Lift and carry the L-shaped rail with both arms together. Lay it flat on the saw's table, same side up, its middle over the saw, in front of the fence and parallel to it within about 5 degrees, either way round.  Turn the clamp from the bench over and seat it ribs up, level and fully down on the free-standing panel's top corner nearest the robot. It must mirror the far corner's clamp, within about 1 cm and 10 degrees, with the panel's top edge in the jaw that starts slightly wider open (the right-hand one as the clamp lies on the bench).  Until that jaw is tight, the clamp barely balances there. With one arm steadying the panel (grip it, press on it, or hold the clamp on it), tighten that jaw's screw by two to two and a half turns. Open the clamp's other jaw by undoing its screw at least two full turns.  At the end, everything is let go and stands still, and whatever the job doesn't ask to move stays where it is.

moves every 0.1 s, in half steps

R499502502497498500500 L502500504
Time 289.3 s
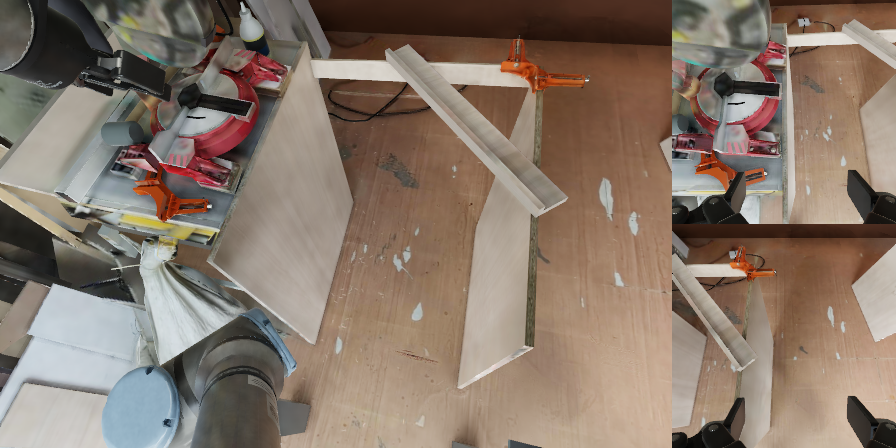C562 R610583305513587548597499476087 L431586347512588546597500475087

R498504503 L503500507498498499500
R492514514486490500492 L514504529491492496492
R489524522474484499492 L523506550486488492492
R481544538456470501488 L550516589480478491488
R477560550442460503488 L574526621474470489488
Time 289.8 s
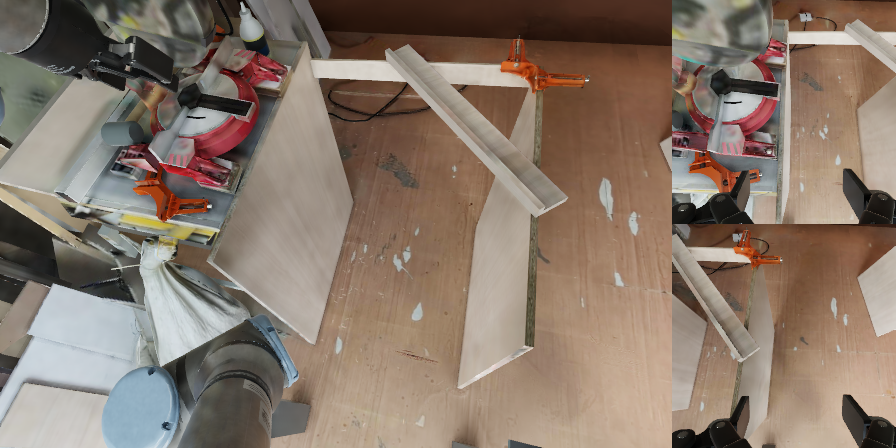C562 R609587308510591540599497483080 L433587353512590542598496480080

R472576561430450509491 L609542645471466492491
R470588567422444516493 L638556658470462494493
R469598569421442525492 L664568657475462497492
R471604570420440534493 L682578648478462499493
R472608571420442544492 L698586632483464503491
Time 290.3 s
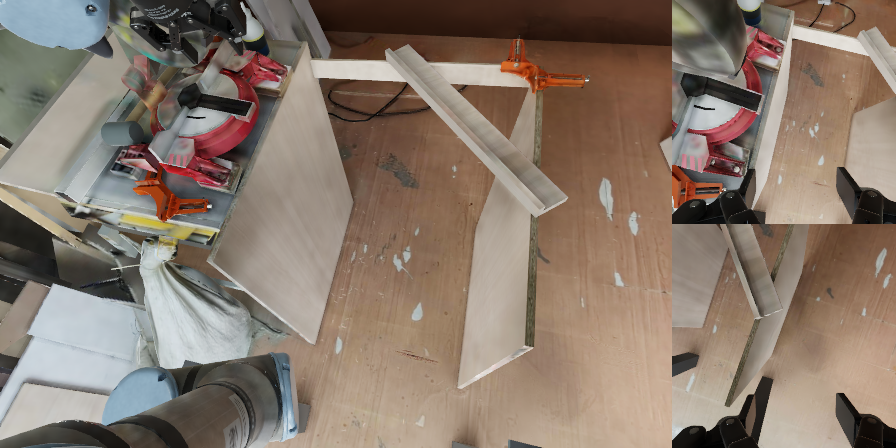C562 R604600317495600502599505512070 L453595375509595530600491500070

R475612570422446552492 L709592617488466504492
R478616573426450563491 L715596597491468506491
R481620572429456570492 L721600582494468505492
R486624576436464577491 L724604564498470506491
R490626576440470582492 L727606549500472507492
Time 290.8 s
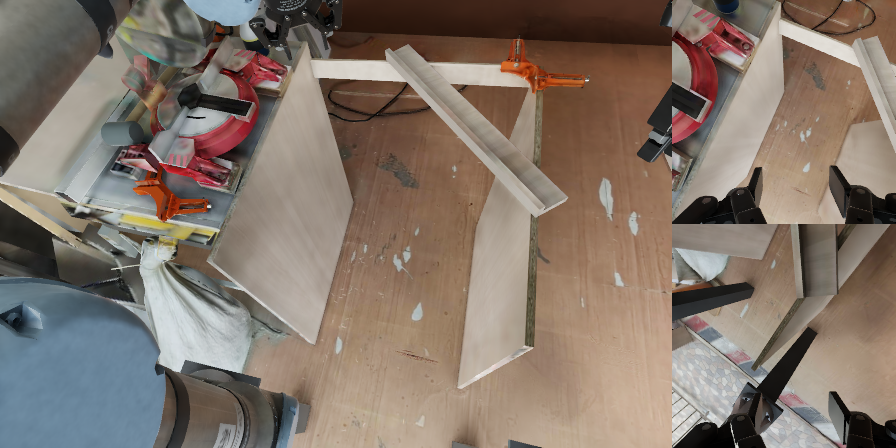C562 R601618328469587461586543528060 L485609390501596526598494518060

R495630577446480587492 L727608532503472507491
R499634578450488589493 L729610519504474505492
R505636577457496589492 L729612502507476505492
R508640576462504588493 L728614489508476503493
R513642572467512585491 L725616472510478502492
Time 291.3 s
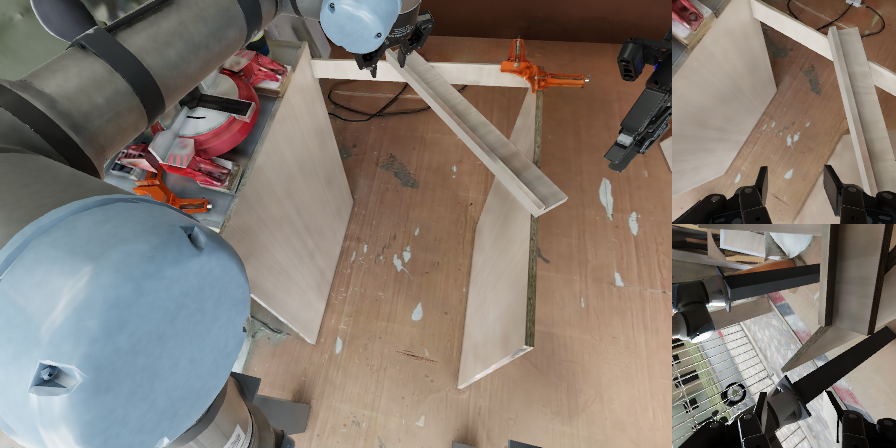C562 R600637340440552439555582517051 L518626393495596528595496531051

R517644570473518581492 L723618461510478502492
R520644565477524574495 L714618450512478501495
R522642559479528568500 L705616441512480501500
R522628549484528557500 L677602439512482501500
R518612540487526547500 L653590442512486501500
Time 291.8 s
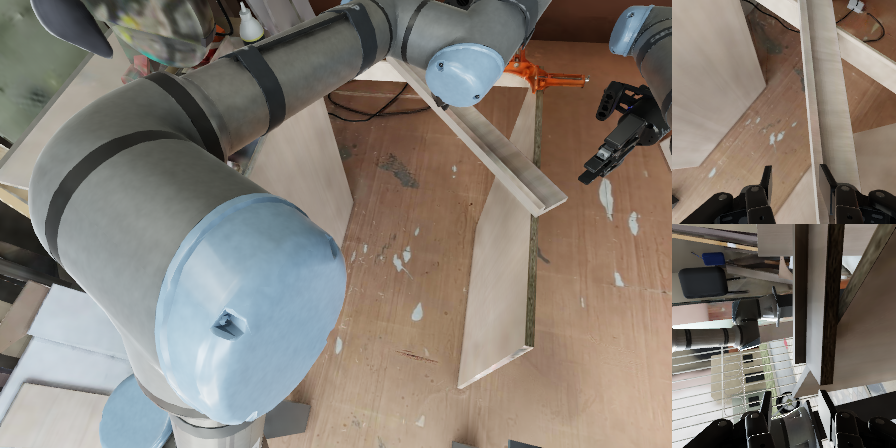C562 R603658349420518443521598501044 L549643386491594533591495541044

R515584528491520533500 L610566455508490499500
R511558520494514523500 L577546466506494499500
R506536512496508512500 L547528479
R503520507498504506500 L525516488
R502510504 L513508495
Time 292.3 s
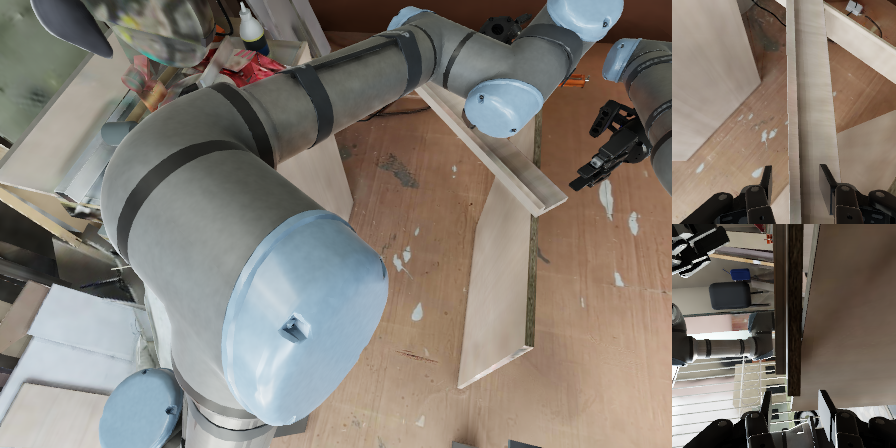C562 R604667352415507448510600497044 L561649381490593535590493544044

R502506501 L507504497
L506502499
L503502500
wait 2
R497500498 L500510503
R492500494 L500520507
R476502486 L496546517
R462500478 L491572523501500498500
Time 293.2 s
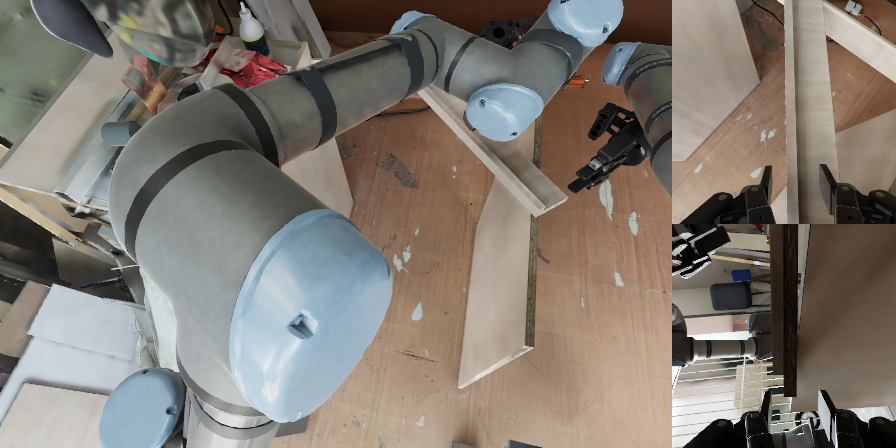C562 R604668351415506448509600497044 L561651381490593535590493544044

R451498473 L489584529
R444500468501500498500 L488588531
R443500467501500498492 L489582529501500498492
R443500467501500498492 L490574528500500500492
R452500471501500498491 L492560521500500500491
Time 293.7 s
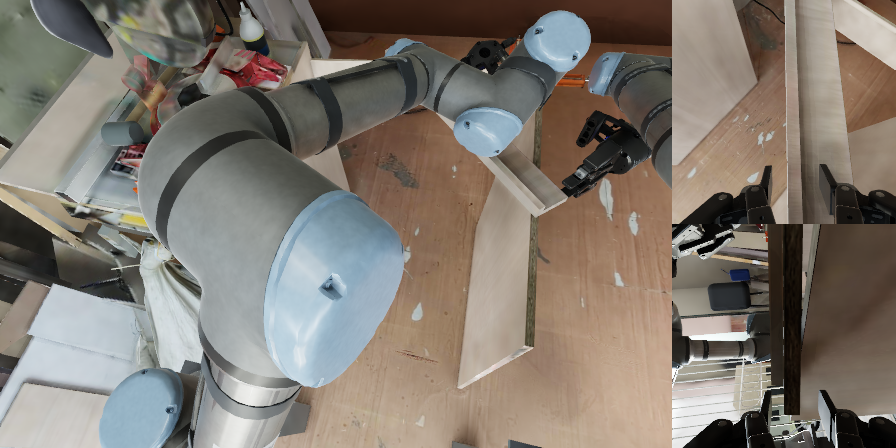C562 R596668347414507449509600497041 L560663386491593536590492544041

R460500477 L494546515
R474498484 L496532509
R482498490 L497520505
R489498495500500500464 L498514503500500500464
R491496496500500500464 L498510503500500500464
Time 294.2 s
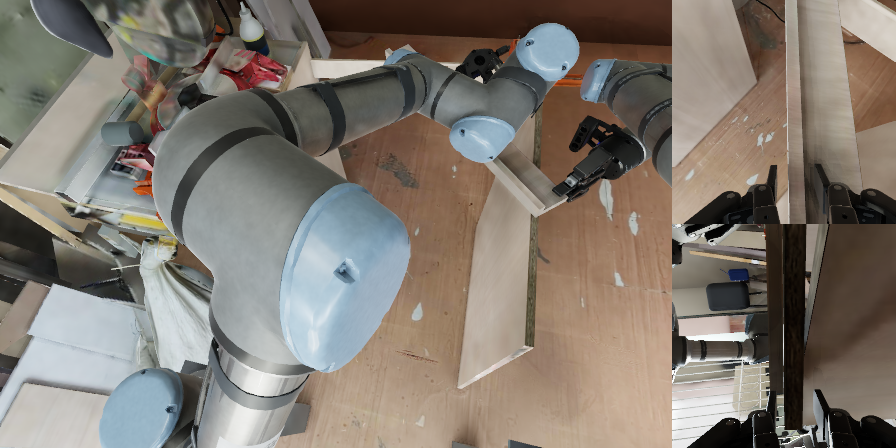C562 R592669344414507449510599497035 L559668387491593536590492544035

R494496498500500500464 L499506502500500500464
R494496498 L499504502
R496496499501500498478 L500502500500500500477
R497500500501500498483 L500502500500500500485
R497500500501500498483 L500500500500500500485
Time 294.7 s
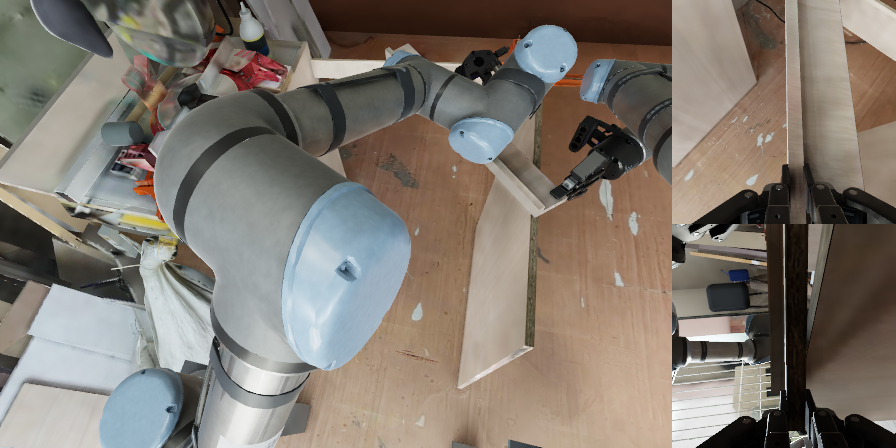C562 R592668344414507449510599497016 L559669387491593536590492544014

R497500500500500500483 L500500500500500500485
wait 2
R498498499
R498496499 L500496500
R498488499 L500486500
R498480499 L500478500
R498462499502500504490 L500454500499500504490
R500444500503500507490 L500432500503500507490
R494428498505500511490 L497408500503502510490
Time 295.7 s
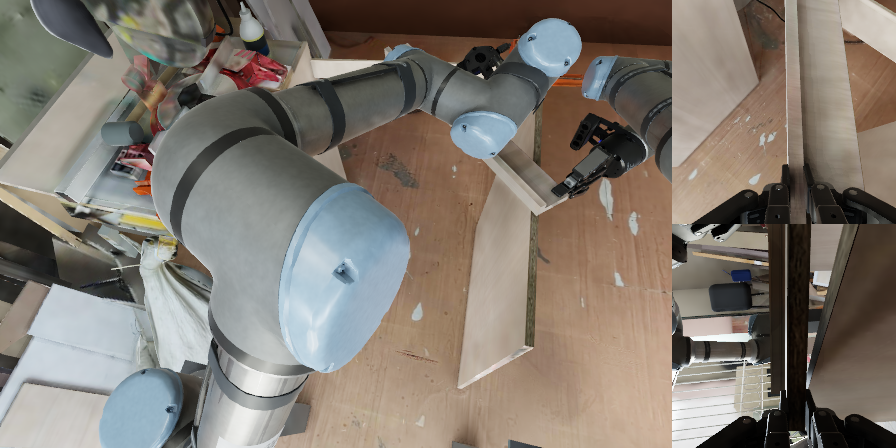C562 R591666344414506449509600497016 L559667387490593535590493544014

R488418496505500513490 L493392500505502513490
R461418490505504513490 L472390498505506513490
R434420486505506513490 L451394497505510513490
R388434478505510511490 L416410495505516511490
R350446470503514510490 L384426494504520508490
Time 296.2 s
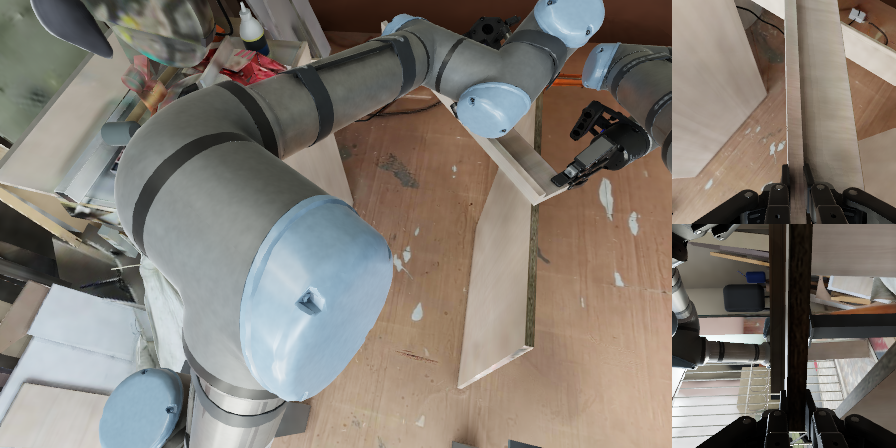C562 R584654343413501451502600499016 L553652387485591538592499540014

R310460464501516506490 L352446491504524505490
R281470461502520504490 L330460491503528502490
R262476460502520501490 L317468489502530501490
R250480459500522500490 L310474489500532500490
R245482460500522500490 L306476488501534498490
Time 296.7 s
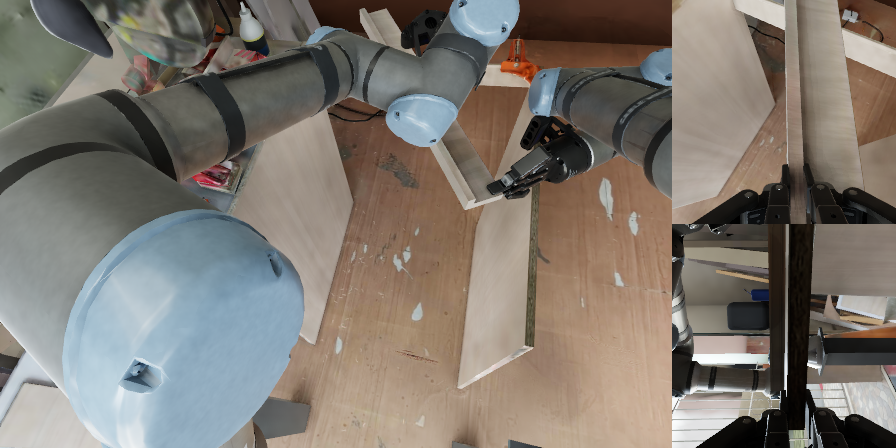C562 R552649338408500460500600500016 L528646386488591540596501527014

R243482462500524500490 L306478488501534498490
R241484465500524500490 L303480489501534498490
R240484467502524501490 L303480489501534498490
R238484470503524500490 L303480489501534498490
R238484473503524500490 L303482489501534498490
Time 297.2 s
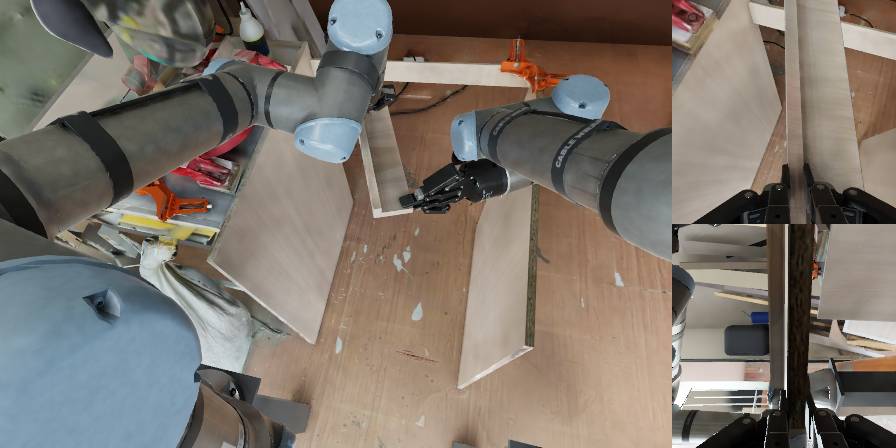C562 R517647333404499471499600499016 L501644385495591542599500511014

R237484474501524498490 L304482490501534498490
R236484479500524500490 L303482491501534498490
R237482481500524500490 L303482491503536500490
R236480486500524500490 L305482493503536500490
R237480489502524501490 L304482494502534501490
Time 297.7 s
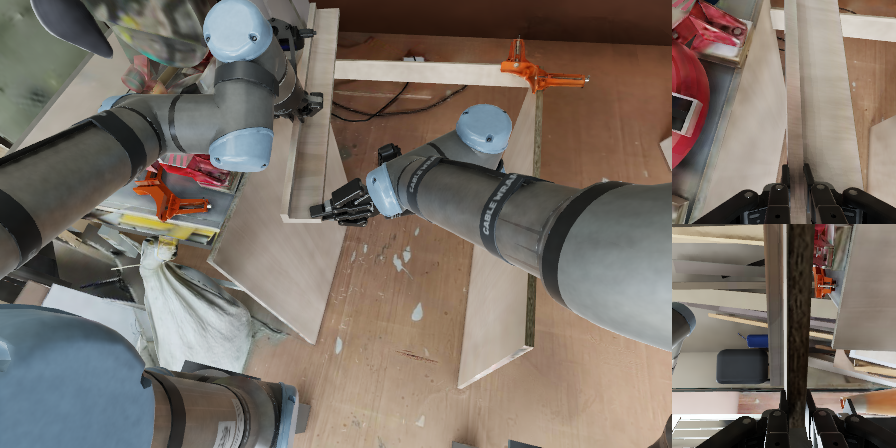C562 R473645330401500484500600500016 L467641384504591542600500492014

R237480491502524501490 L304484494500534500490
R250482493502522501490 L314486494500532500490
R263482497502520501490 L323484495500530500490
R301486497500516500490 L353488494500526500490
R336488500500514500490 L379488495500522500490
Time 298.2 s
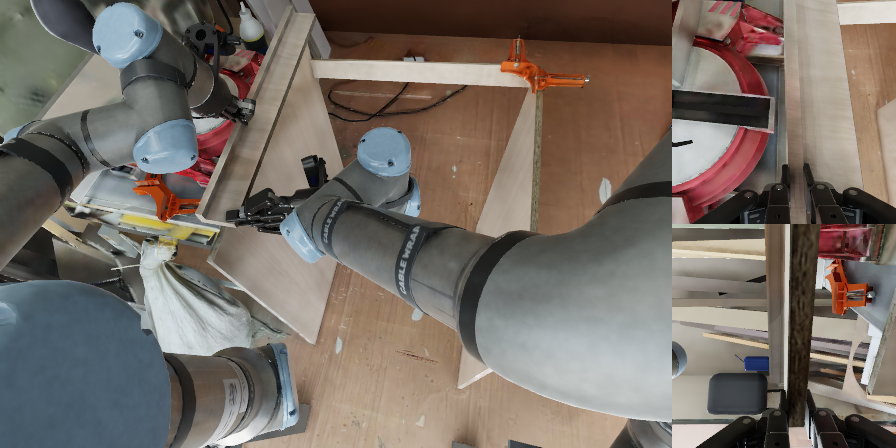C562 R438643329400500494500600500016 L440639384510591541597500476014

R384490502500512500490 L415492496501514498490
R421494501500508500490 L443494497501510498490
R454494502500506500490 L467494499
R473496503 L484496499
R486496502 L491496499
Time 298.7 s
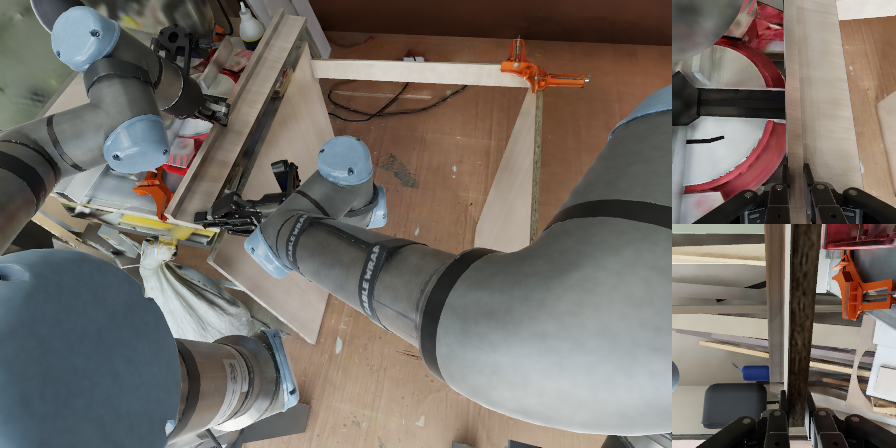C562 R426643329400501498501600500016 L431639384513591540596500471014

R493496503 L497496498
R496498502
R498498503
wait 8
R495498504 L497498500
R489498505 L492500501
R470502511 L471502507
R450506516500502497490 L452506513500500497490
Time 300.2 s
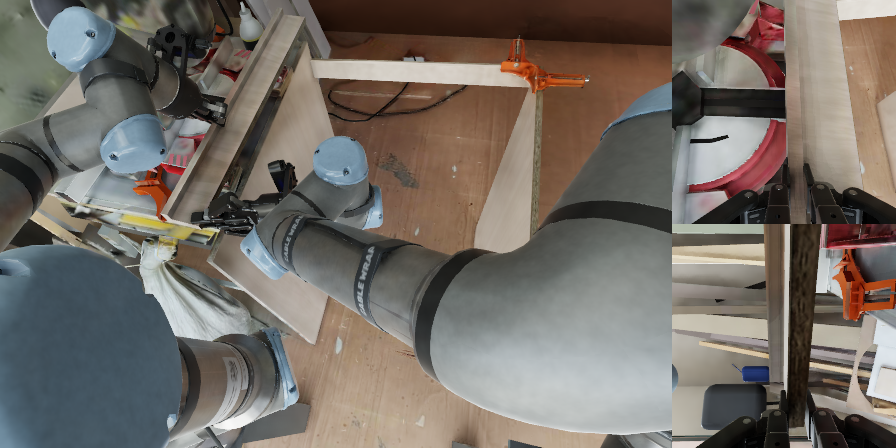C562 R424643329400501498501600500016 L430639384513590541595500470014

R432510521 L434510517498500496490
R420514524499502494490 L422514521497502493490
R425522523 L427520520496502495490
R436528521 L437526517
R455530515 L455528512
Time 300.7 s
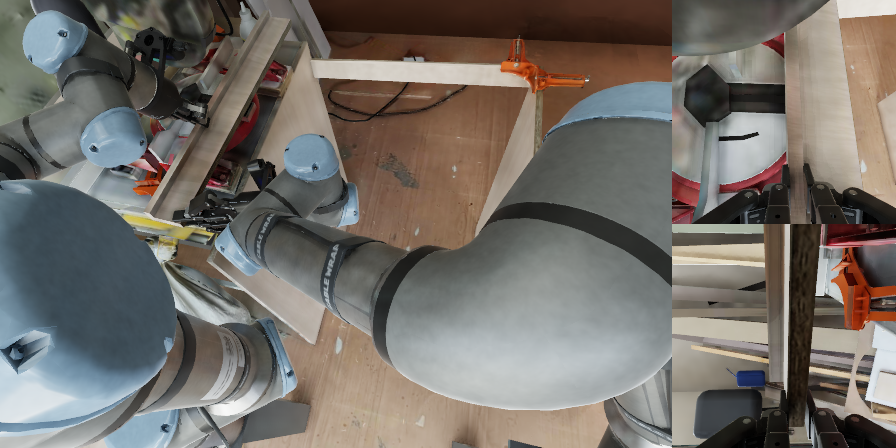C562 R413645332400503498503600499016 L420642387516591539595497470014

R470532511 L470530508
R483526507 L482524505
R489522505 L490520503
R495514504 L496514499
R498508503 L498508499
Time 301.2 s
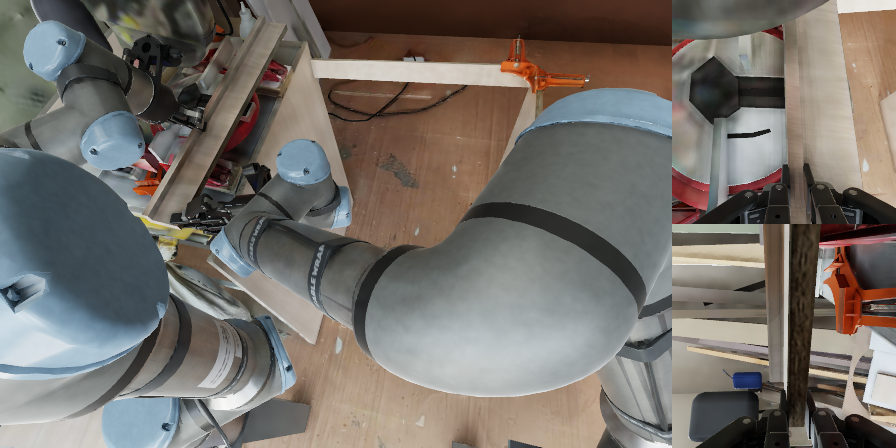C562 R411649333400503499503600499016 L417645388516591539595496469014

R498506503500502500523 L500506500501500498517
R498506503500502500523 L500504500501500498517
R498504503500502500523 L500504500501500498517
R499502502500502500523 L500502500500500500517
R500500500500500500517 L500502500500500500512
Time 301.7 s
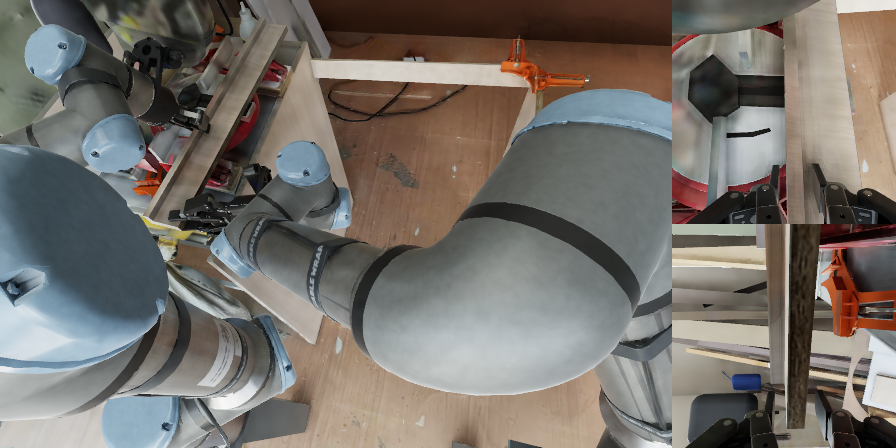C562 R410650333400503500503600499039 L417646387516591539595496469031

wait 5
R506500499 L501496498
R510500500 L500494497
R536500501 L499482492
R560498501 L496470488
R598496510504504498496 L493454478
R631496519508506496500 L490438473
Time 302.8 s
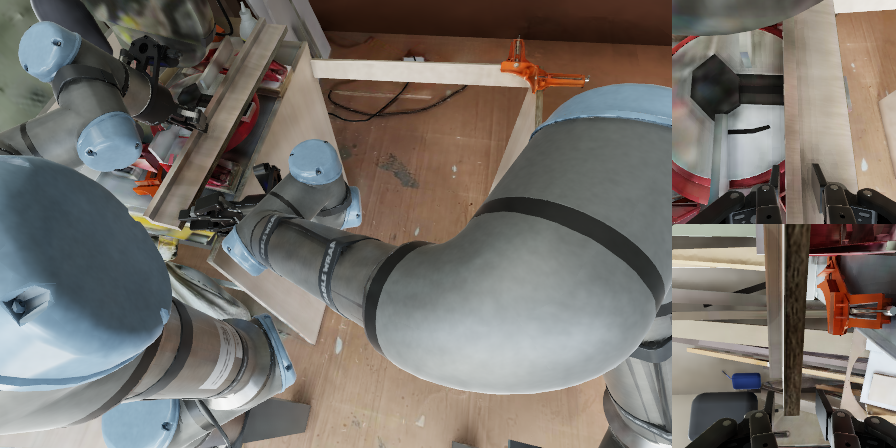C562 R417650334400504500504600499039 L416643386516591539595496469031

R666502546524514487492 L484424460
R691508568537520479492 L481416447
R718516587550526467492 L473410437500498497500
R737520601560530456493 L467406428496498495500
R754522595566528448493 L454412433490494486500
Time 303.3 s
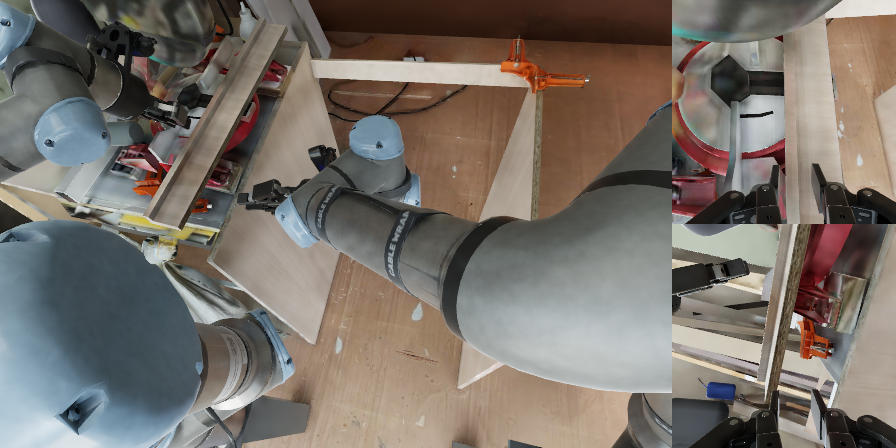C562 R446652345402515512517597518030 L413632378517591538595495470031

R765524589567526442494 L442416440485492480500
R775524568564522437493 L428422449479488468500
R781524553562516433494 L416426456476484461500
R785520526558510428493 L408428460475480453494
R787518509554504426493 L402430463475478446494
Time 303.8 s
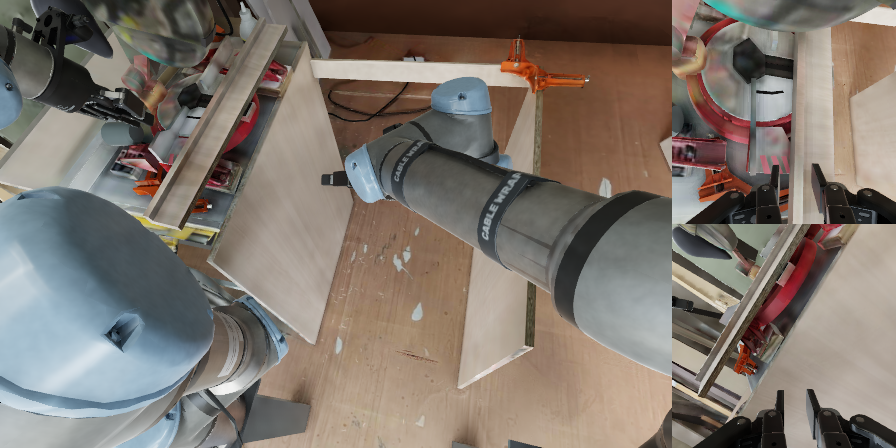C562 R482655355412536530546578542023 L403621371528591531595479476031

R787514481550498425492 L399436463476474440493
R785512463544492423493 L396442464479472436490
R781508438538484424492 L402472458484470432500
R776504417534478424493 L410498454486468429500
R767498392526472425493 L421538449490464427500
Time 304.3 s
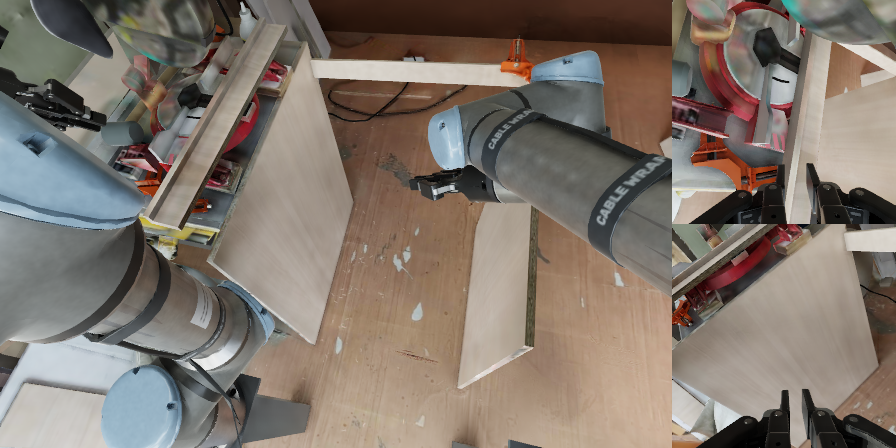C562 R529658350431561540569539561014 L387615364555580526583445495021

R758492373522466427493 L429566445493462427500
R745484349515460430492 L435588442497458427500
R735478333510456434493 L442604440500456427500
R717470313506450439492 L449612444505454427500
R703464298501444442493 L454618448506452429500
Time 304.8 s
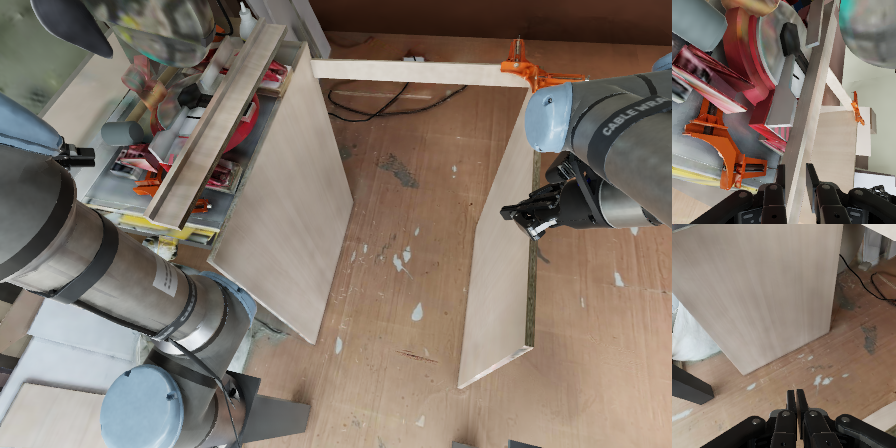C562 R566655328450580533564508577005 L378628356574555539556418511021

R682454283497438452495 L464624460508456433500
R665446271494434457495 L473628472508460437500
R636444282491438467500 L484622484507468449500
R608444297490442476500 L491612491506476460500
R576456343492454484500 L496586495504484473500
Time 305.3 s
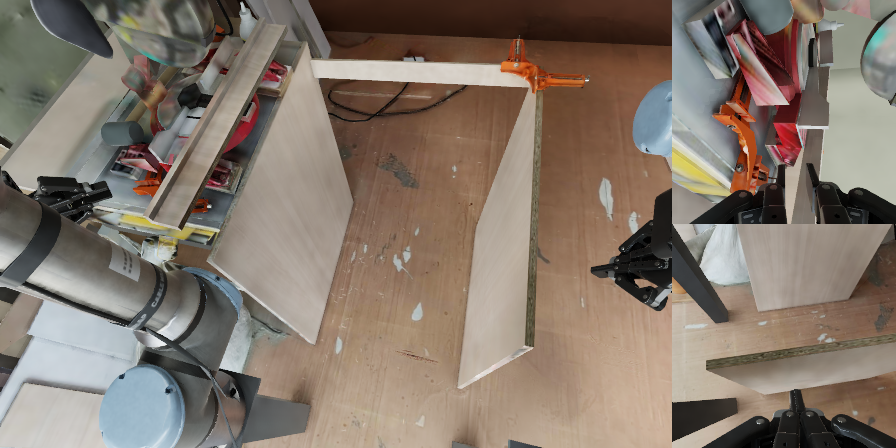C562 R590648297460590517537499593000 L374646352578530555526405516021

R549466385492466490500 L500562497503490485500
R528478429495480494500 L498538499501494491500
R514488459498488496500 L500522500
R508494479498494499500 L500512500
R504498488 L500506500
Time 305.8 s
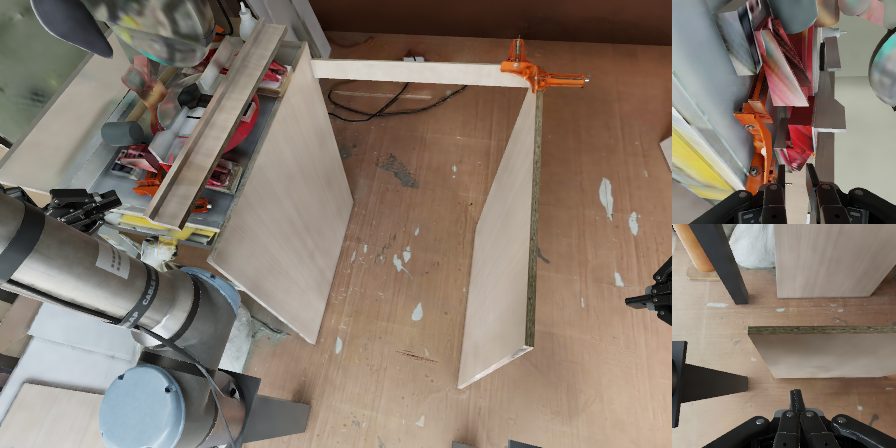C562 R595645286461592510526500596000 L374653351577526558521403516021

R502498494
R501500496
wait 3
L500500500500496500500
L503502500500492500500
L510508497504476498500
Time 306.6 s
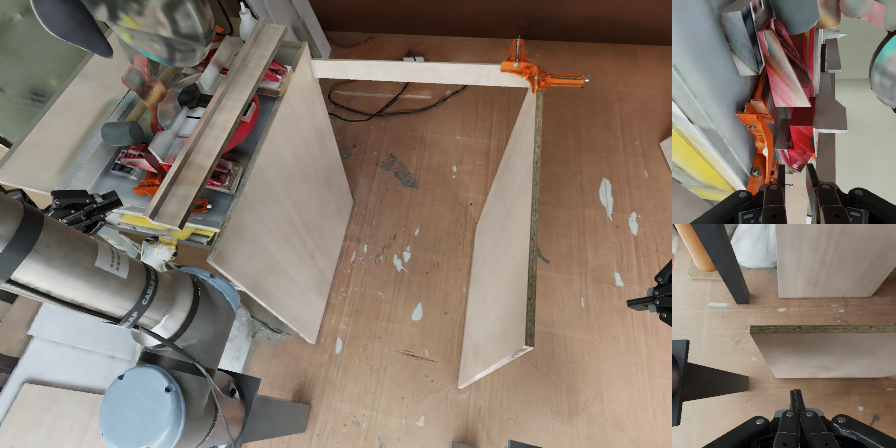C562 R595645285461592510526501597000 L374653351576525559520403516021

L517512497505462496500
L522518496506450495500
L527524497506442495500
L530536509505450496500
L532548520504460498500
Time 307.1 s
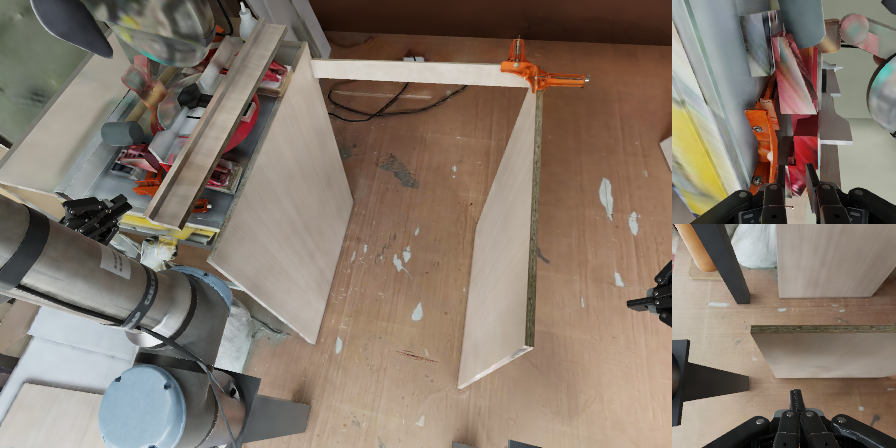C562 R595645285461592510526501597000 L377657351561522576514402517021

L534548531504474498500
L534544539501486498500
L533534540501492498500
L532526542
L528518540
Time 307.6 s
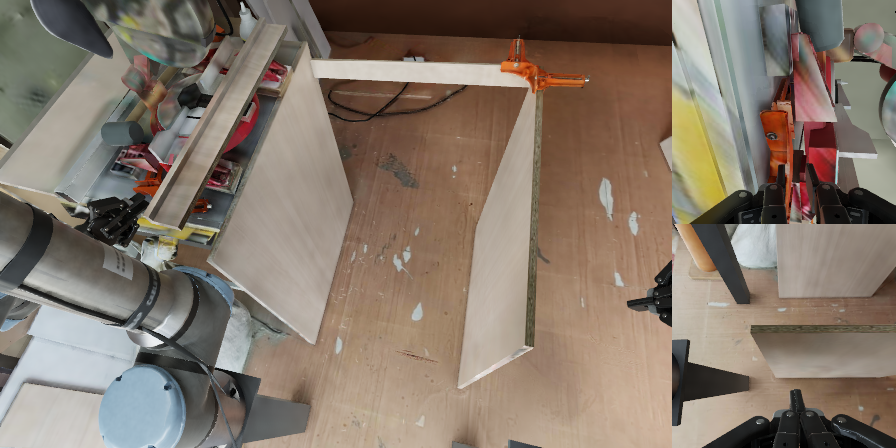C562 R595645285461592510526501597000 L382663357554521582511402517021

L527514538
L523508531
L517506524
L511504515
L509502509
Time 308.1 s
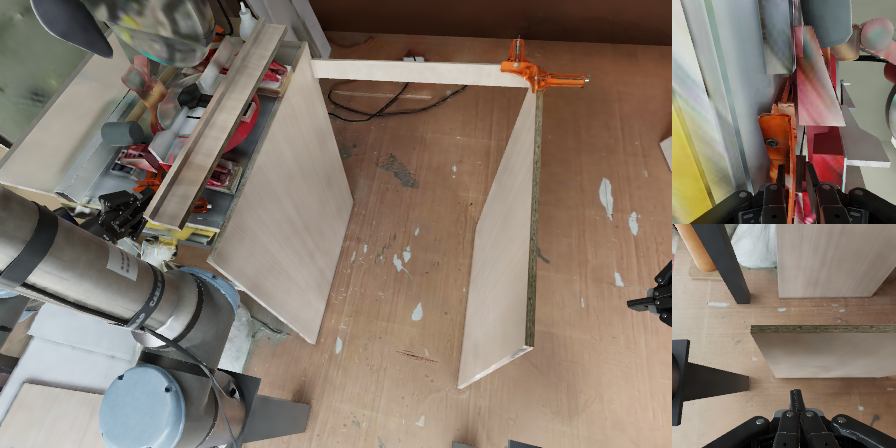C562 R595645285461592510526501597000 L385664361553520582511402517021

L505502506500502500478
L505502506500502500478
L505500503500502500478
L502500504
L500500503499500502491
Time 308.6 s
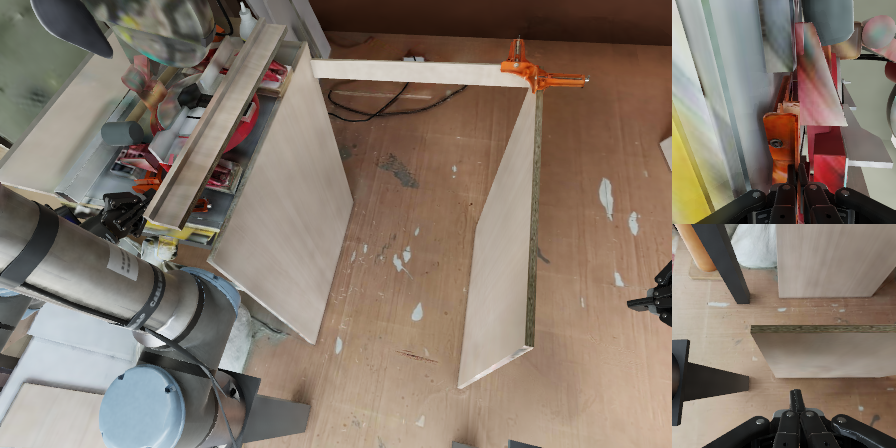C562 R595645285461592510526501597000 L386664361554520582511402517005

L502500501499500502495
L502500501500500500495
L502500501500500500495
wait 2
L503498500
L503496500501502498495
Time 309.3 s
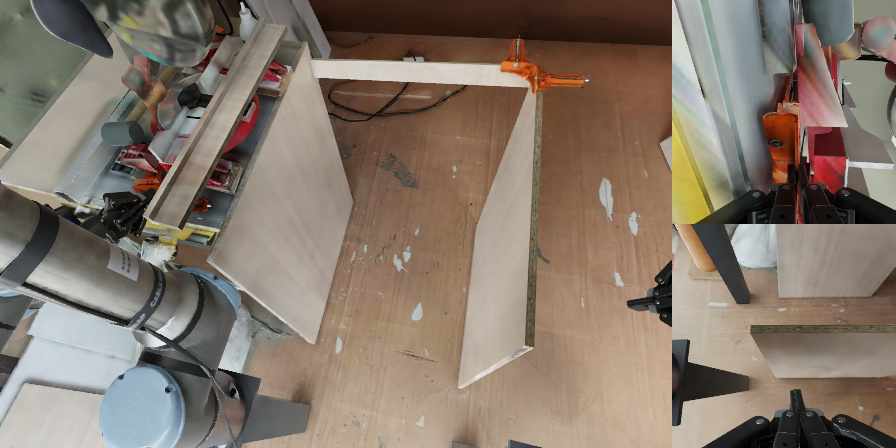C562 R595644285461592510526501597000 L385664362554520582511402517005

L503494500505502496495
L503490500509504494495
L504490498510504492495
L504488498512506494495
L508490496509510494495
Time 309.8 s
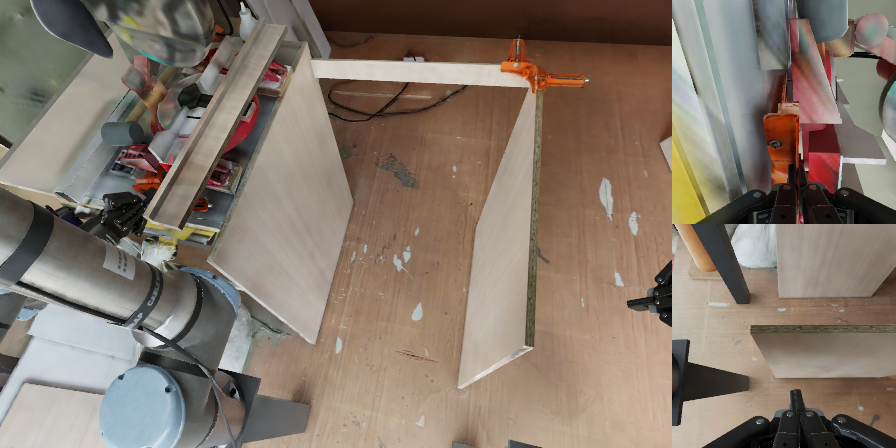C562 R595644285461592510526501597000 L386663362555516582509401514004

L511492495508514496496
L513496495505518496496
L516496494504520498496
L519498494502520497496
L519498494501520498496
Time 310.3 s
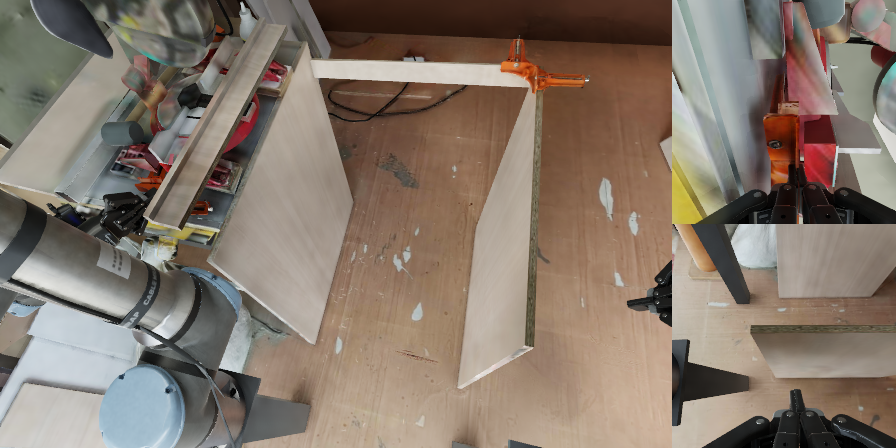C562 R595644285461592510526501597000 L388662361563512577507401510003

L520498492501522498496
L521498491501524498496
L521498488501526498496
L521498483500526500496
L521500483500526500496
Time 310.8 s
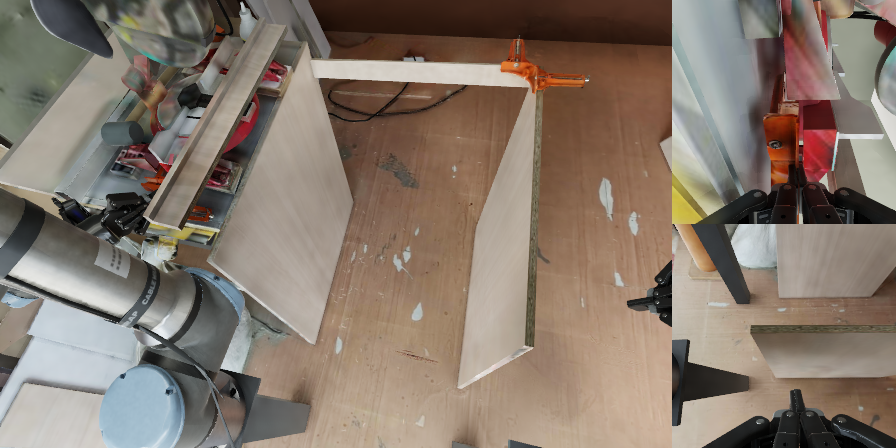C562 R595644285461592510526501597000 L391662359572511569508401508003

L521500481502528501496
L519500484502524501496
L516500484502522501496
L512498489500516500496
L507498493500510500496
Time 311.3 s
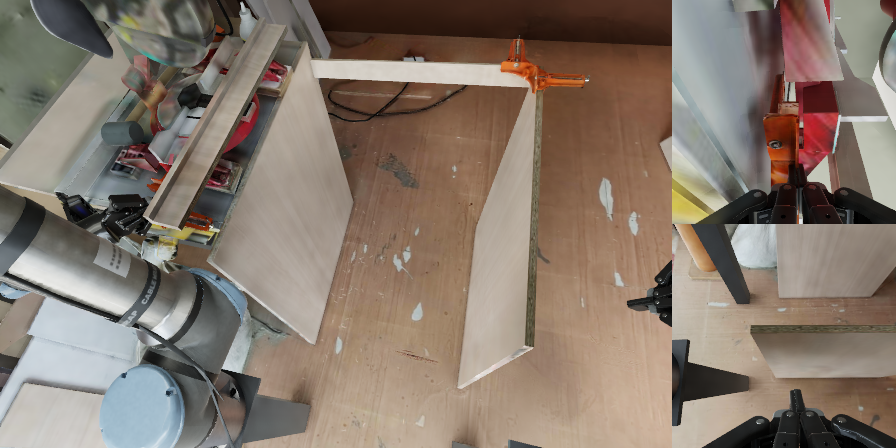C562 R595644285461592510526501597000 L394662357579511560509401507003

L505498496
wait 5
L498500499
hold
L496500492
L493502485
L490502473
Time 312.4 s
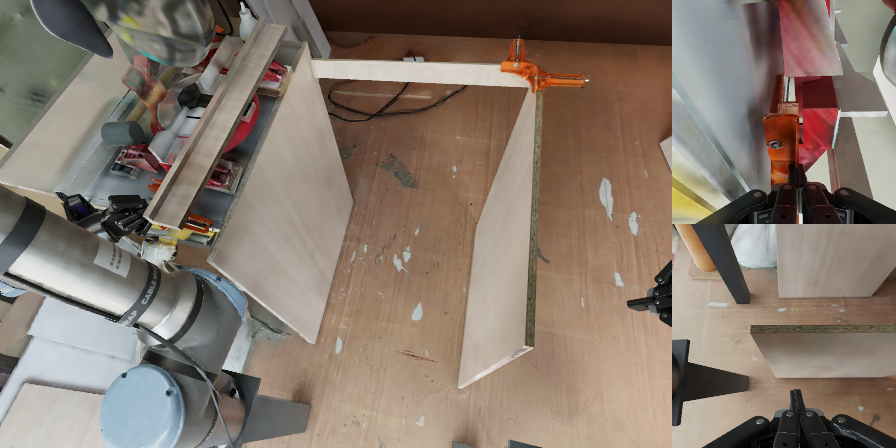C562 R595644285461592510526501597000 L394662356580511558509401507003

L488502462
L485502448502500497496
L482500436505500493496
L477500425507500490496
L475500417508500489496
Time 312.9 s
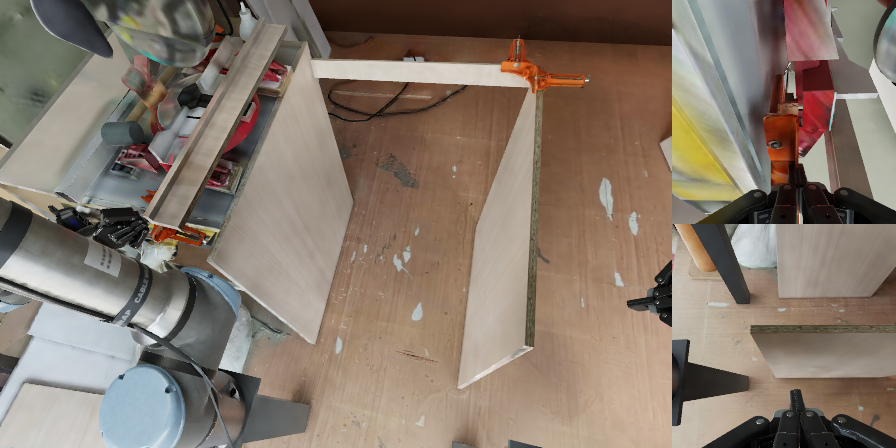C562 R595644285461592510526501597000 L392662349581510558508400506003

L474496411508498489496
L474492408509498487497
L475466414508500489496
L476442420507500490496
L489394443505506493496
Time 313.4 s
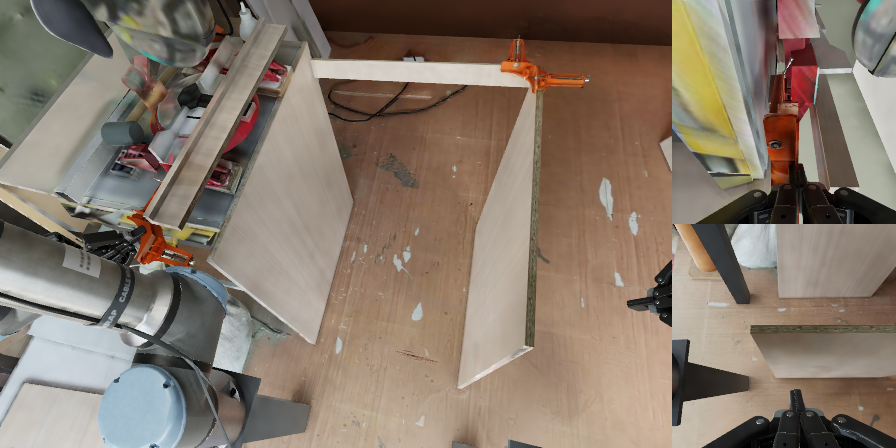C562 R595644285461592510526501597000 L388659335581501558501400501003

L496354463502510497496
L527322497501524498496
L553304525501536498496
L599314555500554500496
L635328575500568500496
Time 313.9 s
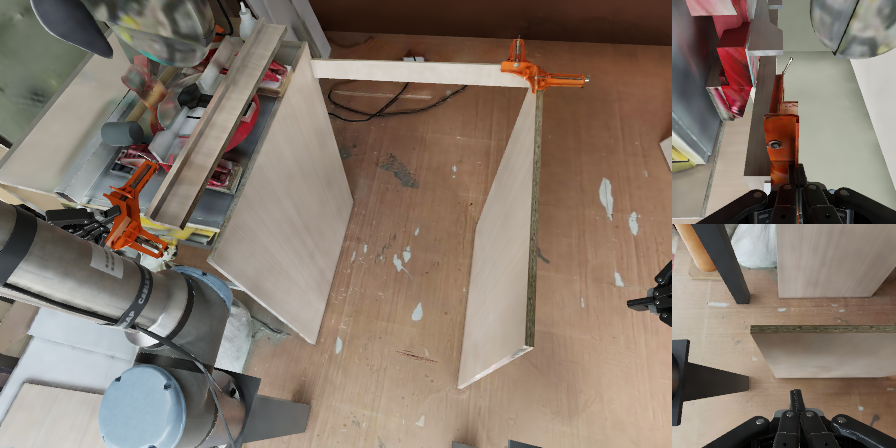C562 R595644285461592510526501597000 L393634335589500546500400500003

L676364584500582500496
L704392589498590499496
L723426579484592499496
L736450568470592498496
L739470546441584500496
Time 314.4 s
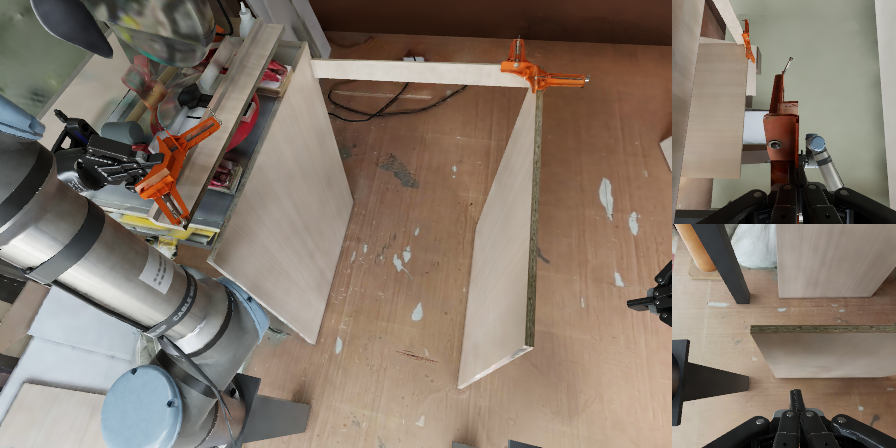C562 R595644285461592510526501597000 L418619347600500507500400503003

L740482527415576506496
L734492501392568517496
L731496481378562527496
L725502462370558538496
L720508447368556549496
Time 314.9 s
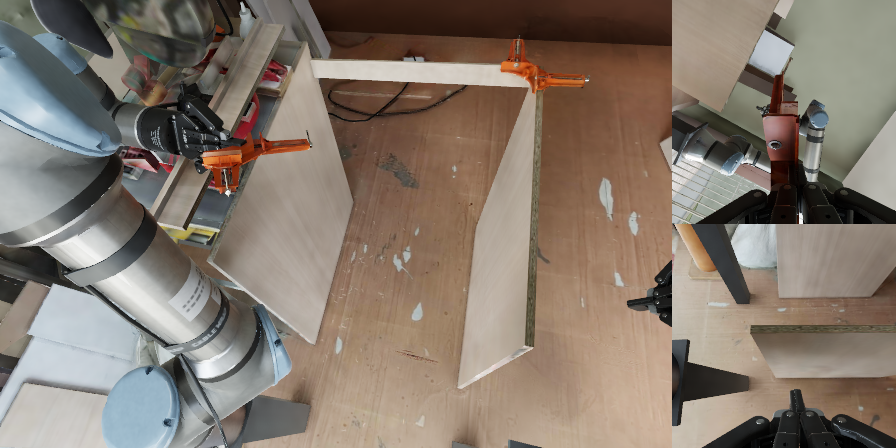C562 R595644285461592510526501597000 L457617348594499467518418554003

L715516434369556557497
L711524426371556566496
L705538417375556574496
L699550412378556580497
L692566408385556588497
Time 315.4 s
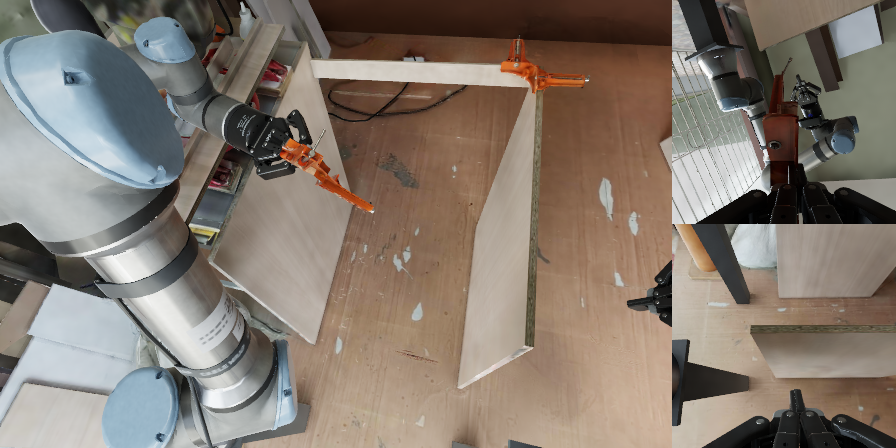C562 R595644285461592510526501597000 L489622338581497441557479579003

L685578403388556593497
L680590397394554599497
L675596393399554605497
L666602385405552611496
L659604377410552615497
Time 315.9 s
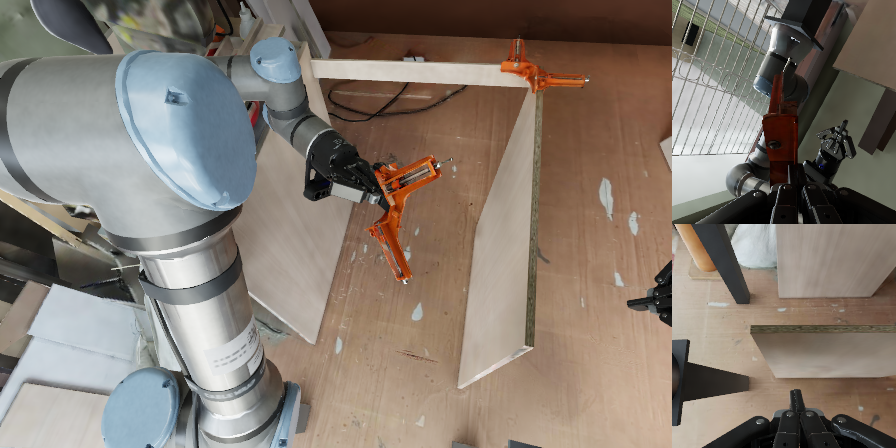C562 R595644285461592510526501597000 L516635322562496422568552551003

L650606366416550619497
L642608357421550623497
L635610353432548618497
L632610351442548611497
L630606357457542589497
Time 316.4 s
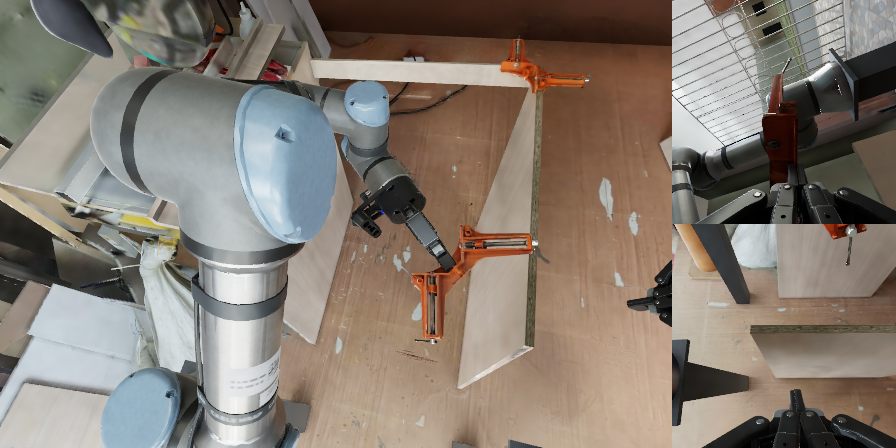C562 R595644285461592510526501597000 L537651302542494410528596507003

L630600364470536567497
L622588385482526543496
L614576404490516525496
L594560429495510514497
L574546450498504506497
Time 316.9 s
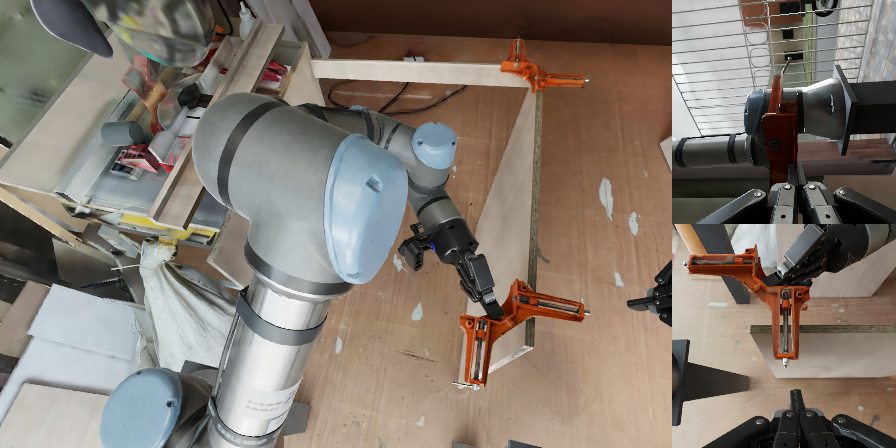C562 R595644285461592510526501597000 L555663285532493405506600495003

L551532470
L534522483
L519512491
L511508495
L506504499
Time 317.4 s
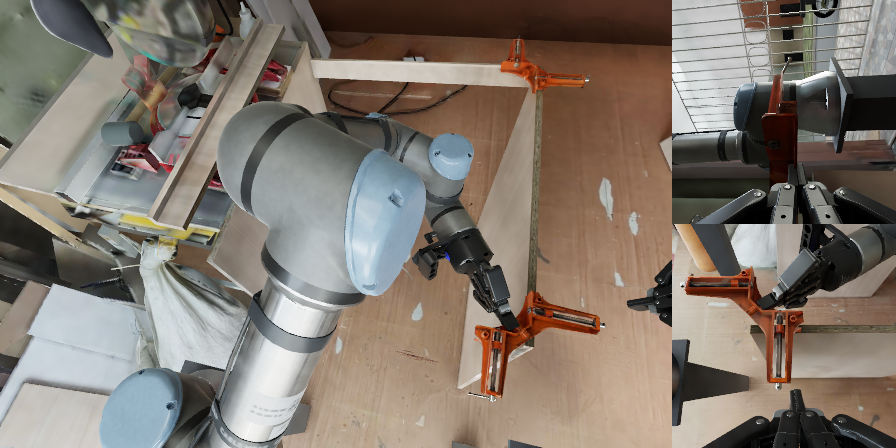C562 R595644285461592510526501597000 L560666282531493405505600495003

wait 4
L500502500498500496497
L500504500499500492497
L497510500494500477497
L497514500491498464497
L496518502487498452497
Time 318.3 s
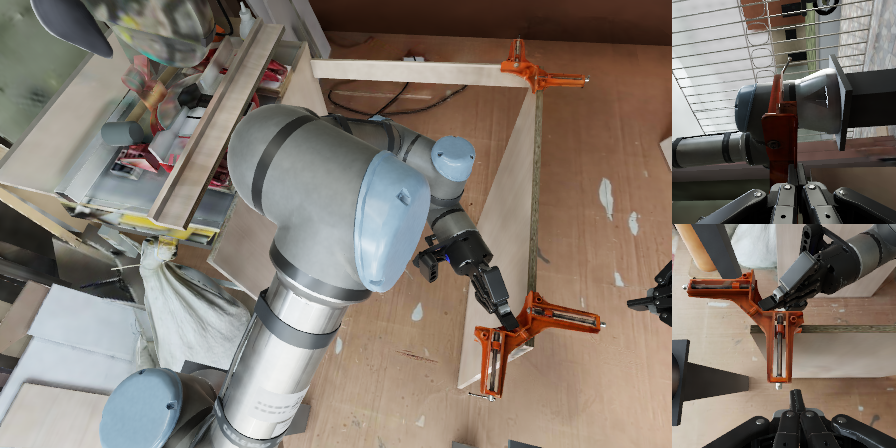C562 R595644285461592510526501597000 L560667282531489405513599493003

L496522502484498442497
L495522504484498440497
L495524504484498440497
L496522502487498452496
L497522500490498466497
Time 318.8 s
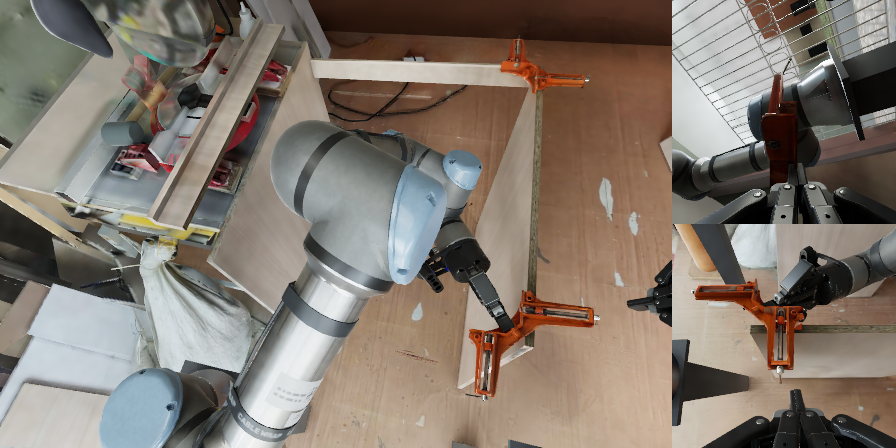C562 R595644285461592510526501597000 L560671283526473407541590486003

L499522502493498478497
L500520500496500488497
L501516498499500494497
L504512498
L507506497
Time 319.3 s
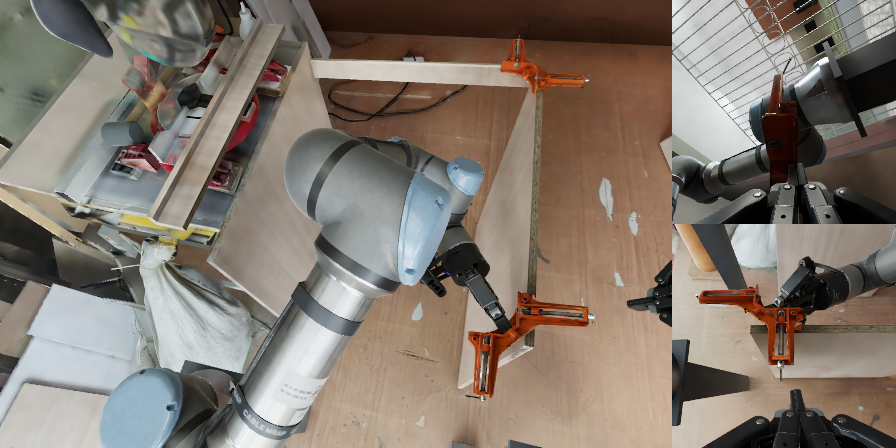C562 R595645285461592510526501597000 L560673283524470408547587484003

L510504497
L511500498501500508497
L510498497504500515496
L506496499507500529497
L503492500510500539497
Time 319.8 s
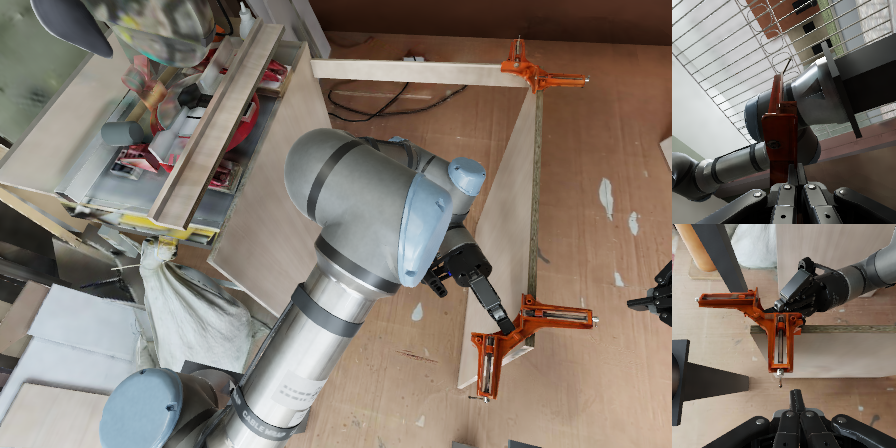C562 R595645285461592510526501597000 L561674282525472408543589485003

L500490500513500548497
L499490502515500555497
L498492503516500553497
L498494503515500552497
L498498503513500541497
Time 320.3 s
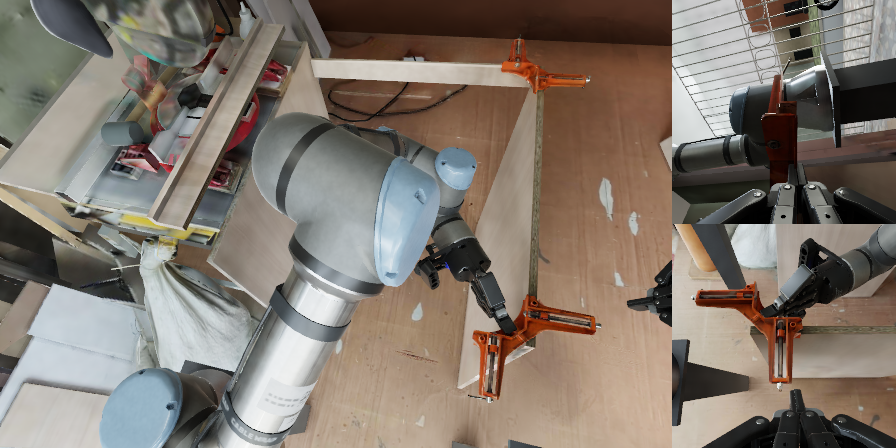C562 R595645285461592510526501597000 L561673282531487406517598492003

L498502503510498531497
L499504502506498519497
L499506502504498512497
L499506502503500507497
L499506502
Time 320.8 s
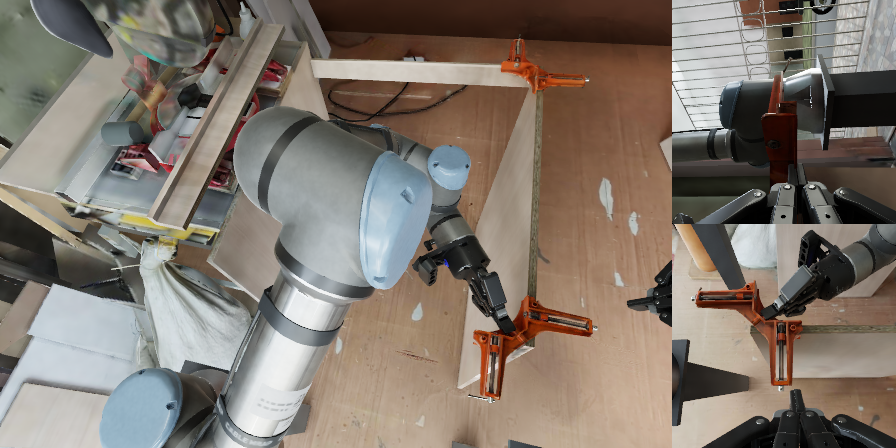C562 R595645285461592510526501597000 L561674282532493406506600495003

L499504502
hold
hold
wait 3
R500512503502500504500
R498524506503500510500
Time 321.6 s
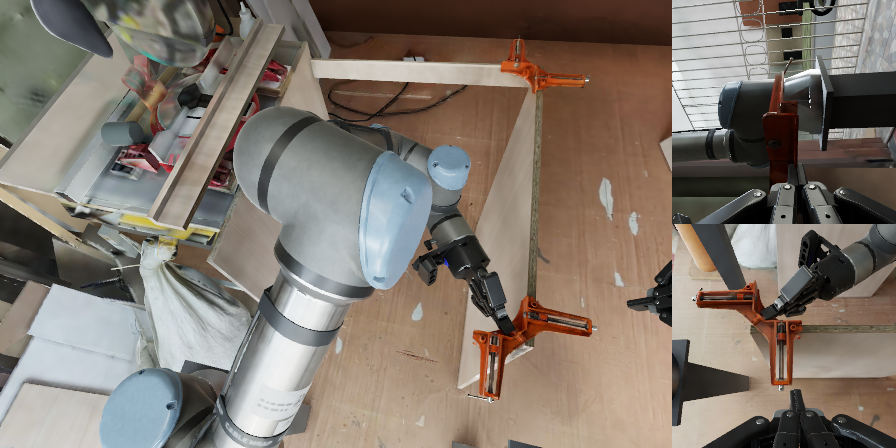C562 R595645285461592510526501597000 L561674282532494405505600495003

R496554512507500525500
R495580518511500537500
R494600523514500546500
R493612527515500552500
R494610523513502544500
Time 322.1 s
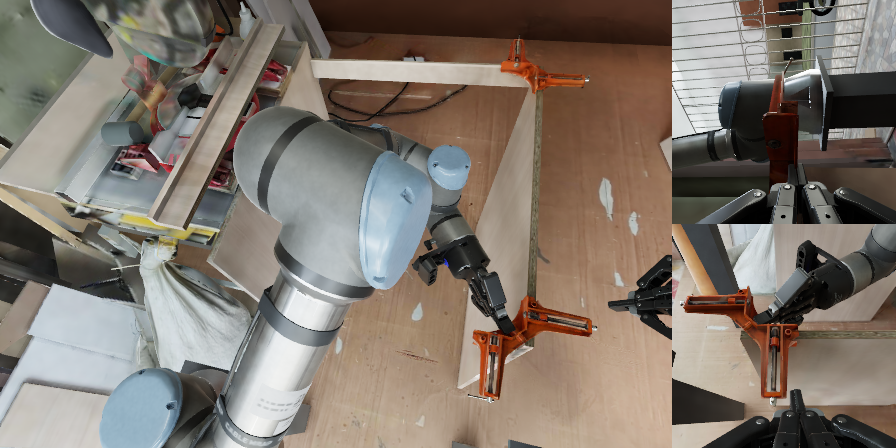C562 R594655288447584513525501597000 L561674282532494405505600495003

R497606518512502535500
R498592510508502523500
R498580506505500513500
R499556502503500507500
R500536500
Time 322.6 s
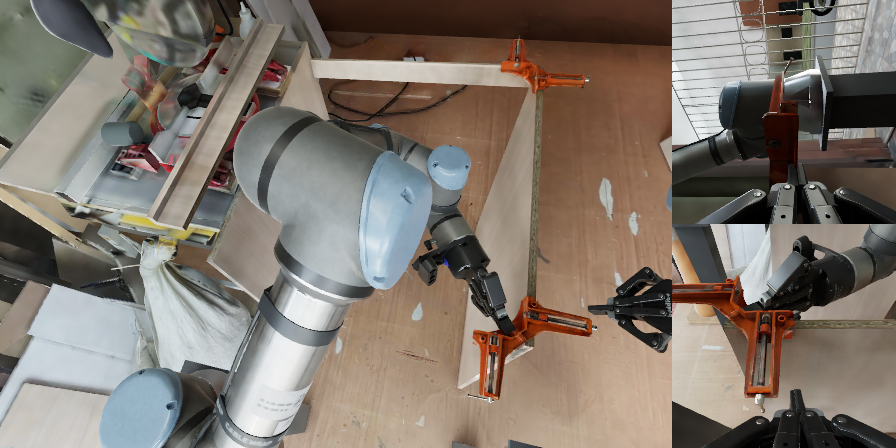C562 R593670290435574517526500597000 L561674282532494405505600495003

R497542483
R493552465
R489548453
R486538444
R485522438
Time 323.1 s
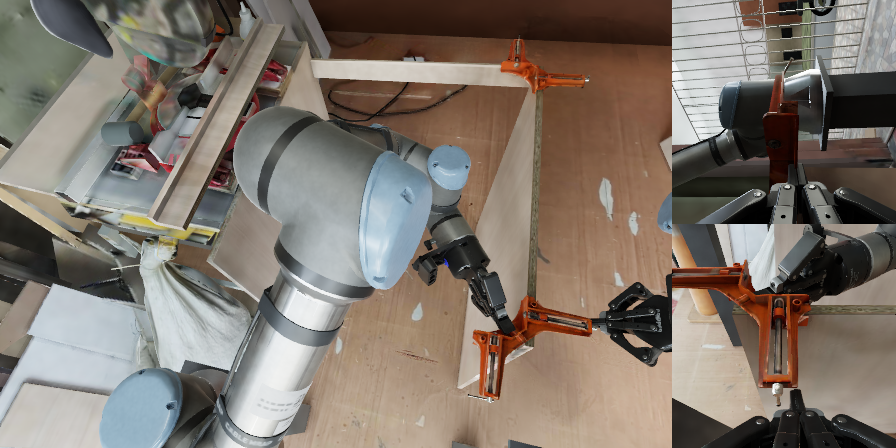C562 R593675286435574517526500597000 L561674282532494405505600495003

R483508437
R484488440
R485472445
R488456458
R490444469
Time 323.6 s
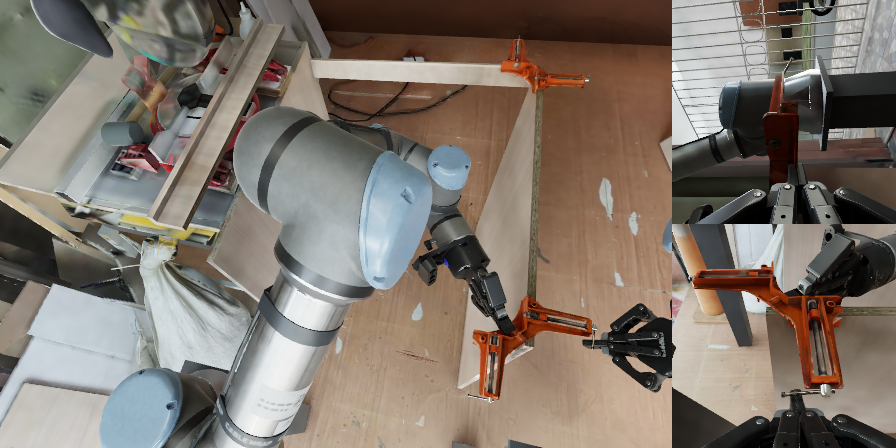C562 R590674277435574517526500597000 L561674282532494405505600495003

R495438489
R499436504
R503442524
R508450540
R510464551
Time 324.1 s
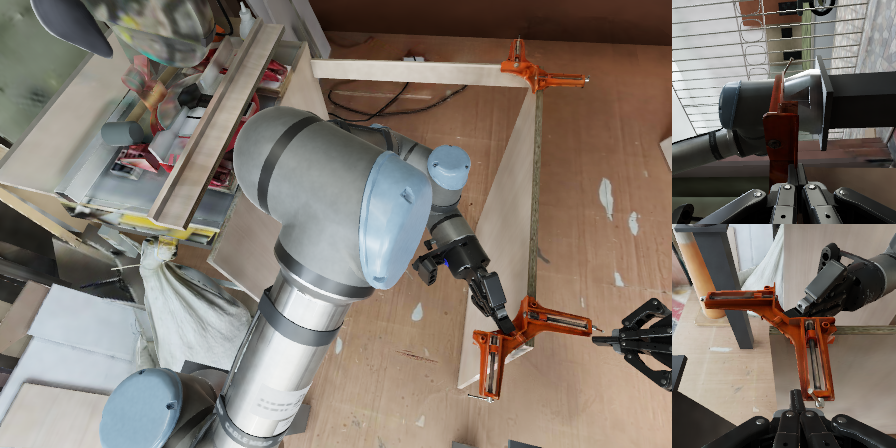C562 R590665277435574517526500597000 L561674282532494405505600495003

R513478558
R516492560
R517506563
R517524556
R514538549
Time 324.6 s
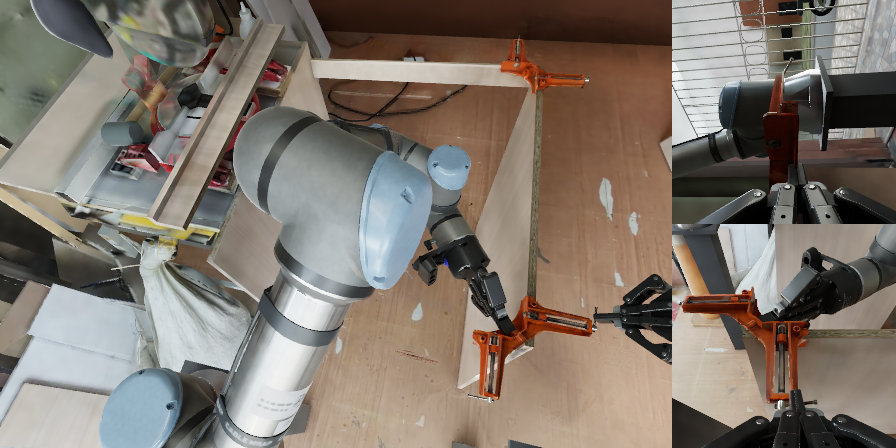C562 R592665286435574517526500597000 L561674282532494405505600495003

R510552534
R507560522
R502562501
R499560484
R493550465
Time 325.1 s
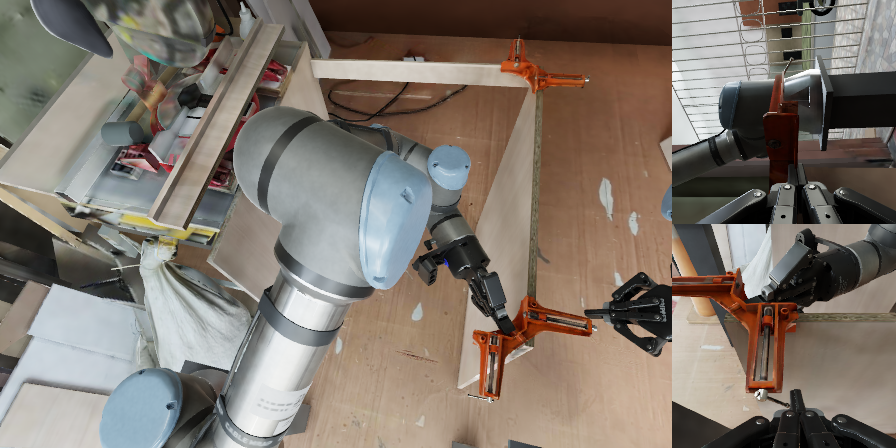C562 R593673288435574517526500597000 L561674282532494405505600495003

R489540453
R487524445
R485514441
R484496440
R484482440
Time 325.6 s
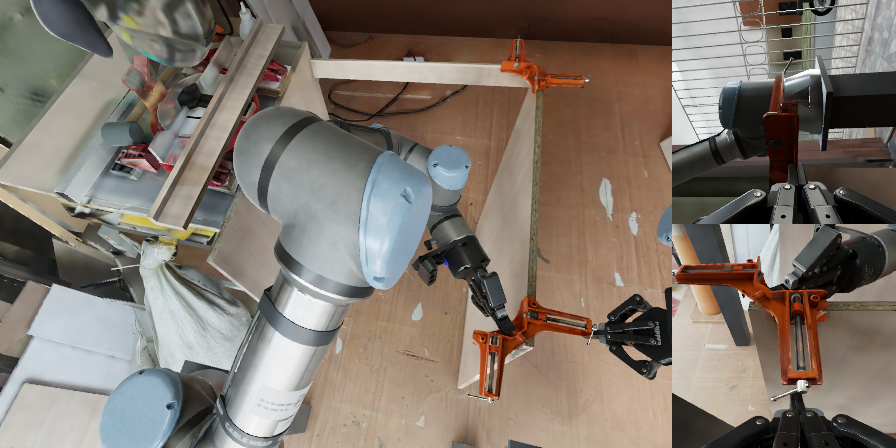C562 R591677280435574517526500597000 L561674282532494405505600495003

R486466451
R489452460
R492442477
R496436492
R501438513
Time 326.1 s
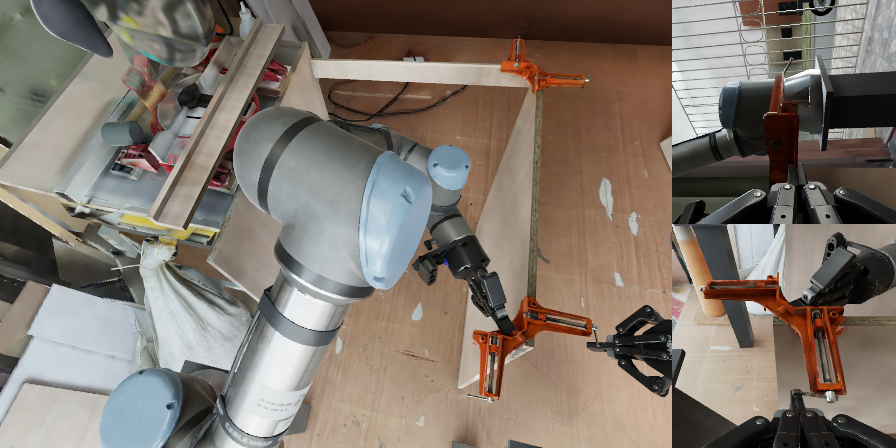C562 R590670275435574517526500597000 L561674282532494405505600495003

R505444528
R511456544
R514468554
R515484559
R515496562
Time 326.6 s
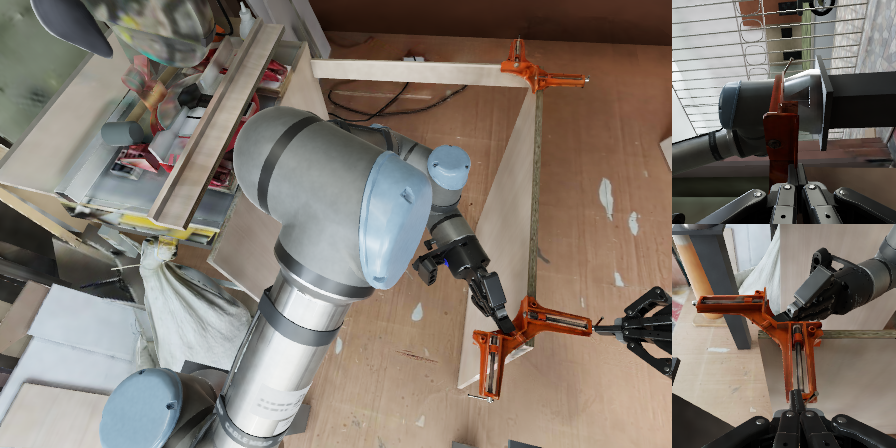C562 R591664281435574517526500597000 L561674282532494405505600495003

R515514559
R514526556
R513542544
R511554532
R506562512
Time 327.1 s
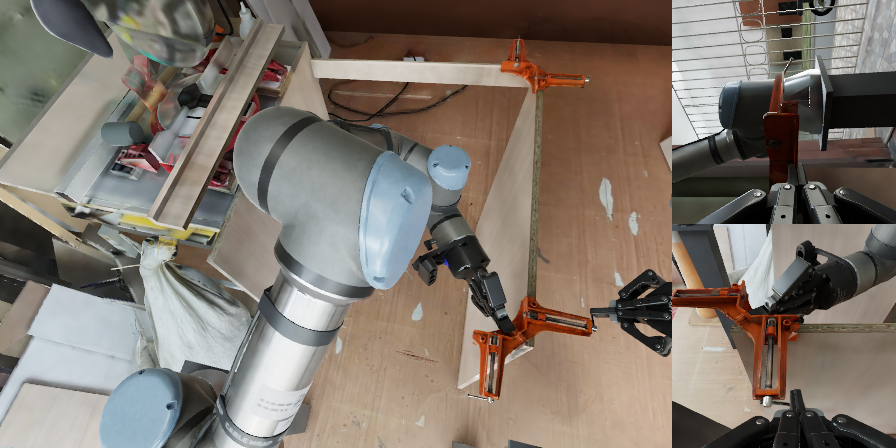C562 R593668288435574517526500597000 L561674282532494405505600495003

R502564497
R496556478
R490548461
R488534450
R486522444
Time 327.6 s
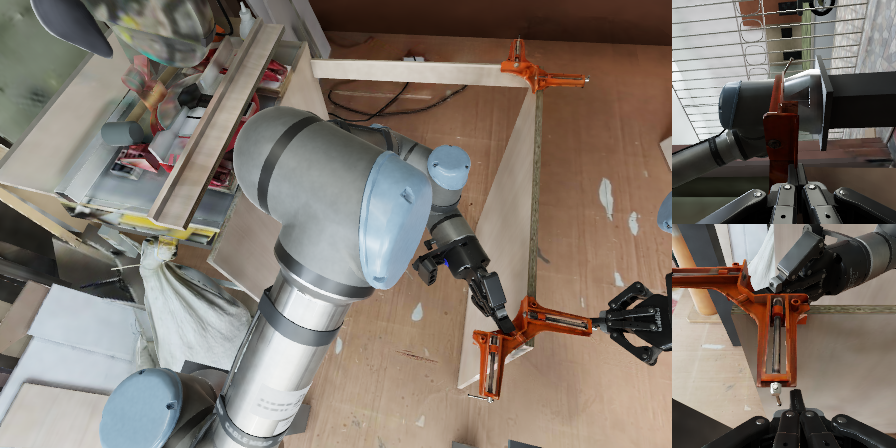C562 R592676285435574517526500597000 L561674282532494405505600495003

R484506440
R485492438
R485474445
R486462451
R490448466
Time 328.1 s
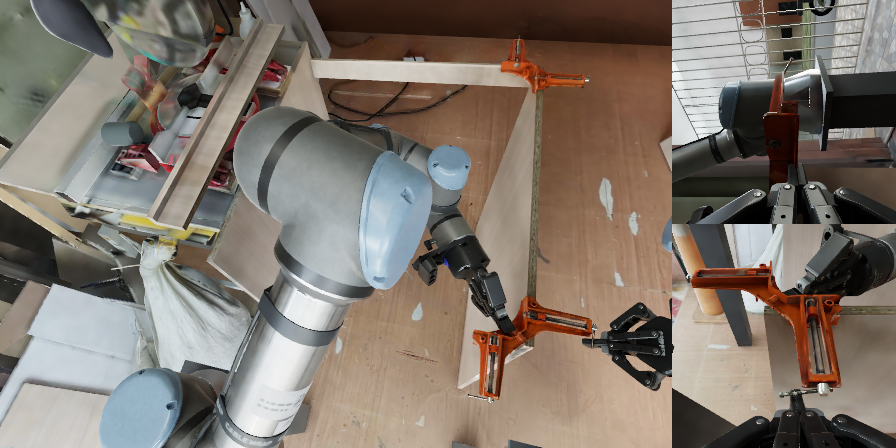C562 R590674277435574517526500597000 L561674282532494405505600495003

R492438480
R504450488
R514464490
R534474490
R551480487
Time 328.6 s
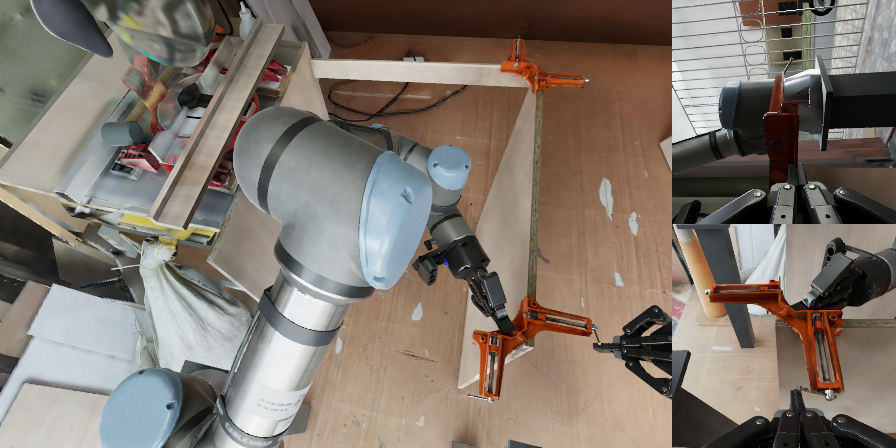C562 R590668275435574517526500597000 L561674282532494405505600495003

R544486489
R535492493
R521496495
R511498498
R506498499
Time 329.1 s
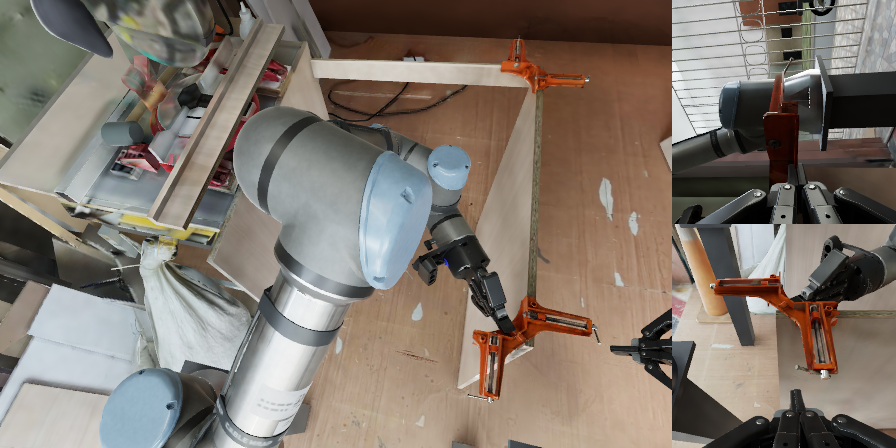C562 R596666273435574517526500597000 L561674282532494405505600495003

hold
hold
hold
L499500502500500500516
L498500503500500500516
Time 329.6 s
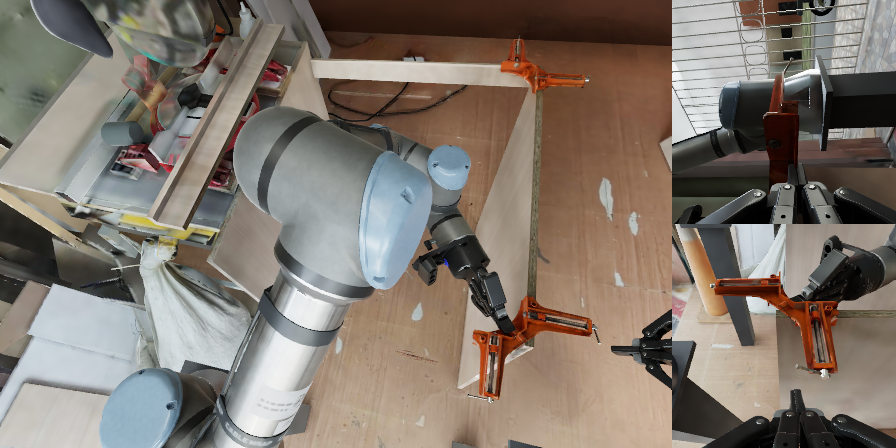C562 R596666273435574517526500597000 L561674282532494405505600495003

L498500506500500500516
L496502509500500500516
L493502524500500500507
L488504538
L480504557500496500500
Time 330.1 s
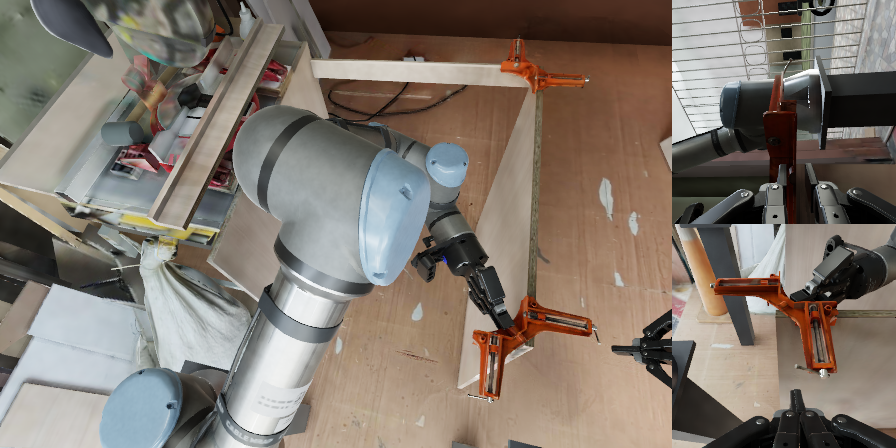C562 R596666273435574517526500597000 L560675284532494405505600495019

L473504569500492500500
L466498566499474502500
L461494558500458503500
L455484539501430506494
L450476523501406508494
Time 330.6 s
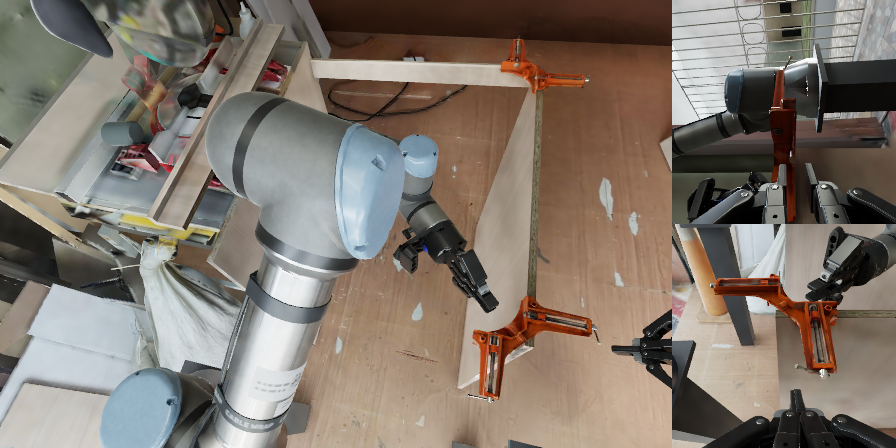C562 R596666273435574517526500597000 L556675293543494410505600496019

L445472505503388510492
L440470495502374511490
L436474480501368513494
L434478468501364513495
L429482455501368516495
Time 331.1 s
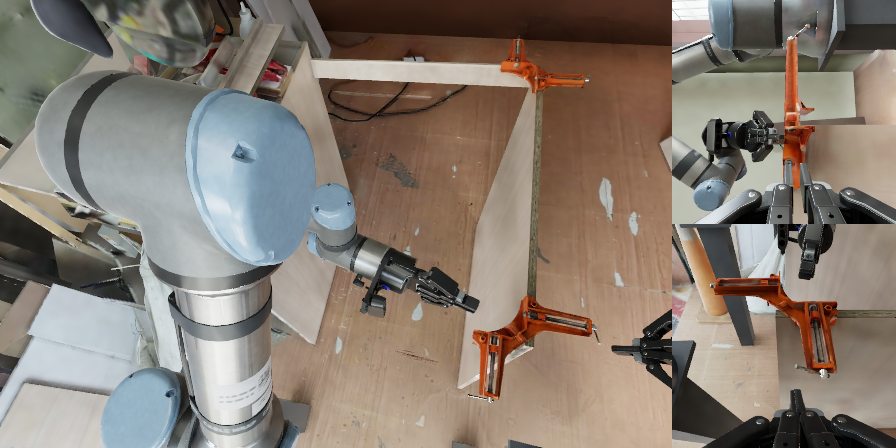C562 R596666273435574517526500597000 L547670292591499458500600499010

L425488443501372516500
L426492431502386518500
L426500421502400518500
L435504408503420520495
L442508401505436518495
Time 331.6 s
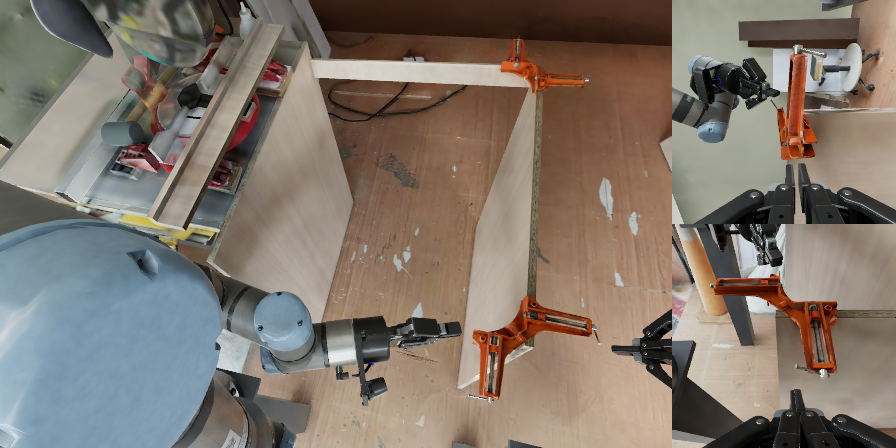C562 R596666273435574517526500597000 L538669282599508514492600497007

L456506399507452517493
L469502398509462519492
L490490403513470516500
L508480405513476516500
L523470416514480512500
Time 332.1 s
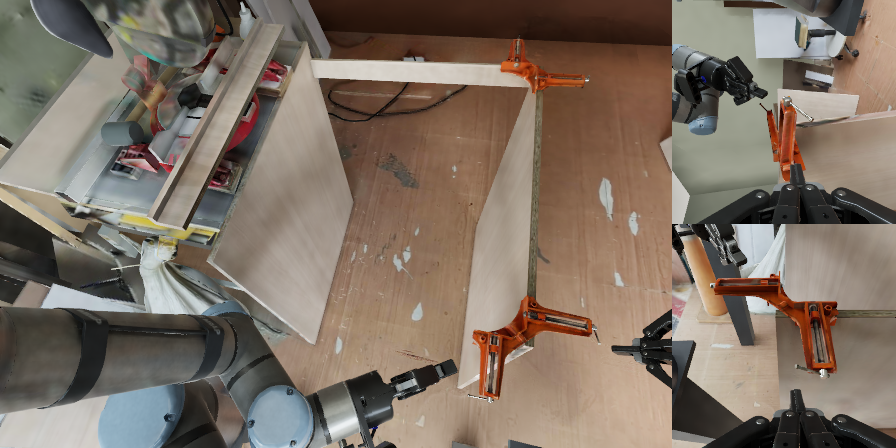C562 R596666273435574517526500597000 L535669267593516534483599500000

L530464423515482510500
L527468441513486506500
L521474456509490504500
L512484472506494502500
L507492483
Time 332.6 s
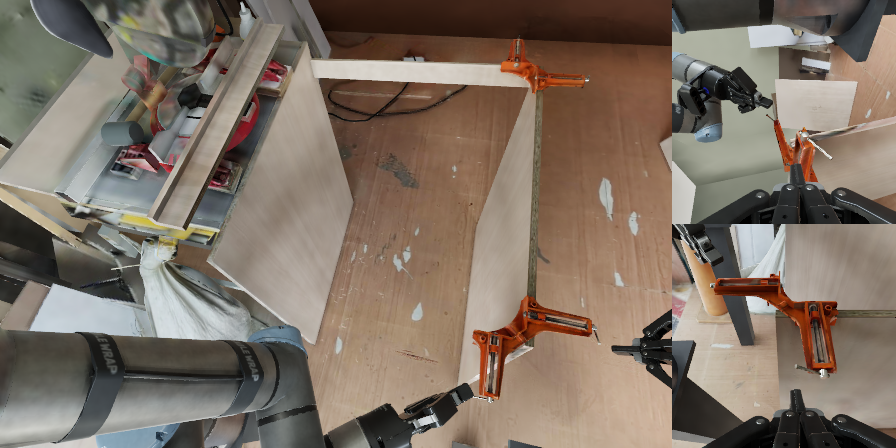C562 R596666273435574517526500597000 L539665259590517541479598504000

L504496491
L502498494
hold
hold
hold
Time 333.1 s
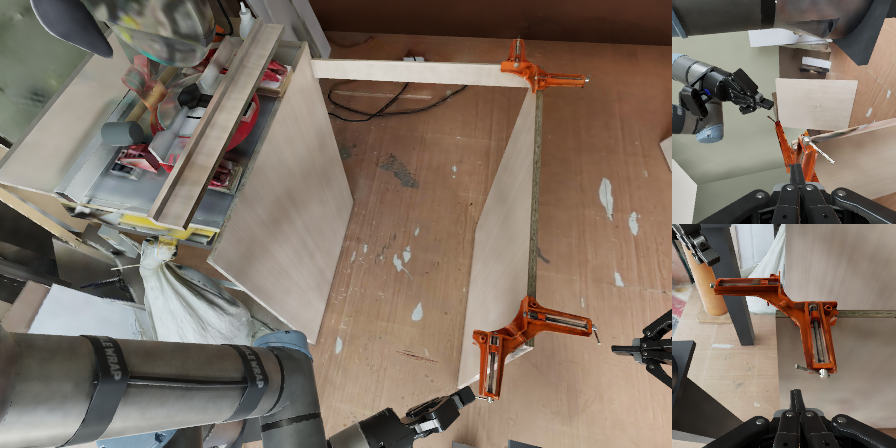C562 R596666273435574517526500597000 L539665258589517542479598505000

hold
L508500499
L515500496
L523502494500500497500
L527502492
L518516495
L506530499
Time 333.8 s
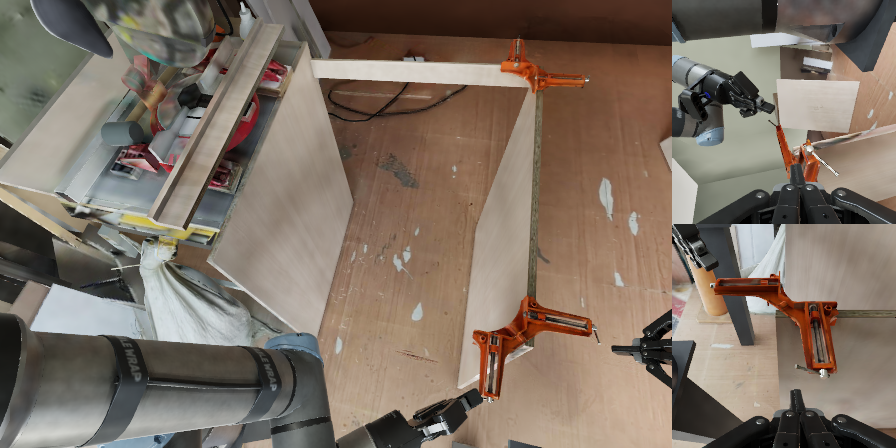C562 R596666273435574517526500597000 L542666257589516542480598505000

L497546500
L493556503
L501562498
L511564498
L529554493
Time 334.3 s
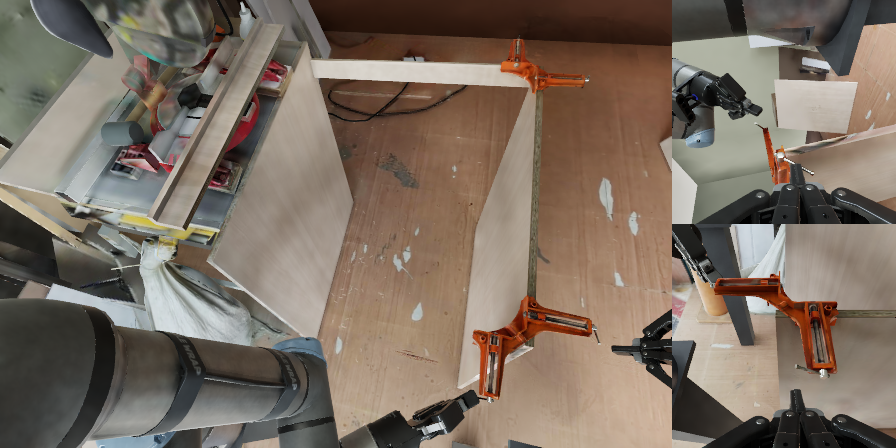C562 R596666273435574517526500597000 L542673257590516542480598504000

L542546488
L555526485
L562512485
L559490485
L555474485
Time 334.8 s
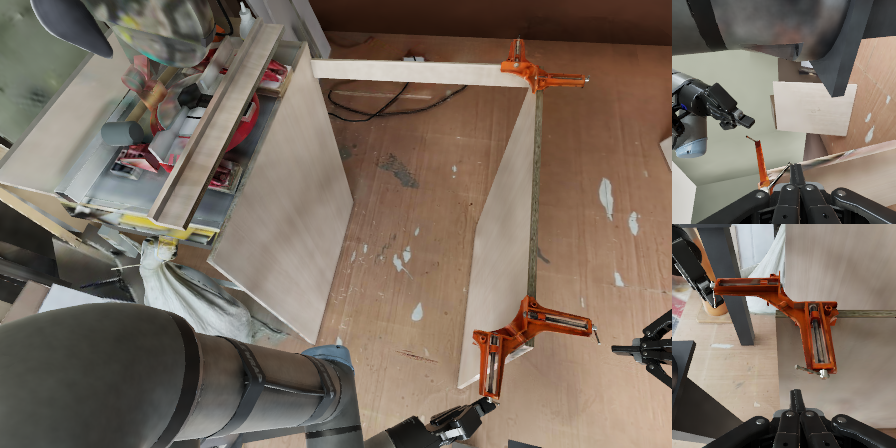C562 R596666273435574517526500597000 L550677255590516542480598504000

L542458488
L533448491
L518438495
L507434497
L489436502
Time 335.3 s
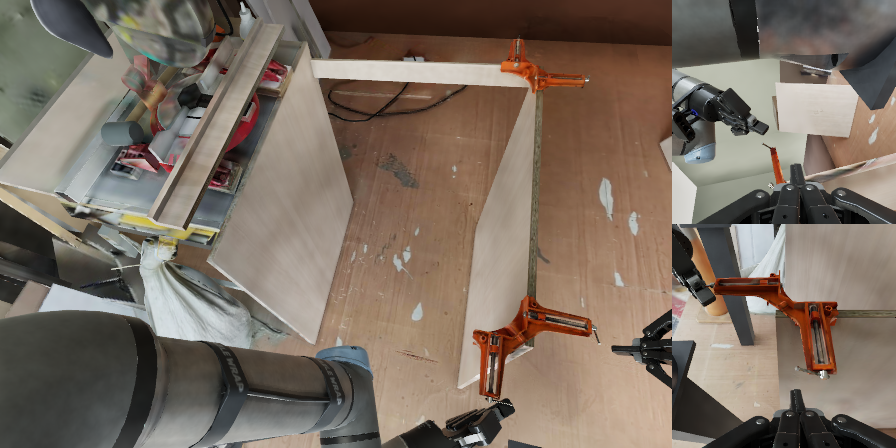C562 R596666273435574517526500597000 L554670254589516542480598504000

L474440506
L458452512
L444466517
L439488518
L436506518
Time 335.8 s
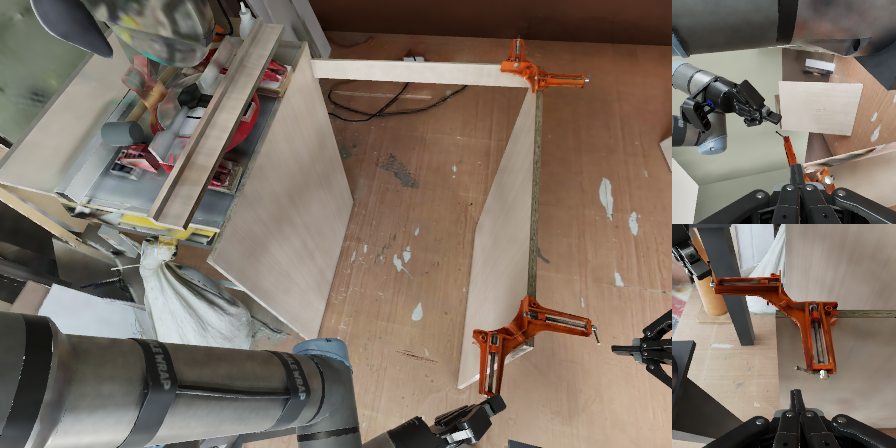C562 R596666273435574517526500597000 L548663256590516542480598504000

L445526515
L454540514
L466550510
L475560507
L493562503
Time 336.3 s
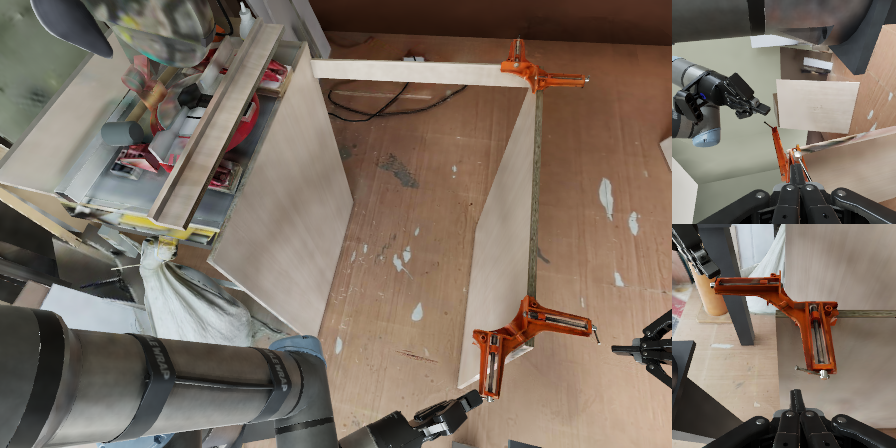C562 R596666273435574517526500597000 L542668257590516542481598504000

L506564499
L523558494
L539550490
L554532486
L560518484
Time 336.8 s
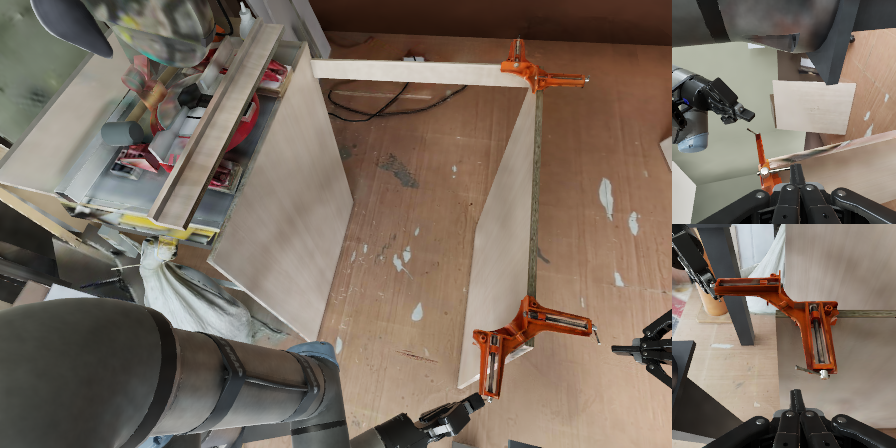C562 R596666273435574517526500597000 L546677256590516542480598504000

L560494484
L555478485
L545462488
L536450491
L522440493
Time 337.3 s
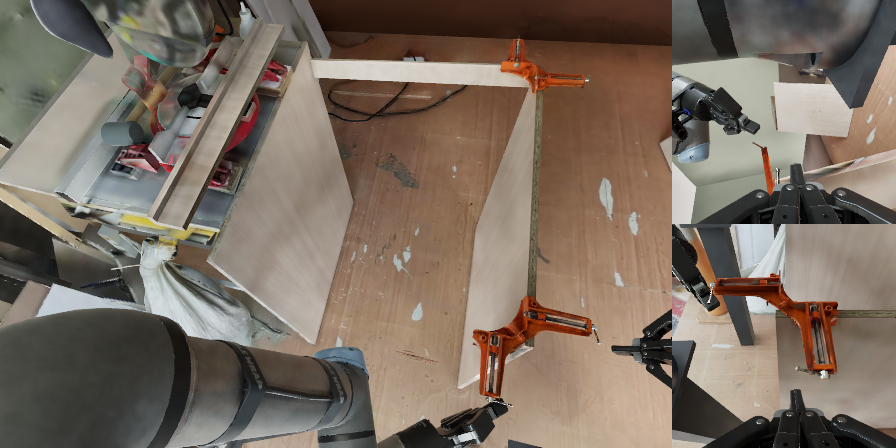C562 R596666273435574517526500597000 L553674254589516542480598504000

L512434496
L493434503
L478436507
L460448511
L448462515
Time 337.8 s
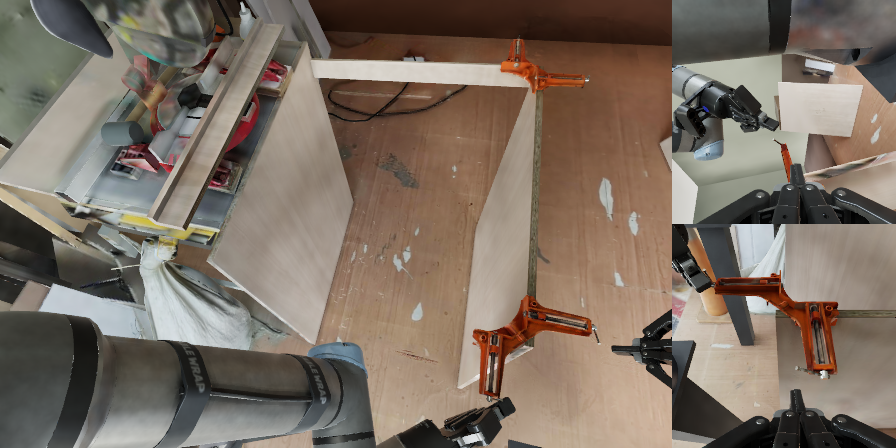C562 R596666273435574517526500597000 L553665254590516542481598504000

L440484516
L436502518
L442522516
L451536514
L463548511
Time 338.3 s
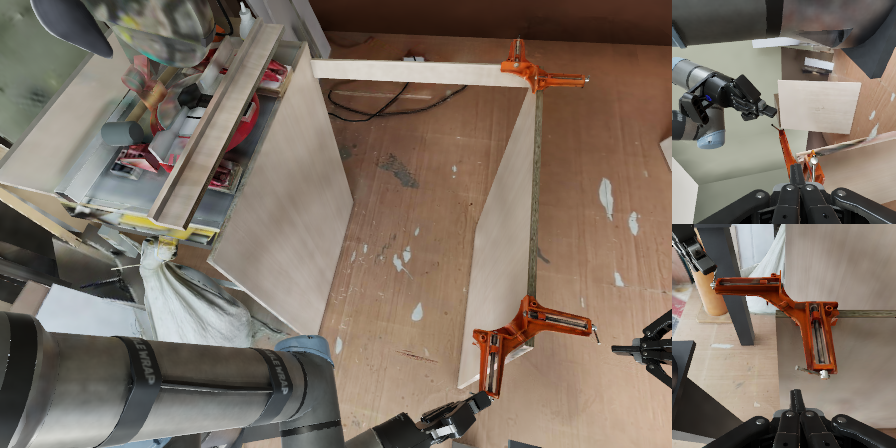C562 R596666273435574517526500597000 L544665257590516542481598504000

L473556508
L488562504
L502564501
L520560497
L535552493
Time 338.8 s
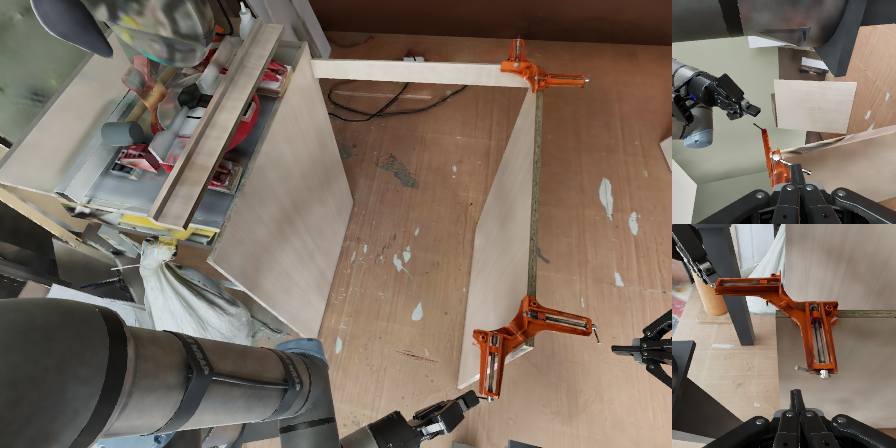C562 R596666273435574517526500597000 L542673257590516542480598504000

L548536487
L559522485
L560500484
L559484483
L549466486
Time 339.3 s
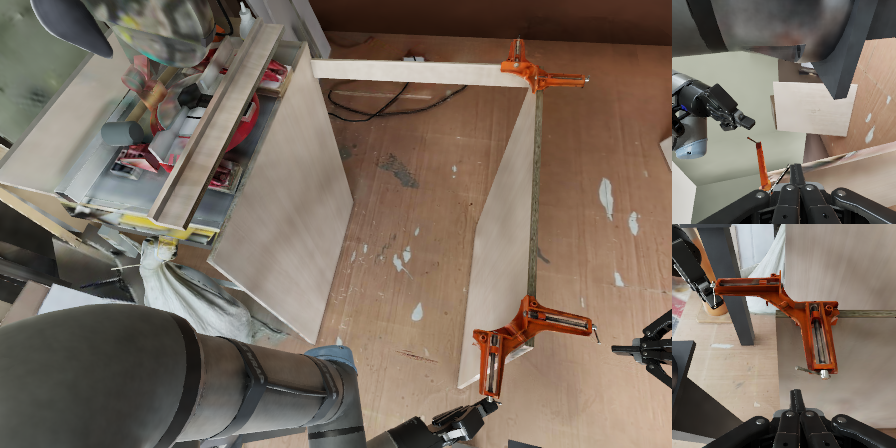C562 R596666273435574517526500597000 L551677255590516542480598504000

L538452488
L524458490
L514468490
L503480478
L494490467
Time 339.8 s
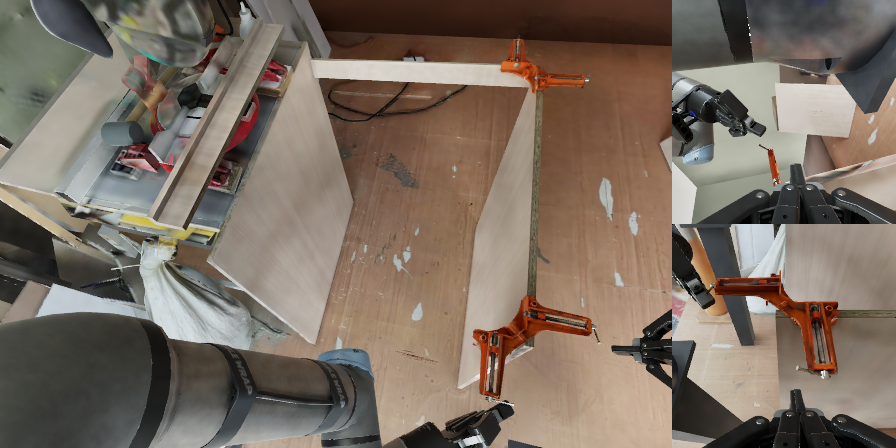C562 R596666273435574517526500597000 L554672253589516542480598504000

L491484457
L489476453
L490458461
L492442470
L494440481
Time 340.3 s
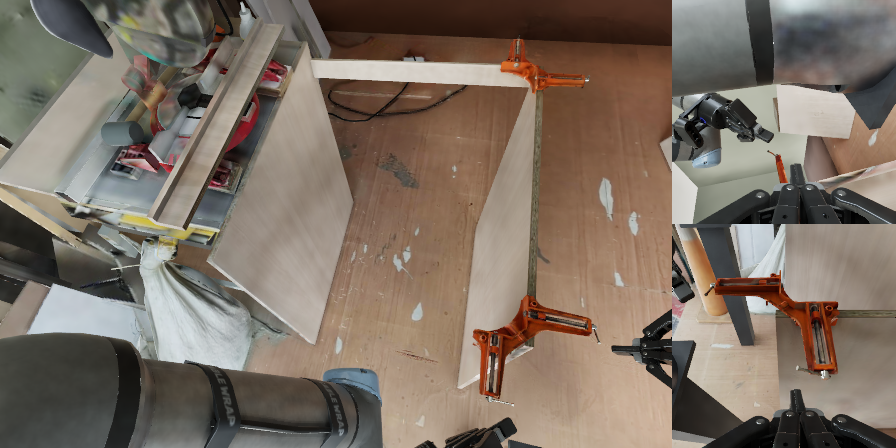C562 R596666273435574517526500597000 L553668247589516542480598504000

L496442488
L499456494
L500470497
L500482500
L500490500
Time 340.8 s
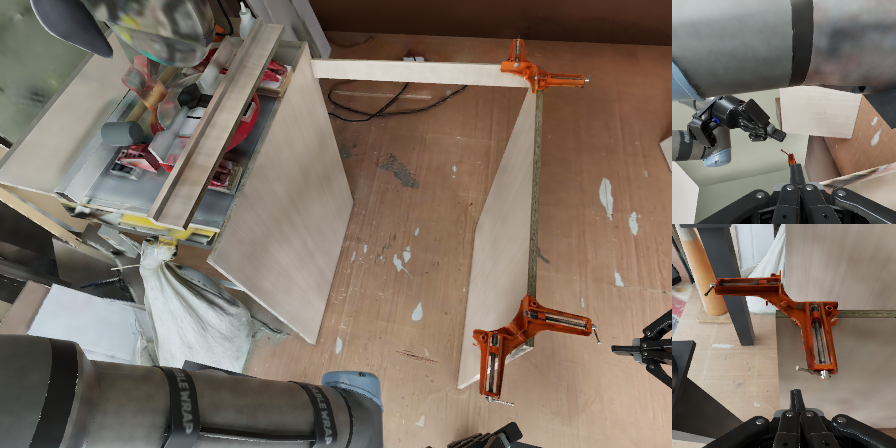C562 R596666273435574517526500597000 L552662246589516542480598504000

L500494500
hold
hold
hold
R503498500500500500540 L496498499501500498540
R507494497500500500540 L491498496501500498540
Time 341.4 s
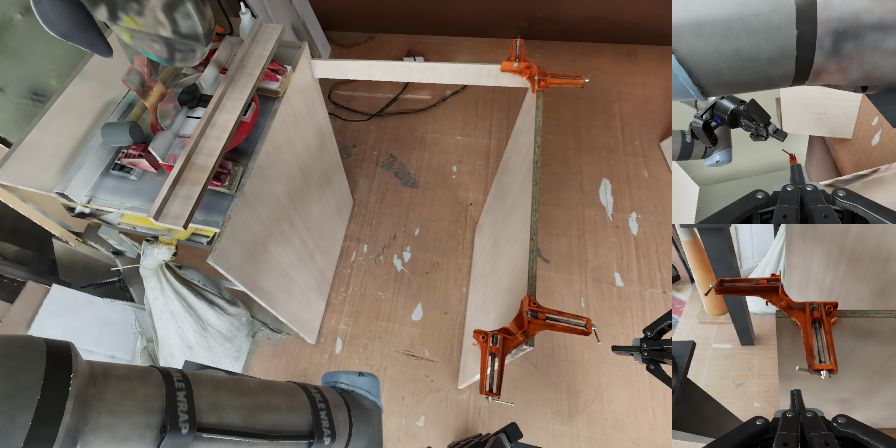C562 R596666273435574517526500597000 L552661246590516542480598504000

R514486498500500500540 L483496493501500498540
R521480495500500500540 L474496489500500500540
R523474494500500500540 L469496485500500500540
R526472494500500500540 L464496485500500500540
R523474494500500500540 L467498484500500500540
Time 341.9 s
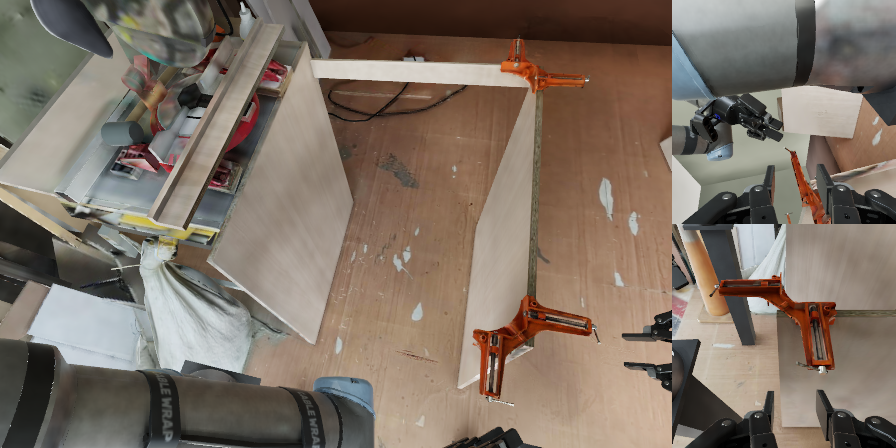C562 R599663272435574517526500597046 L549660244590515542481598505044

R522476496500500500540 L470498487502500501540
R517482497500500500536 L480498491502500501538
R511488498500500500521 L486500495502500501524
R506494499500500500509 L492500497500500500510
R503496500500500500507 L496502499500500500507
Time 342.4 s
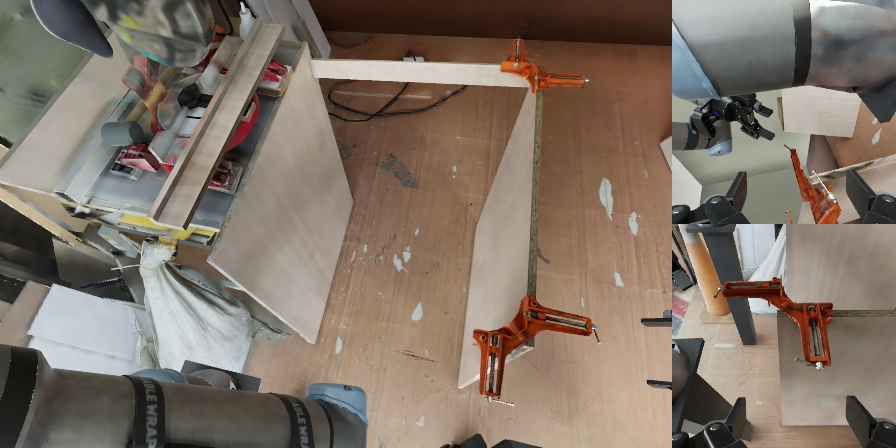C562 R601661272435574517526500597086 L546660243590515542481598505085

hold
hold
hold
hold
hold
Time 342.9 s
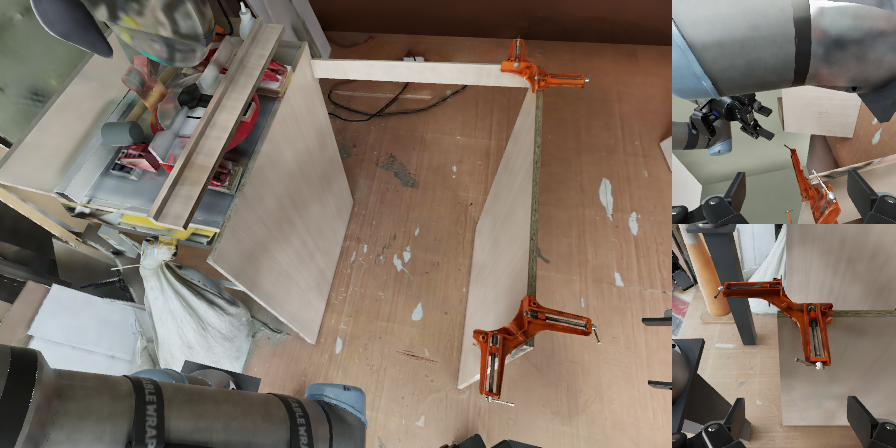C562 R601661272435574517526501597087 L546660243590515542481598505087

hold
hold
hold
hold
hold
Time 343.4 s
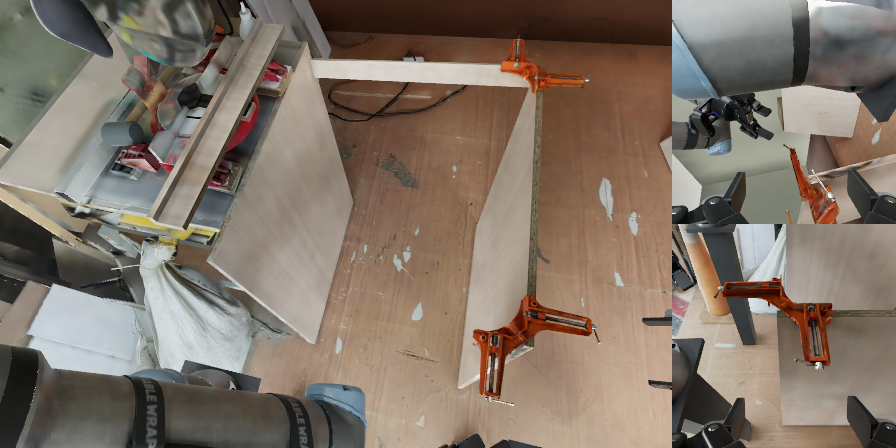C562 R601661272435574517526500597087 L546660243590515542481598505087

hold
hold
hold
hold
hold
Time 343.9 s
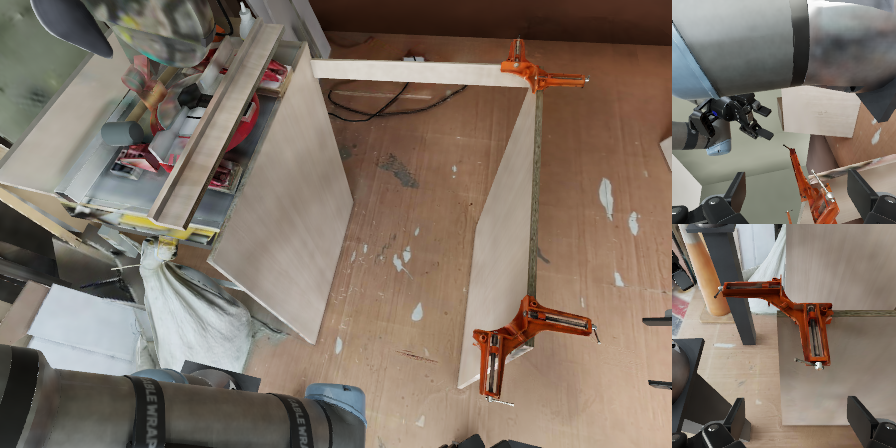C562 R601661272435574517526500597087 L546660243590515542481598505087

done
